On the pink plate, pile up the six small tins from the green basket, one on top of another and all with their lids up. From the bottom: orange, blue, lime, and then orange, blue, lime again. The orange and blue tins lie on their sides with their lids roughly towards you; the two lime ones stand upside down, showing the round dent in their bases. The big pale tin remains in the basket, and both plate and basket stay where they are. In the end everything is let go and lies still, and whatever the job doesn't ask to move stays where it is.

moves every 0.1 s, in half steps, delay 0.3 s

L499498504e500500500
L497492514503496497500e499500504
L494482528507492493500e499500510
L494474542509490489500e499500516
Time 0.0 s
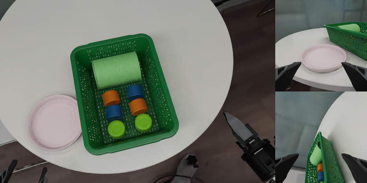C568 R554644289450521584540592501073e592628156 L427665261517521596598505481073e480638154

L493466555510488484500e497500523
L493460566511486483500e496500527
L491458574510484479500e497498531
L494460579510482476500e497498534
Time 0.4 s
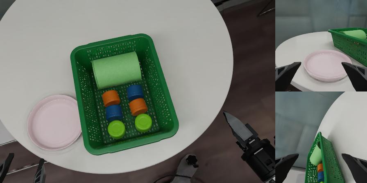C568 R554644289450521584540592501073e592628156 L425661268512515598599500488073e480638156

L498460583509482475500e497498537
L505468588504482470500e497496540
L510470589502484467500e496494541
L522478588497486469500e496492544
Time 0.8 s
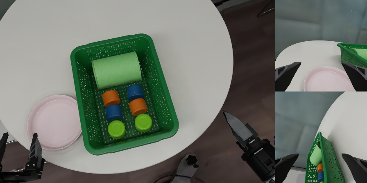C568 R554644289450521584540592501073e592628156 L422653282500508600599484501073e479638162

L531486588493488470500e497492545
L545494585489490469500e496490547
L556500579483494472500e496488547
L570506574477498474500e497486548
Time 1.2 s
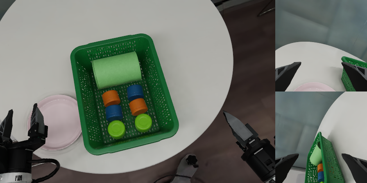C568 R554644289450521584540592501073e592628156 L424649299489511599591462514073e478637170

L580510567475500477500e497484548
L590512557473504484500e497482545
L596514546469506489500e497482545
L596514534468508493500e497480545
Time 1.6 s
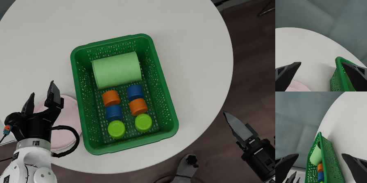C568 R554644289450521584540592501073e592628156 L435652314487528595581447526073e477634179

L593510523469512500500e497478542
L588512512467514504500e498478541
L581508502467514510500e498478538
L572504496470514513500e498478535
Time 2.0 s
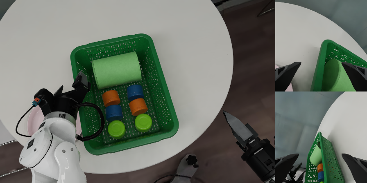C568 R554644289450521584540592501073e592628156 L453656321494551586578449536073e477630188

L567502490473516515500e500478534
L552500488473514518500e500478531
L542496486477514520500e500478528
L534490489482514518500e500482525
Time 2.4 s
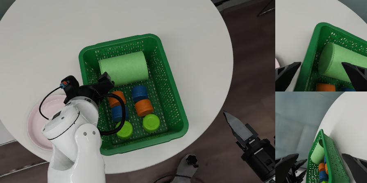C568 R554644289450521584540592501073e592628156 L468659320496569572584464539073e476626195

L526490489484512518500e501484521
L520490492487510515500e501486518
L516492493490508513500e500488514
L510492496493506510500e500492511
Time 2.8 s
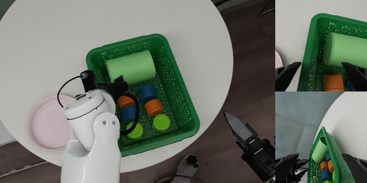C568 R554644289450521584540592501073e592628156 L475659317492580560592482536073e476623200

L507494499497504506500e500494506
L503498500e501498501
hold
hold
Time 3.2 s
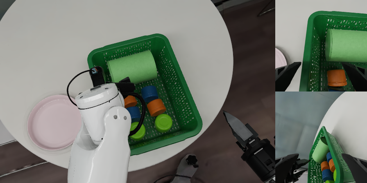C568 R554644289450521584540592501073e592628156 L477658315488583555594492532073e476621202

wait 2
L510500499500498500493
L517498497500498500493
L540498495500496500495
L554498492500494500500e513498501
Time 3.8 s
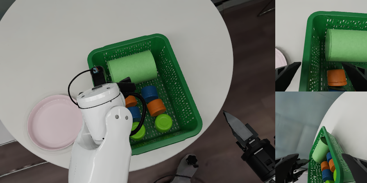C568 R554644289450521584540592501073e592628156 L477658315488583555594493532072e477621202

L562504492499494499500e506496503
L547506493
L527530496
L517552497
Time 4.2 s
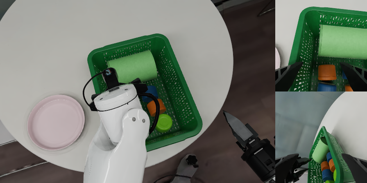C568 R554644289450521584540592501073e592628156 L486658314486583554593492536066e480621202

L501582496e472502497
L497594497e470500501
L489584497
L493570499
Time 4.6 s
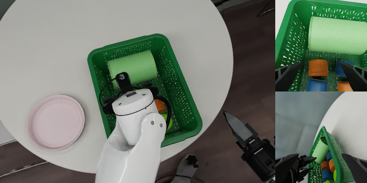C568 R554644289450521584540592501073e592628156 L492665314486583554593491537066e480621202

L497542500
L496522499
L499506501501498501475
L497502500501498501475
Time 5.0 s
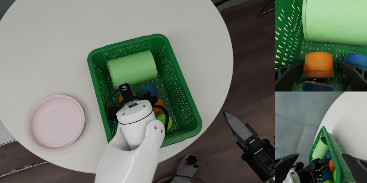C568 R554644289450521584540592501073e592628156 L492680313486583554593492537066e477621202

L499500499499500501485
L499502499499500501491
L500502500500500500491
L499502499500500500491
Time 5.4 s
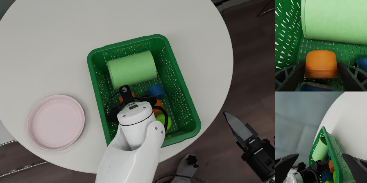C568 R554644289450521584540592501073e592628156 L491682314485583554592493537051e477621202

hold
hold
hold
hold
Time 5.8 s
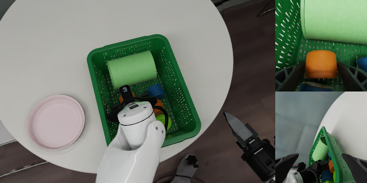C568 R554644289450521584540592501073e592628156 L491682313485583554593493537051e477621202

L499500499
L500496500
L500484500501504501490
L500470500504508504490
L500450500511518511490
L501436499517526517490
L500424497521538527490
L497418497525548537490
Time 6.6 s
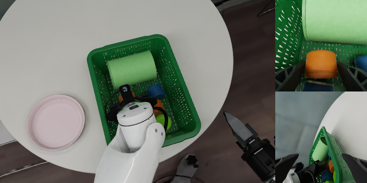C568 R554644289450521584540592501073e592628156 L491678313485581556594495533051e475622201

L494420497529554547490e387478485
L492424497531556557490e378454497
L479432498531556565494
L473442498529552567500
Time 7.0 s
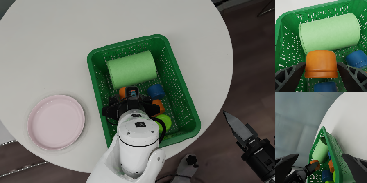C568 R554644289450521584540592501073e592628156 L492663312488568572599513504049e462623196

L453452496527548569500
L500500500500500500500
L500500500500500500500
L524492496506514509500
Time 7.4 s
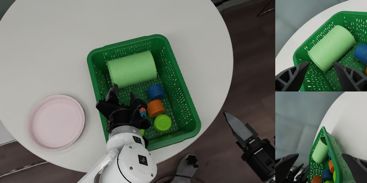C568 R554644289450521584540592501073e592628156 L489651311494547588578557475041e441613195

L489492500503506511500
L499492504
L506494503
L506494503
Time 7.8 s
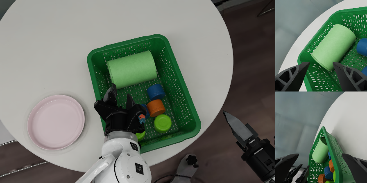C568 R554644289450521584540592501073e592628156 L488651311495545589574562473041e437610195

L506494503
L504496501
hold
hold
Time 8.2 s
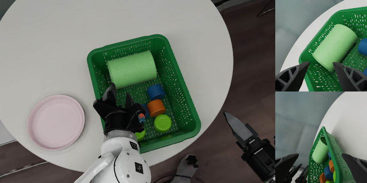C568 R554644289450521584540592501073e592628156 L488650311495545589574562473041e437610195

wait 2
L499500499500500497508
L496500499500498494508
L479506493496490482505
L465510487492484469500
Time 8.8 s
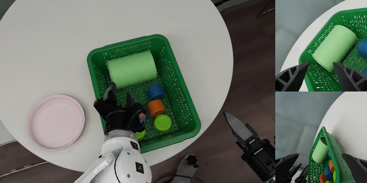C568 R554644289450521584540592501073e592628156 L489650311495545589574562473042e437610195

L448514487489476463500
L438514488486472460500
L441516494486472460500
L443514500485470462500e501508490
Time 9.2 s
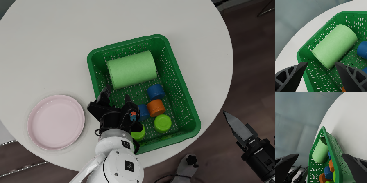C568 R554644289450521584540592501073e592628156 L485651310496549587585548476048e436611192

L453516507483466463500e514508506
L465510515485466465500
L484520515485466465500
L490530513486464466500
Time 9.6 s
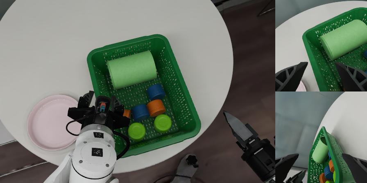C568 R554644289450521584540592501073e592628156 L474654309494560580598520492048e437615189

L501542507490466470500
L504546504493468473500
L506536500496480482500
L504522499499490490500
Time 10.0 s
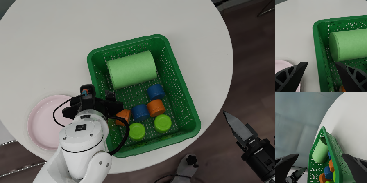C568 R554644289450521584540592501073e592628156 L470658312491569571599497516048e444618192

L499510499499496496461
L497508497499498499461
L496504499500498500474
L499502499500498500491
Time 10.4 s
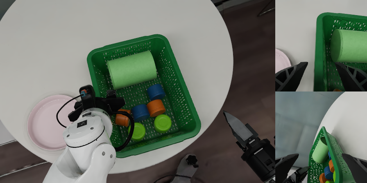C568 R554644289450521584540592501073e592628156 L471663312490572569595486528042e450621193

L499502499500500500491
L499502499500500500491
hold
hold
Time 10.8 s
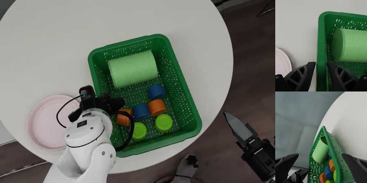C568 R554644289450521584540592501073e592628156 L471663312490572569595486529019e450621192

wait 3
L497502500
L492502500
L487502501
L477502503
L467502504499502501490
L460502503
L458502503
L459502504500502500490
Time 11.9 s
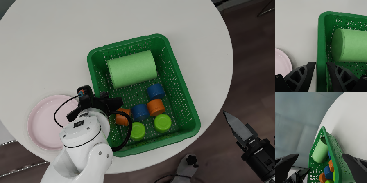C568 R554644289450521584540592501073e592628156 L469663312491572569595485527019e449620192

L459502504
L458502503
L462502504500500503490
L469502503
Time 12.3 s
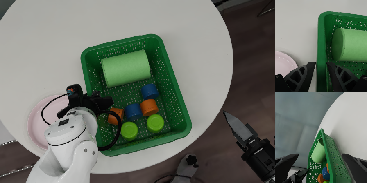C568 R554644289450521584540592501073e592628156 L463663313493572569596485525019e445619191

L473502501
L483502500
L487502499
L490502499
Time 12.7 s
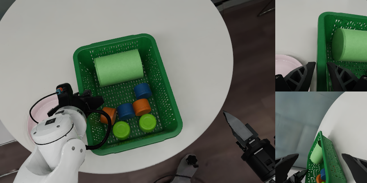C568 R554644289450521584540592501073e592628156 L458663314493571570596485525019e442617191

L492502500
L493502499
L493502499
L494502500
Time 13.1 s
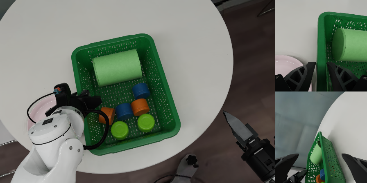C568 R554644289450521584540592501073e592629157 L456663314493571570596485525019e442617191

L494502500
L494502500
L496502499
hold
R496500501501498499500 L497500500499500501531
R490498504501496499500 L497500500499500501531
R466496517504484490500 L501498501500502500522
R445494527509474483500 L506494503501502499505
R418494539514462472500 L503492503
R398498545519450462500 L504490501
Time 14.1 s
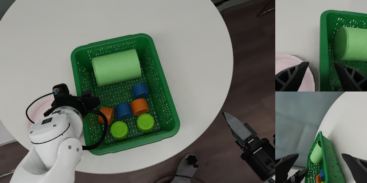C568 R552643290448521583542591503073e593629159 L455664314492572569596486525046e442617191

R385500546524442456500 L503476500
R382506546526438452500 L503466500
R384514539527436448500 L499456499501502501500
R390516536533436448500 L496454493501504501500
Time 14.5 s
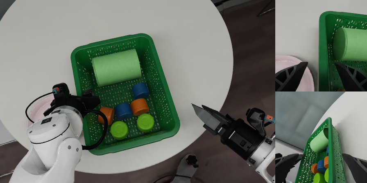C568 R535644297431527567557578527073e601632179 L455663314493572569596486525048e441617191

R398526525533434448482e508430675 L486450483504508504500e460480483
R405532518534432446482e484420668 L479448473506510506500e449474471
R426530517536430445490 L473450465504512510517
R436524512531430446500 L476452462506512511517
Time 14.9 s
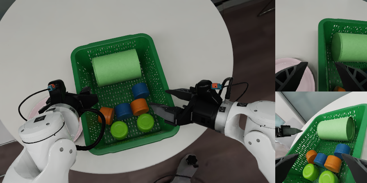C568 R511649302419545538557547567070e606626213 L455655312493572569597487523048e439615190

R459514513527432448500 L480458460506510509510
R470506510526430449500 L483464460506510509500
R483502514520434452500 L490470467503510508500e459466470
R489500514516440453500 L494474475501508510500e463462480
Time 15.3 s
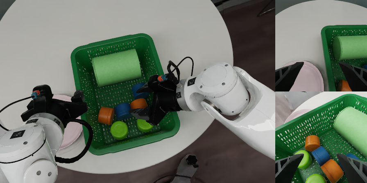C568 R497658302429570510525512596056e598610241 L451645305494569573599493515064e429611183

R494498514511454463500 L497480486500506508500
R491500511507466470500 L501488493
R497502508504482482500 L503496497
R494498503503490492500
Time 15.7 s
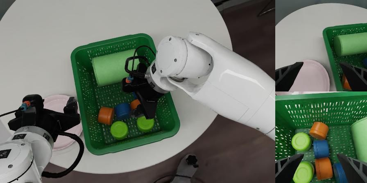C568 R494660303456589492481500598056e581594256 L449639300494567574600499509064e423606178

Le490484501
Le490484501
hold
hold
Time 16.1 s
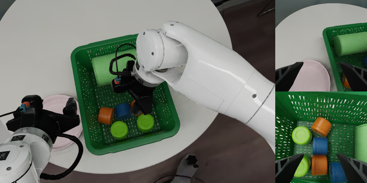C568 R494660304467594489469500595056e572588258 L449639299495567574600499508064e422605177

hold
hold
R500504500
R501506501500502500500
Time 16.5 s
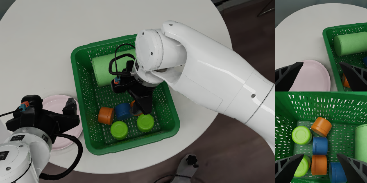C568 R494660304468594489468500595056e571588258 L449638299495567574600500508064e421603178

R503518500
R504532499499504501500
R499548496
R493558493500504500500
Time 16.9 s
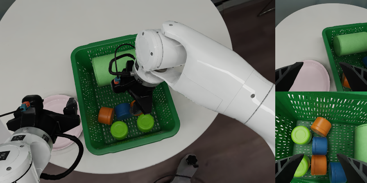C568 R494661305468594490469500595056e571589258 L449638299495567574600499508064e421603178

R486562491
R487564490
R490552493
R493540493
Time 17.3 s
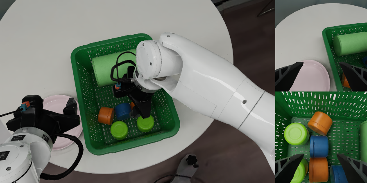C568 R493670305467594491471499596056e569592257 L449638299495567574600499508064e421603178

R494524497
R497514497
R499506499497500500473
R500504497499500499473
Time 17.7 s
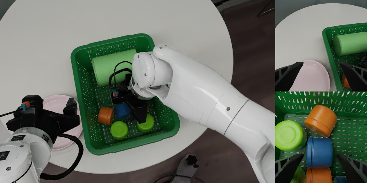C568 R491679304467594491471499596056e565596255 L449638299495567574600499508064e421603178

R499502499500500500485
R499500499500500500490
R501500501500500500490
R500500500500500500490
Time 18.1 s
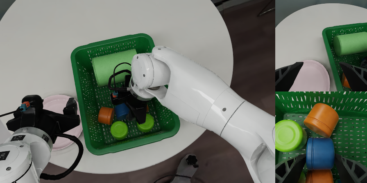C568 R491680303468594490471500596040e563596255 L449638299495567574600499508064e421603178

R501500499
hold
hold
hold
hold
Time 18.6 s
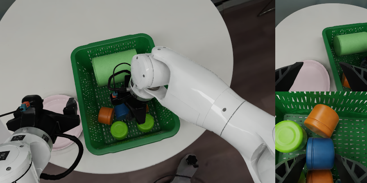C568 R491680303467594490471500596040e563596255 L449638299495567574600499508064e421603178

R500496500 L503504500
R500492500 L504508499
R499468501500502503490 L518522496497504492500
R497444503 L534536492493508484500
R511414511503508508490 L550542493487506479500
R523396517504514516490 L565540495485506476500e511502523
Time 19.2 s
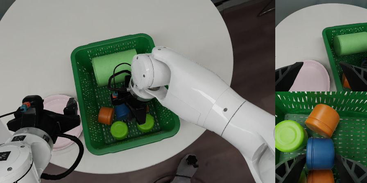C568 R491679303468594490471500596040e565596255 L450639299496567574600498507064e421603178

R554392531504520527490 L581530505485504479500e521504538
R573396537506522534490 L582522512486502486500
R599416546503524537490 L599520520487498487500
R606430544501522538490 L603522522487494490500
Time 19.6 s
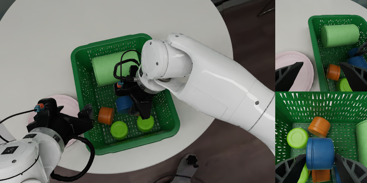C568 R494662304459591493478497598040e578593256 L461647297509573568599484504064e423605180

R610438549498522535490 L609524527489492494500
R606440547496520533490 L609524533490488499500
R599442546494516528490 L600528530493484504500
R596444543490516524490 L592528527493482507500
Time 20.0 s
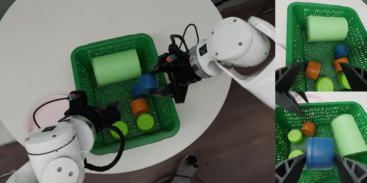C568 R512645313436577503495493600040e602592251 L478652301512578561597477510064e433609191

R572450533491512520490 L566530516494482508500
R555456524497508517490 L549526510499482510500
R528474511500504511490 L528522503500488506500
R516488507500504506490 L520514497500496503500
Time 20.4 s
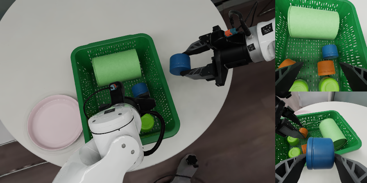C568 R530633321423563506507499600040e613590245 L495658307501582558595482524064e449612203

R504496501 L504508499
R503496503 L504504499
hold
hold
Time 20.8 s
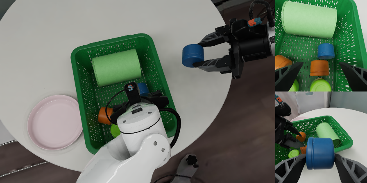C568 R536629323419558508510500599040e615589244 L499661308493581558594486531064e457613206

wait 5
L500504500
L500508500499500501500
L501528501497500503500
L506546503497498506500
L506566500
L508576500
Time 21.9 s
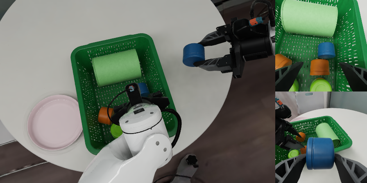C568 R536628323419557508510500599040e615589244 L500663308492582557594487531064e458613206

L504572499
L504560499
L504536499
L501520499
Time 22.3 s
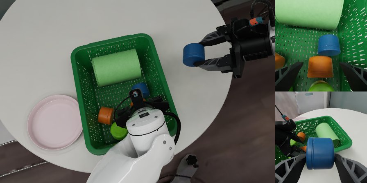C568 R536628323419557508510500599040e615589244 L500675308490582556594489532064e462615206

L503506500500500500476
L503502500500500500476
L503500500500500500486
L500500500500500500491
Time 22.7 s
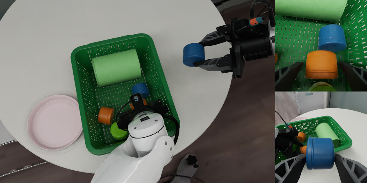C568 R536628323419557508510500599040e615589244 L501682308490582556594489532060e464615206

L500500500500500500491
L500500500500500500491
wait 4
L500498500
L500496500
L500484500501504501490
L499472501503510503490
L496456504507522510490
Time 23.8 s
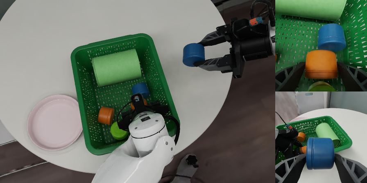C568 R536628323419557508510500599040e615589244 L501682308490582556594489533051e464615206

L496442504510532518490
L496428504515548530490
L494420506520560537490
L484422504521566547490
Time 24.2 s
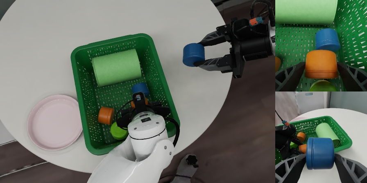C568 R536628323419557508510500599040e615589244 L501676308492581559598494521050e459614205

L479424504522568554490
L462432498524566558490
L445438496527564561490
L412452488527558564490
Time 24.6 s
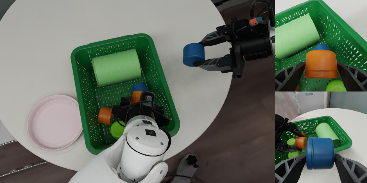C568 R536628323419557508510500599040e615589244 L502661308500571571595522478050e445605205

L394460484527554567490
L374472478525550571490
L369478478525548574490
L363492478521544575490
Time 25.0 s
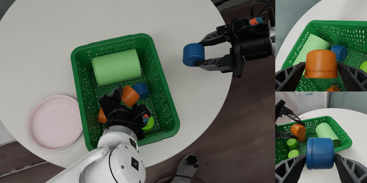C568 R536628323419557508510500599040e615589244 L491650306508558581557564449050e429587203

L363502478518540578490
L366520478517538579490
L367536480514536579490
L387556483508534582490
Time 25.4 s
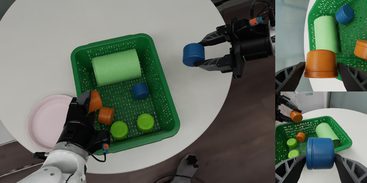C568 R536628323419557508510500599040e615589244 L466648302510548587496588453050e419570195

L405566487505534582490
L446572491498536581490
L465574493493534583490
L493566499487534575490
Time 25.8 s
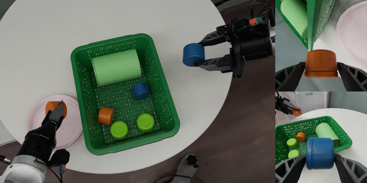C568 R536628323419557508510500599040e615589244 L442657298507545589437571469050e419564195

L503558500484532566490
L506540503487524549490
L506528503489518537490
L504516501493512521490
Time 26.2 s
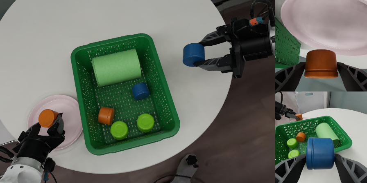C568 R536628323419557508510500599040e615589244 L435671296500553585404524485050e429563207

L506506503497506508490
hold
hold
hold
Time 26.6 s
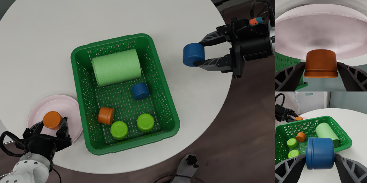C568 R536628323419557508510500599040e615589244 L435676296497558581400501495050e438563215

hold
L499502501
L499504501
L500512503
L499520504
L500524503
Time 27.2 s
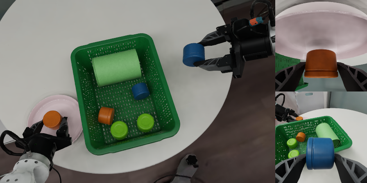C568 R536628323419557508510500599040e615589244 L435676297497558581400500496050e438563215

L503524500
L504516499
L503508500
L501502501500500500523
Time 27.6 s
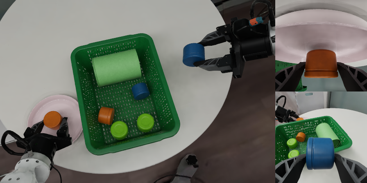C568 R536628323419557508510500599040e615589244 L434680297497558581400500496050e439566215

L503500503500500500523
L501500501500500500516
hold
hold
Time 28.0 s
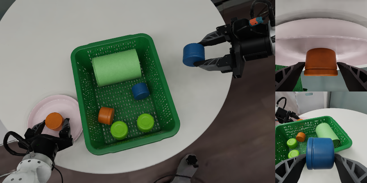C568 R536628323419557508510500599040e615589244 L435682297497559581400500496063e439568215

hold
R499500499 L501496499
R496500499 L501492496
R483500494501498501490 L501470487499500496500
R470502490501498504490 L500450480497500494500
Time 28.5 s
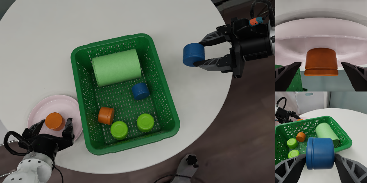C568 R536628323419557508510500599040e615589244 L435681297497559581400500496072e439567215

R451502481501496507490 L506422477493500482500
R438500477500496508490 L519408473489502466500
R424498471499496510490 L535388485489508452500
R417498470500494511490 L554382492489512443500
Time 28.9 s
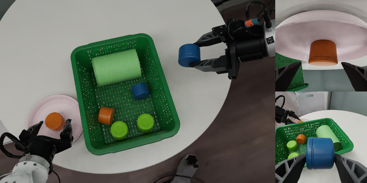C568 R532628322417556508509499600040e614590244 L436675294500561579400505496072e437560213

R412500466500492511490 L568382509490514436500
R410500466500494511490 L581390516489518432500
R407500463500494511490 L578398524488516433500
R408502461499492510490 L575408527486514438500
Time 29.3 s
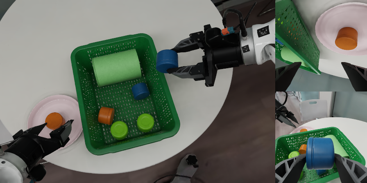C568 R517627318413549506506499600040e611594245 L447656289530565570408540502072e428545202

R415502463499492510490 L571422529486514441500
R422504464499492510490 L566432530486514443500
R438506469499492507490 L554446529489510452500
R452506474499494504490 L542458526490506459500
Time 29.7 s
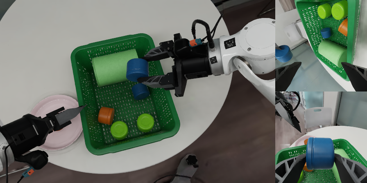C568 R499626311409542502502499600040e605599246 L464636293566548558438579504072e426546200

R472506486 L525476514493502476500
R484506490 L514488509497500489500
R492506494 L506494503
R496504496
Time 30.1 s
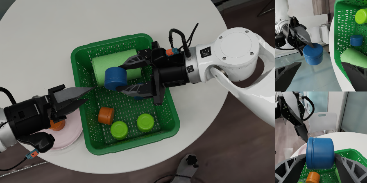C568 R488627306407538498498500600040e599602247 L474625298582528550467595500072e428554205

R500504497
R500504497
R500504497e497510494
R501504499
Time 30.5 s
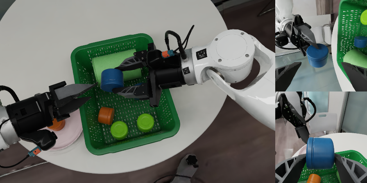C568 R486627305407538498498500600040e598603247 L475623299583526550471596499072e428555205

hold
hold
hold
hold
L503500503
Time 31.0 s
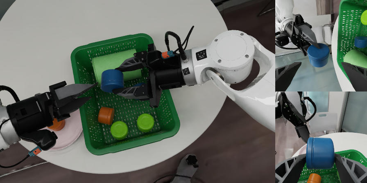C568 R486627305408538498498500600040e598603247 L476623299583526550471596499072e428555205

L506498503
L518498510
L530498519497500500500
L542504526
L547510527
L542514523
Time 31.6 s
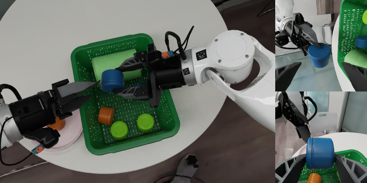C568 R486627305408538498498500600040e598604247 L478623300583526550471596499072e429556206

L535512519
L521510513
L511506506
L503502503500498500469
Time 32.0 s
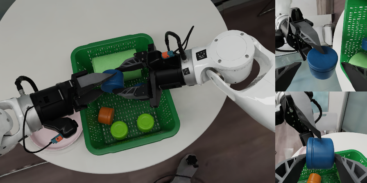C568 R486627305408538498498500600040e598604247 L486624305583526550471596498072e433557210

L501500501500498500469
L501502499500500500481
L499498499500500500491
L499498499500500500491
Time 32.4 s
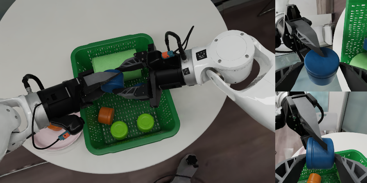C568 R486627305408538498498500600040e598604247 L488626307583526550471596498055e435558212

L500498500500500500491
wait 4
R500502500501500501529
R500502500501500501529
R500502500500500500520
hold
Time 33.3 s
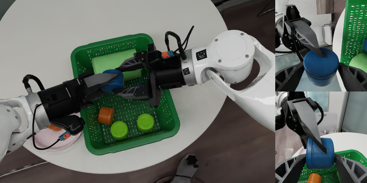C568 R486627305407538498498500600044e598604247 L488626307583526550471596498050e435558212

hold
hold
hold
R501498501 L497502500
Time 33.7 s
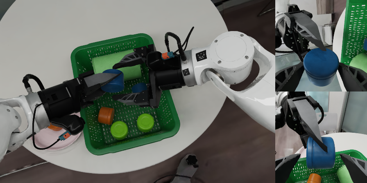C568 R486627305407538498498500600067e598604247 L488625307583526550471596498050e434558212

R503498500 L496504499
R513494501500500494500 L487508499499498499490
R525492503501502490500 L479510498497496497490
R533486502511498483500 L470512498490488487490
R537488500518494476500 L467514498483480480490
R523490492534484466500 L466522491472466472490
R510498484544474459500 L466522486468456465490
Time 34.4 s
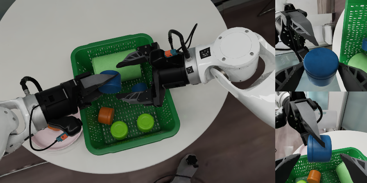C568 R489627305410543499498498600067e599602247 L486626306582525552474596495050e433559211

R486510472548464458500 L455532472465448459490
R472526469550460456500 L446540463463442457490
R461546457545454455500 L432554449462440453490
R459556456543450455500 L425560442463440452490
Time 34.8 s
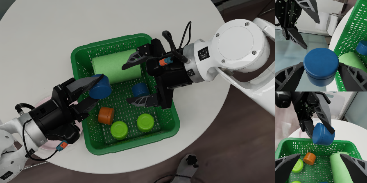C568 R493627303424564501481476595067e600594250 L478631305570519568500596473050e427561205

R466572457540446455500 L417566439465438450490
R473582456536444456500 L420564439469440446490
R487586462530444456500 L418564440472442446490
R497586466526444455500 L421564440473442448490
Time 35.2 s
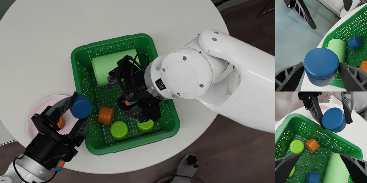C568 R487637296448585505442460571067e591588256 L463641296542521588546579459050e418564193

R503570475523444458500 L428558447476442448490
R504556479519442459500 L437556450478444449490
R503534492516442465500 L454550462480452452490
R500520494513442470500 L468544470482460453490
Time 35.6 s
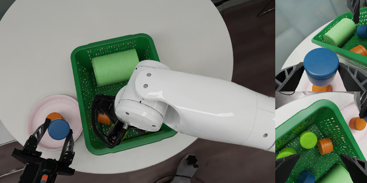C568 R485654289474596508409473531067e577585259 L447654285511530595586546476050e412570183

R500512497509454480500 L483532483487472462490
R500510497506464486500 L493524490490482470490
R501506501503478492500e486474503 L499514496493490482490
R500502500501490496500e490472504 L496506499497496492490
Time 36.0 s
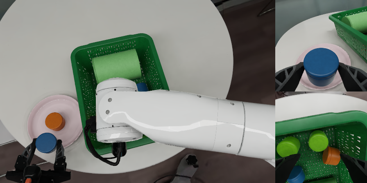C568 R486661287493599512401494489067e567582260 L437664277492543590599512503050e410575177

R504498504
hold
hold
hold
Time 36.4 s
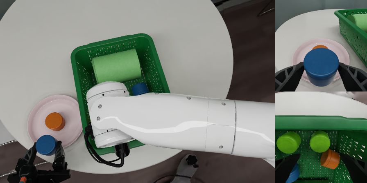C568 R486662287496599514403500475067e564579260 L437666277492547588600500509050e410576176

R500506500 L500500503
R499508501 L500500506
R500526506 L499500518
R499544507 L500500531
R500562506 L500498545
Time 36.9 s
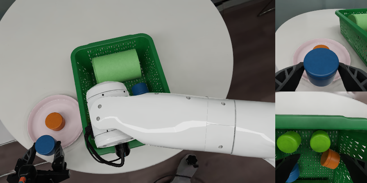C568 R486662287496599514403500475067e563579260 L436666277492547588600500509050e410576176

R500572503 L500500551
R503566500 L498498555
R503558500 L500500557
R500536500 L500500554
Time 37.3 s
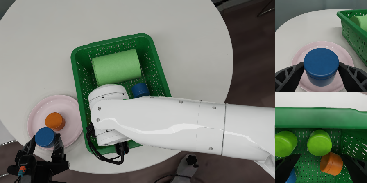C568 R485671289496599514403500475067e561582259 L435666283492548588600500510050e412577179

R503520497 L501504547
R501508499 L501512533
R503504500 L503520523
L504524510
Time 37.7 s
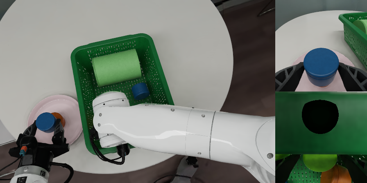C568 R485680289497599514403500475067e558587257 L434666294492547588600500510050e414578185

L504522504
L504516501
L504508501
R501502499500500500473 L504502501500500500524
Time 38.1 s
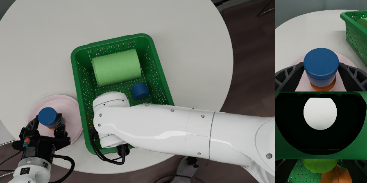C568 R485681290497599514403500475067e558587257 L434670298492547588600500509050e417581189

R500502500500500500473 L504502501500500500524
R500502500500500500485 L504502501500500500516
R500500500500500500492
R500500500500500500492
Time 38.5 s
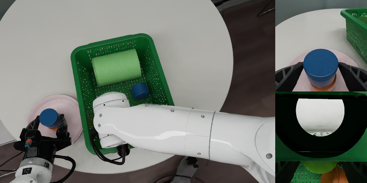C568 R485681289497599514403500475053e558587257 L434671298492547588600500509063e417582189

R500500500500500500492
R500496500 L500496497501502501500
R500492500500500503490 L501492496501504504500
R501472499504498513490 L500476486501516516500
R501450501508498523490 L499458479506526525500
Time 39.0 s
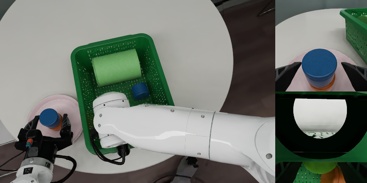C568 R485681289497599514403500475050e559587257 L435671298492547588600500509072e417582189

R503424506513496538490 L496444476508532537500
R504408507515494550490 L499442473508538545500
R508406511524492558490 L511438480510544547500
R504408516534490562490 L521440487511548548500
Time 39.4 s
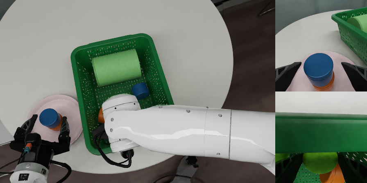C568 R485675289484597517404489473050e569585259 L436666295498544590599514495072e415578186

R504426516538486561490 L545434497513552547500
R503440517539484560490 L559428503513554547500
R506452520539484557490 L572418510514554545500
R504452521539484557490e547540465 L575412513515552547500
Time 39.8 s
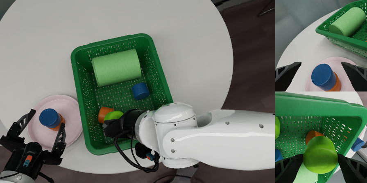C568 R484655292443576533419457459050e594583257 L440654292515539591581547466072e412568182

R506442525538484555490e526542472 L579408517518552547500
R506432528538484555490 L581408519518550547500
R501424535535484552490 L573414517518546547500
R497428537531484548490 L572418516518546547500
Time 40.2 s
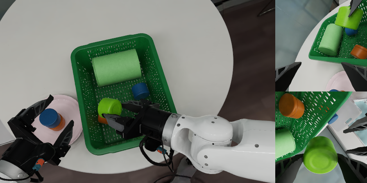C568 R482642296414531539450444434050e606588250 L455638293536539585543573447072e412558182

R491444540524488535490 L557436512514538540500
R489466537517490526490 L545448509513530533500
R491480525510492516490 L524470504508516520500e508482503
R494492517504498507490 L511484503504508510500e501494499
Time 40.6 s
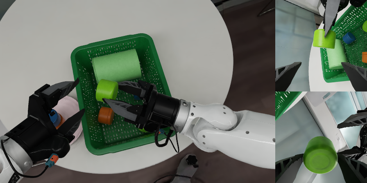C568 R482626302405489530480449416050e603595249 L470623296549544575499587450072e416547185

R497496508 L504496499
R497496503
R499494501
R500494503
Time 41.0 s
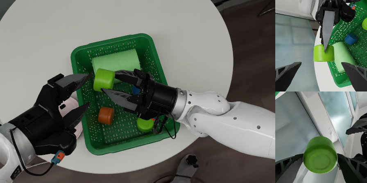C568 R481623306405479524488453413050e597599250 L475617297552547571483588455072e418543186

R500494503
R499496501
hold
hold
L499502501
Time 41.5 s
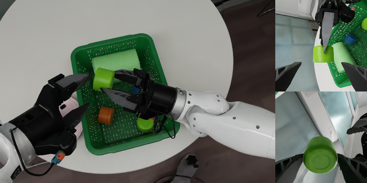C568 R481623306406478525488453412050e597599250 L475617297552547571482588455072e418543186

L499506504
L504516516
L511526526
L524532535
L530534541
L531530537
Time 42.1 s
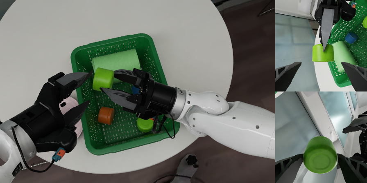C568 R481623306406478525488453412050e597599250 L475619299552547572482588456072e419544188

L527528530
L518518518
L510510510
L503504506500500500469
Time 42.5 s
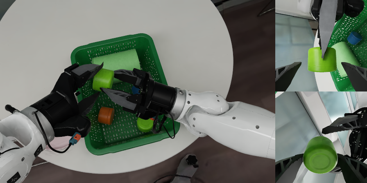C568 R481623306406478525488453412050e597599250 L479624306552547572482588455072e423547197

L503502503500500500469
L503502500500500500481
L503500500500500500491
L503500500500500500491
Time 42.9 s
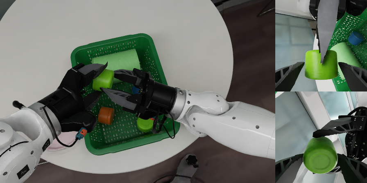C568 R481623306406478525488453412050e597599250 L481626308552547571482588455055e424549199

L503502500500500500491
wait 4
R500500500500500500524
R500500500500500500524
R500500500500500500516
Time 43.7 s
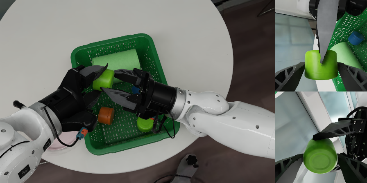C568 R481623306406478525488453412050e597599250 L481626309551547572482588455050e425549200

hold
hold
hold
hold
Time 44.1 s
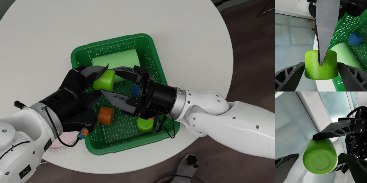C568 R481623306406478525488453412072e597599250 L481626308552547571482588455050e425549200

R503500500 L494500500500502500490
R507500499 L493502501500504503490
R523504494 L477506503501510513490
R540508492 L469508500503518520490
R565514495504502496500 L449504488506524528490
R581518496507504490500 L438502474508528531490
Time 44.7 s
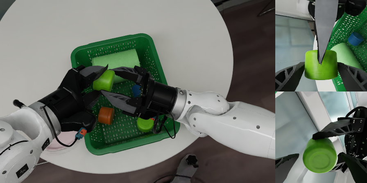C568 R482623306406478525488453412072e598599249 L481626308553548570479587456050e425549200

R599518512510510482500 L420500459513524535490
R607516526511512477500 L408502447518518538490
R607506551513516473500 L407512446524512544490
R600502567511518469500 L407522452527508547490
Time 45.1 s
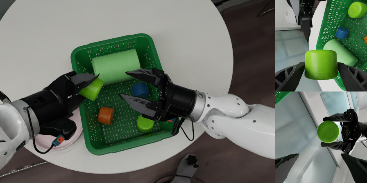C568 R494625305405481526485457411072e607596246 L472628303555556561454582466050e424546197

R589492578513516470500 L415536466527504550490
R579488585513516470500 L418546480527502552490
R569484587513516470500 L431560493527500555490
R566478587511514472500 L435568505528498557490e503530525
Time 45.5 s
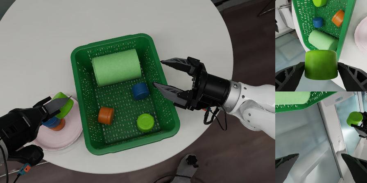C568 R514626315406497534468469410072e618587242 L453632294541561568426566485050e419542188

R558478584513512473500 L460578508524496555490e515540552
R552478581514510475500e493494507 L473578513525494554490
R535484564514508480500e489500508 L493570510521494547490
R525488551513506487500 L499564504514494540490
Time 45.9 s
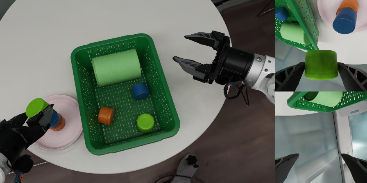C568 R528624332411513544455484412072e620582242 L437643295514556582406532494050e419545190

R513498530506502492500 L504540501507498524490
R508500517504502496500 L508524500503500511490
R501502504 L500506503
R501504501
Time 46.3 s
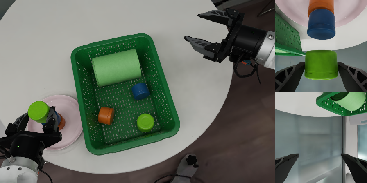C568 R534621344415520550449498414072e618581244 L434654297493544589400503491050e426554203

R501504499
R501504499
R501504499
R503504500
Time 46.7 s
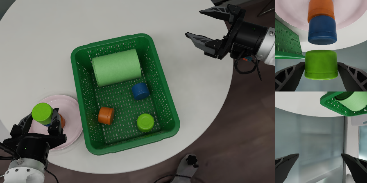C568 R535621345416520550449500414072e618581244 L434656297491543590400500490050e429556206

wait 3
L500502500
L500504500
L500510500
L500516500
L501518501e492524494
L503518500e489524491
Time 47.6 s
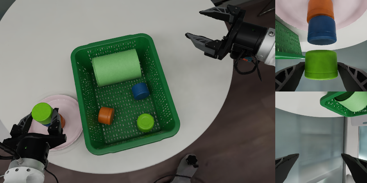C568 R535621345416521550449500414072e618581244 L434657297491543590400500490050e429556206

L497512500
L499508499
L499500501501500499524
L499500501501500499524
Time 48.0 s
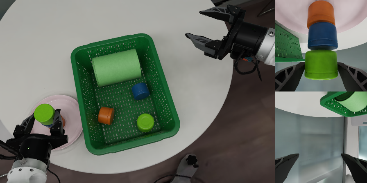C568 R535621345416521550449500414072e618581244 L435660297492543590400499491050e428560206

L499500501500500500516
Le492504491
Le492504491
hold
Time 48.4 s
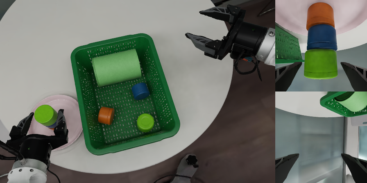C568 R535621345416521550449500414072e618581244 L434661298492543590400500491071e427561206

hold
hold
hold
L501496496
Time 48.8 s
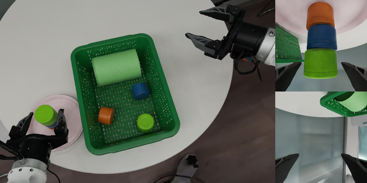C568 R535621345416521550449500414072e618581244 L434660298492543590400500491072e427561205

L500492494
L503476483500498500500
L503462472
L513448465499488493500e480458469
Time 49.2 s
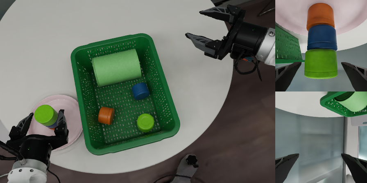C568 R535621345416521550449500414072e618581244 L435660297492543590400500491072e426560204

L517440463497476486500e479456465
L543438478494466477500
L558442488489458474500
L582452503482454470500
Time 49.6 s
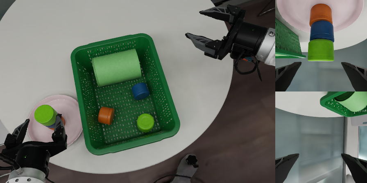C568 R535621345416521550449500414072e618581244 L436653291486545588401502484072e425554201

L592464513476450467500
L602482526476450465500
L602500532476448465500
L599522534478448466500
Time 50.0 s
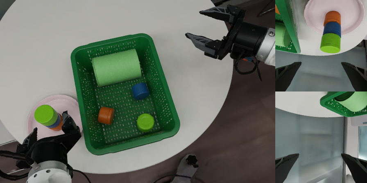C568 R535621345416521550449500414072e618581244 L445645287467559574415516450072e427549202

L596534540480450466500
L576556534479454467500
L561566530479454467500
L535566519482464476500
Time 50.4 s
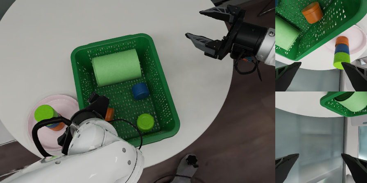C568 R535621345416521550449500414072e618581244 L464646293461579547446522418072e439554214

L521560510485474482500
L508540503489486489500
L504520501493494496500
L504506501
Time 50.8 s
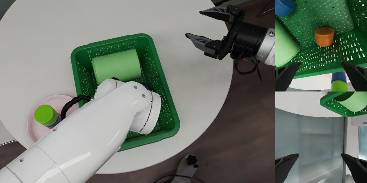C568 R535621345416521550449500414072e618581244 L473658298467591524476517404072e452567222

L504502501
hold
hold
hold
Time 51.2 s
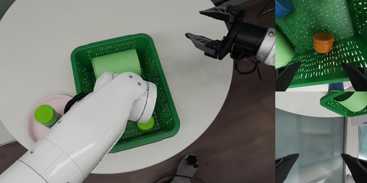C568 R535621345416521550449500414072e618581244 L473662298469593519482514403072e455571223

L501504499
L500508500
L499526501
L497542503501502499500
L499564501
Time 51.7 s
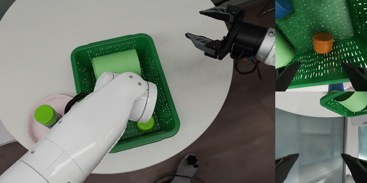C568 R535621345416521550449500414072e618581244 L474662298469593519482513403072e456572223

L499574501
L501568501
L503558503
L501534501
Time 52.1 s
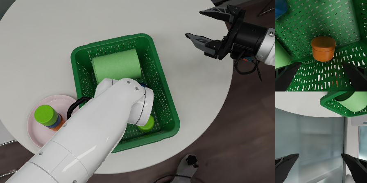C568 R535621345416521550449500414072e618581244 L473672299470593520481515403072e458577223

L501520499
L499506501500502503469
L499502501500502503469
L500500500500500500480
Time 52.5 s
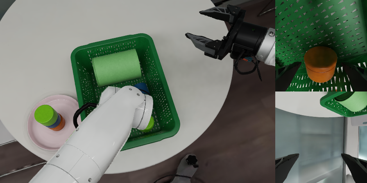C568 R535621345416521550449500414072e618581244 L474681299470594519481514403072e462583223

L499500501500500500491
L499500501500500500491
L499500501500500500491
hold
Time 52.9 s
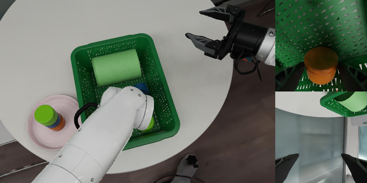C568 R535621345416521550449500414072e618581244 L474682300470593519480514403051e463584223

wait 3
L500496500
L500492500501500499490
L499474501509496489490
L496458504514494480490
L489430506521486465490
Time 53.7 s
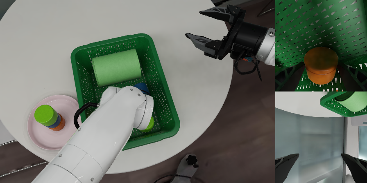C568 R535621345416521550449500414072e618581244 L474682300470593519480514403051e461583223

L491412506527480453490
L476394504531470446490
L470390498530464442490
L451398487533458439490
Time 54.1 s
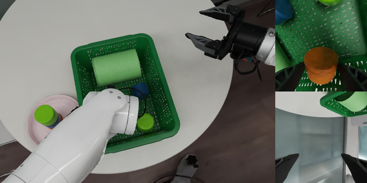C568 R535621345416521550449500414072e618581244 L475672300487595529490528404051e446580217

L438410477534454441490
L424436463531450441490
L420454456531448441490
L421480449527446445490
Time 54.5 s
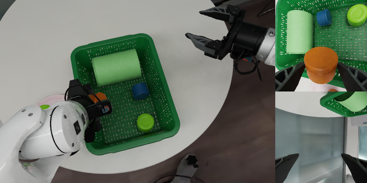C568 R535621345416521550449500414072e618581244 L470650300515584552530546417051e423581197

L430496446523446446490
L451506447521448451490
L461512449520446455490
L483520452519448459490
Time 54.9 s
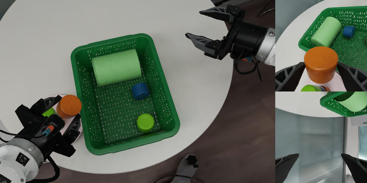C568 R535621345416521550449500414072e618581244 L456639294522560577576539448051e412590170

L495528458519448465490
L511532466516450470490
L524534476511450475490
L531528486504460482490
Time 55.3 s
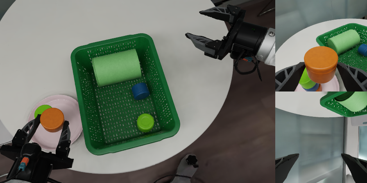C568 R535621345416521550449500414072e618581244 L448640286504540592598517488051e413595156

L531522492501468487490
L520510497501480493490e537548514
L516508499499492496490e524530504
hold
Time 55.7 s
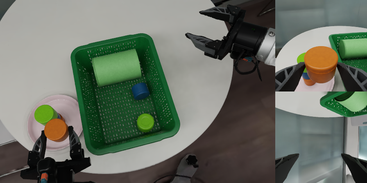C568 R535621345416521550449500414072e618581244 L450645282477534591597503523051e419607157

hold
hold
hold
L497500503
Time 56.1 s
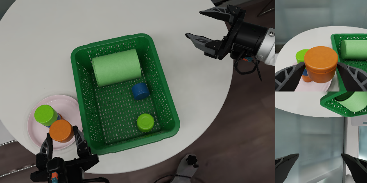C568 R535621345416521550449500414072e618581244 L452646281472535589596500529051e424613159

L496500504
L484500513
L476498521
L463496531
L455496537
L449494539
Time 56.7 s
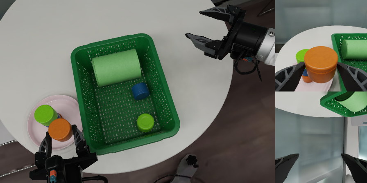C568 R535621345416521550449500414072e618581244 L451647283473536589596500529051e423612159

L449494539
L452498537
L457500534
L472508525
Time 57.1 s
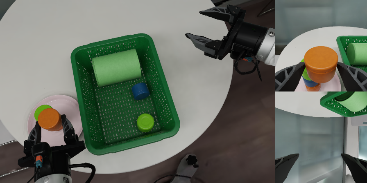C568 R535621345416521550449500414072e618581244 L442647290473536589596500529051e423611162

L482512518
L493518510
L499520504
L503514500
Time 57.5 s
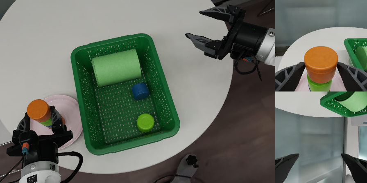C568 R535621345416521550449500414072e618581244 L435648295472536589595500530051e422610164

L501508499
L503504500500500500523
L503504500500500500523
L503502500500500500516
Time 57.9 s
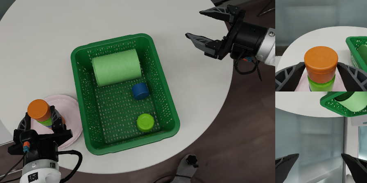C568 R535621345416521550449500414072e618581244 L434651296472535589595500530051e423611165

hold
hold
hold
L501498496
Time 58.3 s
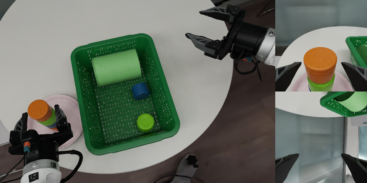C568 R535621345416521550449500414072e618581244 L434651296472535589595500530072e423611165

L503496492
L509482477
L511470466
L523460461
L531454458501502499500
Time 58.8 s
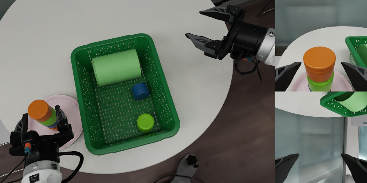C568 R535621345416521550449500414072e618581244 L435651295472535589595500530072e423611164

L552458471499506490500
L565464483494510483500
L588468506486514474500
L599472520480516472500
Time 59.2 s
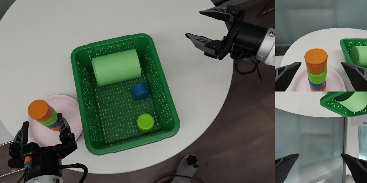C568 R535621345416521550449500414072e618581244 L441643288473536589596499529072e421609160

L612476542479518470493
L616488551473516470494
L616502568473512473500
L617510581475510474500e587526619
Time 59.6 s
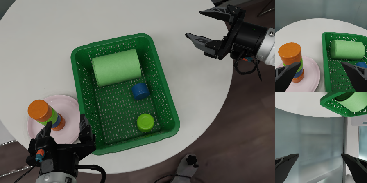C568 R535621345416521550449500414072e618581244 L459640288490552585597485521071e423610166

L610530585470508476500e598514619
L604538588469504477500
L582550582472498483500
L566558575473496487500
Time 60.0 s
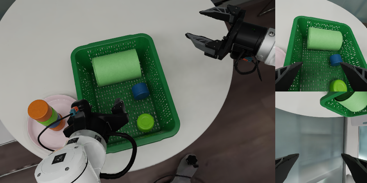C568 R535621345416521550449500414072e618581244 L481644301507569572594472518067e436615186

L541560555479494493500
L524548541487492496500
L511530523493494499500
L506514511
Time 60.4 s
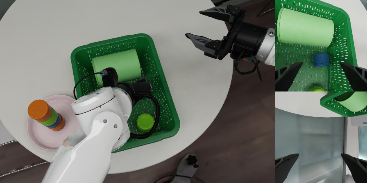C568 R535621345416521550449500414072e618581244 L495656316515581556590465526067e454612205

L504500507
hold
hold
hold
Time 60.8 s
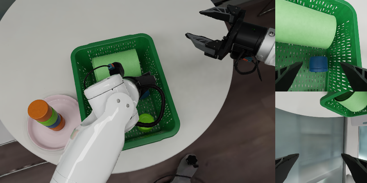C568 R535621345416521550449500414072e618581244 L498662320514584553589466530067e460608211

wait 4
L501504501501498501500
L503508500
L510528499504498501500
L513546501507498501500
L517568497
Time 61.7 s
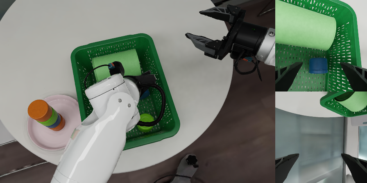C568 R535621345416521550449500414072e618581244 L498662321513583554589466531067e461609211

L517576500501498501500
L514570500
L516562496
L508538497
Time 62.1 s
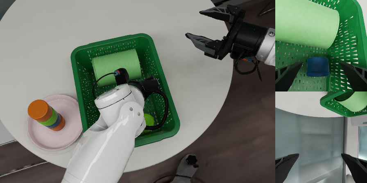C568 R535621345416521550449500414072e618581244 L500671322512581558589465531067e463610210

L506520497
L503506500499500499474
L501502499500502500474
L500500500500500500485
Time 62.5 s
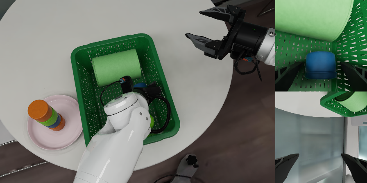C568 R535621345416521550449500414072e618581244 L502681322511581558589466531067e468611211

L500500500500500500491
L499502499500500500491
L500500500500500500491
hold
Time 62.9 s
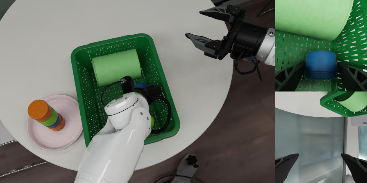C568 R535621345416521550449500414072e618581244 L503682322511581558589466531050e468611211

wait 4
R500502500497500500500 L500498500501502501490
R497506497493500499500 L499486499504512507490
R497508494490500496500 L499478499507520513490
R494512489484502493500 L496462501511532523490
R494516486480504489500 L497446503517544531490
R490518476475506486500 L493428504522556540490
R489518472470506481500 L490422501524562547490
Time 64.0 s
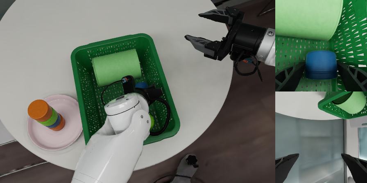C568 R535623344417526549448496415072e618580244 L503679321512580559594471520050e464610210

R485520462470508479500 L484412501525562554490
R480520457470510476500 L484408499525562557490
R473522448470510473500 L470408493525560557490
R471520448473510473500 L456410487527558561490
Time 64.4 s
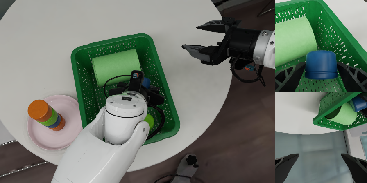C568 R534629340424546546443486419072e620577243 L503665321515575565597500477050e453604211

R465522442475512474500 L429418477527552567490
R462522442475514474500 L418424469525548568490
R456524439476512473500 L398438460524544572490
R455524440477512474500 L390444457522542574490
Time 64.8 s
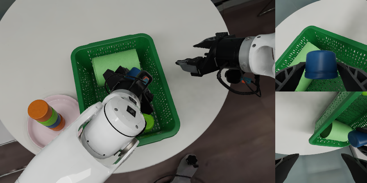C568 R530635330440569541431482429072e620574244 L497648319515568571570544444050e438587211

R452526438479514473500 L386458456517540576490
R454528439482516473500 L386462458515538578490
R448530436482516473500 L391470459510536578490
R451534436482518473500 L394476461505534579490
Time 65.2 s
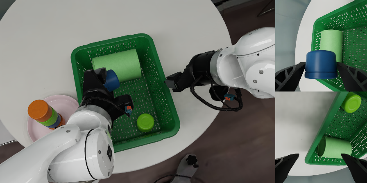C568 R524642318461586533420486442072e613574249 L479636311506561579516577439050e426567204

R451536442486518474500 L400484467502534579490
R454538447489518474500 L401494468500532582490
R456540453490518476500 L414506473494532582490
R458540457492518480500 L424514477490530581490
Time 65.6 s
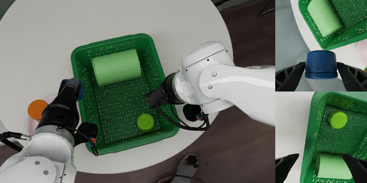C568 R516648306483595525410496456072e599574256 L457631303494556583456573447050e423549197

R466538463493516484500 L441518483487528572490
R473534470494512486500 L453522487484524564490
R482526482496508490500e450486504 L470516496487518547490
R486520486499504493500e460478503 L482512499490514532490
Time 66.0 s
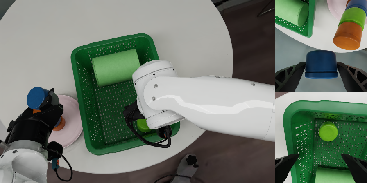C568 R508656298502598520405508470072e582575260 L440633298481553583414533460050e430536199

R496504501 L492506500494508520490
R496500499 L496502499497504508490
hold
Re493488501
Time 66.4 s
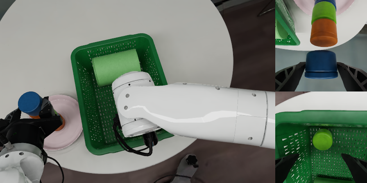C568 R505661294509598517404514475072e573574261 L434637296475553581405502469050e440532205

Re493488501
hold
hold
hold
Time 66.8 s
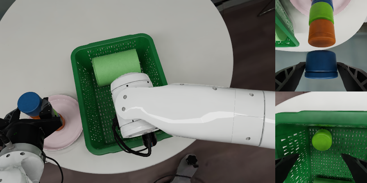C568 R505661294510598517404514475072e572573261 L434637296475553581404500470050e441532206

hold
R500506500 L500502500
R501508501 L500504500
R503526503 L500512500
R504544504e486508500 L499518501
R507566504e480518497 L500522500
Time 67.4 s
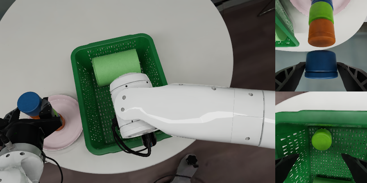C568 R505661294510598518404514475072e571573261 L434637296475553581404500471050e441532206

R508572509 L500520500
R508568503 L501514499
R506560500 L500508500
R504536501 L501504501
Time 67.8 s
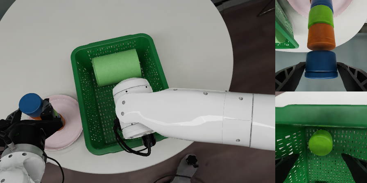C568 R505670295509598518404513475072e569575261 L434640296475553581404500471050e441534207

R504520499
R501508501499500499469 L501502501501500501523
R501504499499500499469 L500502500501500501523
R501502499500500500481 L500504500500500500516
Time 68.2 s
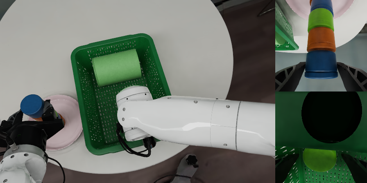C568 R506680296510598518404514475072e567580260 L434641296475553581404500471050e441535208

R501502499500500500491
R501500501500502500492
R503500503500502500492
hold
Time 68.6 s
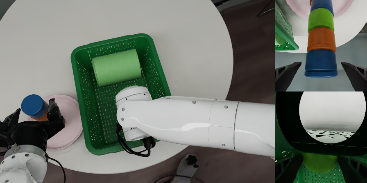C568 R506681295510598517404514475050e566581260 L434641297475553581404499471071e441535208

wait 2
R500496500500500503490 L501494496
R500492500501498504490 L503490492
R499468501508496517490 L507474479499498493500
R496446504514494531490 L510462465500496486500
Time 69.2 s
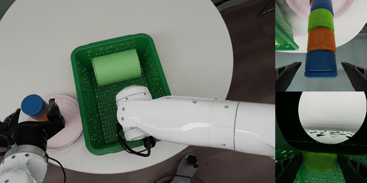C568 R506681296510598517404514476050e568580260 L434641296475553581404500471072e441535208

R494416508521490547490 L521444462500494469500
R489398508528486560490 L533440459499494453500
R482386513535484567490 L547434476500496441500
R474384514539482568490 L559440489499500434500
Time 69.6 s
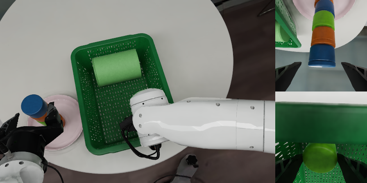C568 R505673296493597525404500472050e579577260 L437637291478556580405507469072e438530202

R463396517539480568490 L569444505497502429500
R459412518539480565490e561534462 L572450510496502428500
R459432518538480564490e531548475 L568458520495500432500
R456440515538480567490 L566470524490498433500
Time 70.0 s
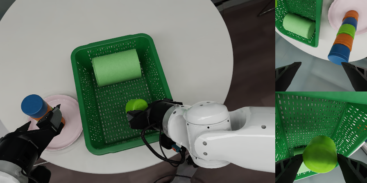C568 R498650300445571544418465455050e604574254 L448627286504563578417545468072e427527185

R462450515535482561490 L564482530489498438500
R458454511532480555490 L559490534488496439500
R463458508525484543490 L551494531489494449500
R472464508518488533490 L544494527490492459500
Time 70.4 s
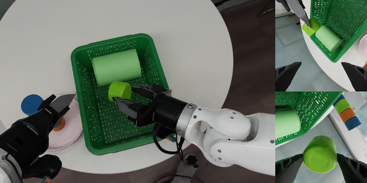C568 R488633303414521547450448431050e609583250 L464619290535558574448578464072e420533180

R483474506511492520490 L531496514493496473500
R491490506503498508490 L517498506496498487500
R494494503 L506500503
R496494501 L504500501
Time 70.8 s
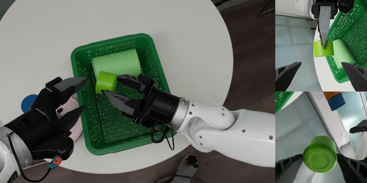C568 R482624305408487537473450417050e602591251 L474617295551548572479587456072e418540185

R497496500
R499496499
R497496500
R497496500
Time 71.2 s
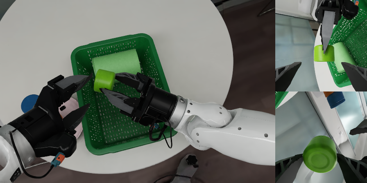C568 R482623305408485537475450417050e601593251 L475617296552547571482588455072e418541186

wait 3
L500502503
L500506506
L506516514
L511524523
L521532533
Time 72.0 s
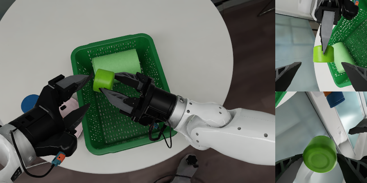C568 R481623305408484537475450417050e600593251 L475617296552547571482587455072e419542187

L528534540501502501500
L530528535
L525524531
L515514518
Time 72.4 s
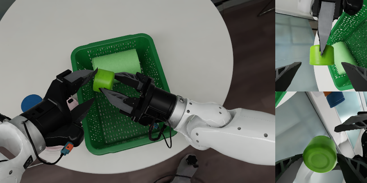C568 R481623305408484537475450417050e600593251 L477622302552547572482588455072e421544193

L508508509
L503502503500500500469
L501500501500500500469
L501500501500500500481
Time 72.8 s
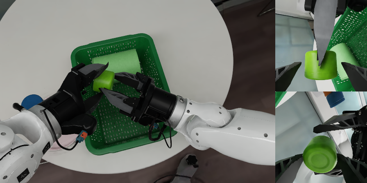C568 R481623305408484537475450417050e600593251 L481626307552547571481588456072e425547199

L500500500500500500492
L500500500500500500492
L500500500500500500492
hold
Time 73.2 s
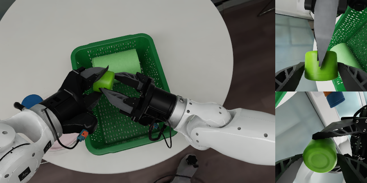C568 R481623305408485537475450417050e600593251 L482626308552547571481588456050e425547200

hold
hold
hold
R500500500501500499524
R500500500501500499524
R500500500500500500516
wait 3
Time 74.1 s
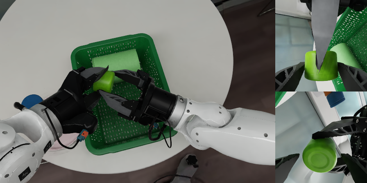C568 R481623306408485537475450417071e600593251 L482626308552547571481588456050e425547200

hold
R503502500 L496498501501500501490
R504502499 L492498503501500504490
R510502496 L479496507507504518490
R516502493 L469492511511508531490
R528506489 L469490506515508544490
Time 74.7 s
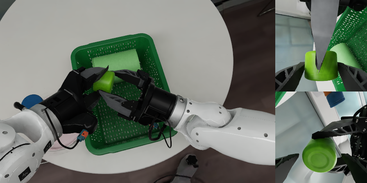C568 R481623305408484537475450417072e601593251 L481626308552547571481588456050e425547200

R537508486 L470488498521508552490
R541510485 L462486484520506557490
R541508482 L442486479520502562490
R538508482 L427486474520502562490
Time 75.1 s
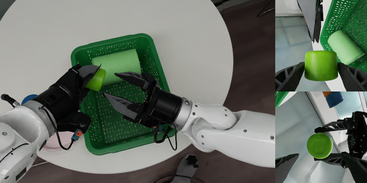C568 R485623304408484537475450417072e604592250 L475625309542552574457583465050e427542199

R535508485 L418488471517504562490
R531506489 L408494473515504561490
R528506492 L410498474515504561490
R525506492 L412510474512506561490
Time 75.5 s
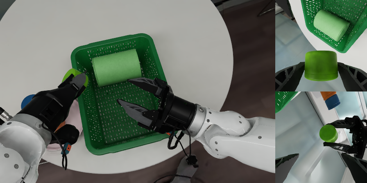C568 R493624300408484537475450417072e610591247 L462623305519555582424561477050e431532196

R525506492 L418518474510508558490
R523506492 L432520477508508548490
R521504493 L451522479507508541490
R514504494 L473520484503506525490
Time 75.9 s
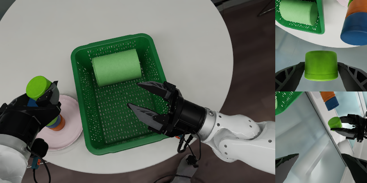C568 R498625299408484537475450417072e613590245 L444622301499548588404525485050e436526197

R508502497 L489516489499504513490
R503500497 L496506496
L497504497e493502496
Le492502494
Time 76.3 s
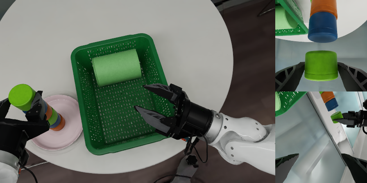C568 R502626298408485537475450417072e616589243 L435625298492543590400502490050e441526202

hold
hold
hold
L500502500
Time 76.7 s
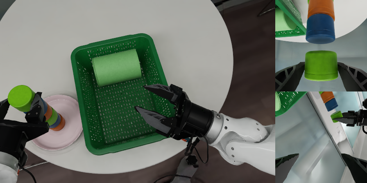C568 R502626297408485537475450417072e616589243 L434626297492543590400500491050e441526202

L500504500
L500512500
L499516501
L499520501
L501520501
L501514501
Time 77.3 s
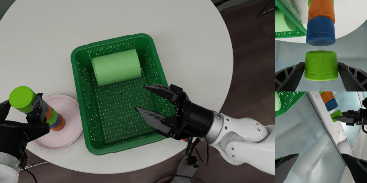C568 R502626297408485537475450417072e616589243 L434627297492543590400500491050e441527202

L501506501
L500500503500500500524e487506493
L501500501500500500524e486506491
L499498501501498499516
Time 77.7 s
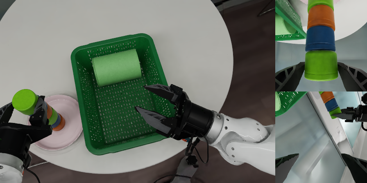C568 R502626297408485537475450417072e616589243 L434631297492543590400500491050e440530204

hold
hold
hold
hold
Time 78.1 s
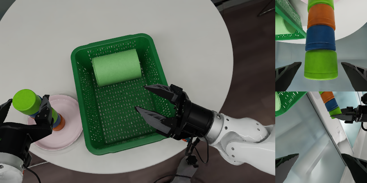C568 R502626297408485537475450417072e616589243 L434631297491543590400500490071e439530203

hold
hold
hold
hold
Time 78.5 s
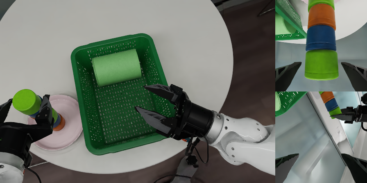C568 R502626297408485537475450417072e616589243 L435631297491543590400500490071e439530203

L500498497
L500498492
L503488472
L503478455
L503468438
L505462428
L503466432e490460448
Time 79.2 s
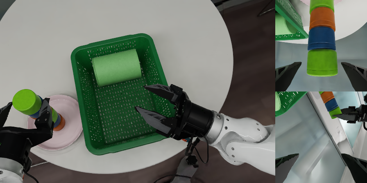C568 R502626297408485537475450417072e616589243 L435630294492543590400501490071e438528201

L502470445e487468450
L499480465
L499488482
L499494493
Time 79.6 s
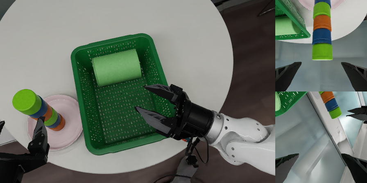C568 R502626297408485537475450417072e616589243 L437624281492543590400500491071e438521193

L500496497e490500490
Le492502491
hold
hold
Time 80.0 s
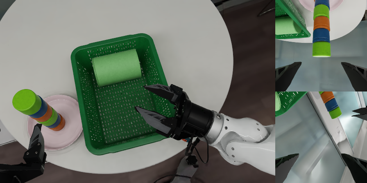C568 R502626297408485537475450417072e616589243 L436622277491543590400500490071e437519190

hold
hold
hold
hold
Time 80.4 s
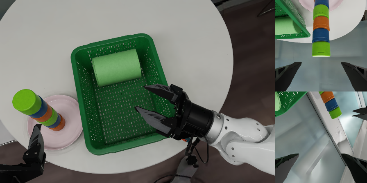C568 R502626297408485537475450417072e616589243 L436621277491543590400500490071e436519189

hold
hold
hold
hold
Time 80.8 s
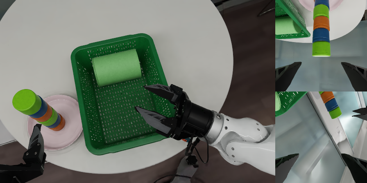C568 R502626297408485537475450417072e616589243 L436621277491543590400500490071e436519189

hold
hold
hold
hold
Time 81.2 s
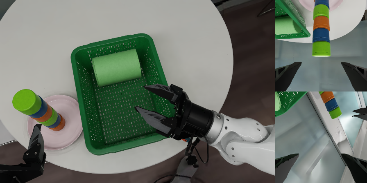C568 R502626297408485537475450417072e616589243 L436621277491543590400500490071e436519189

done
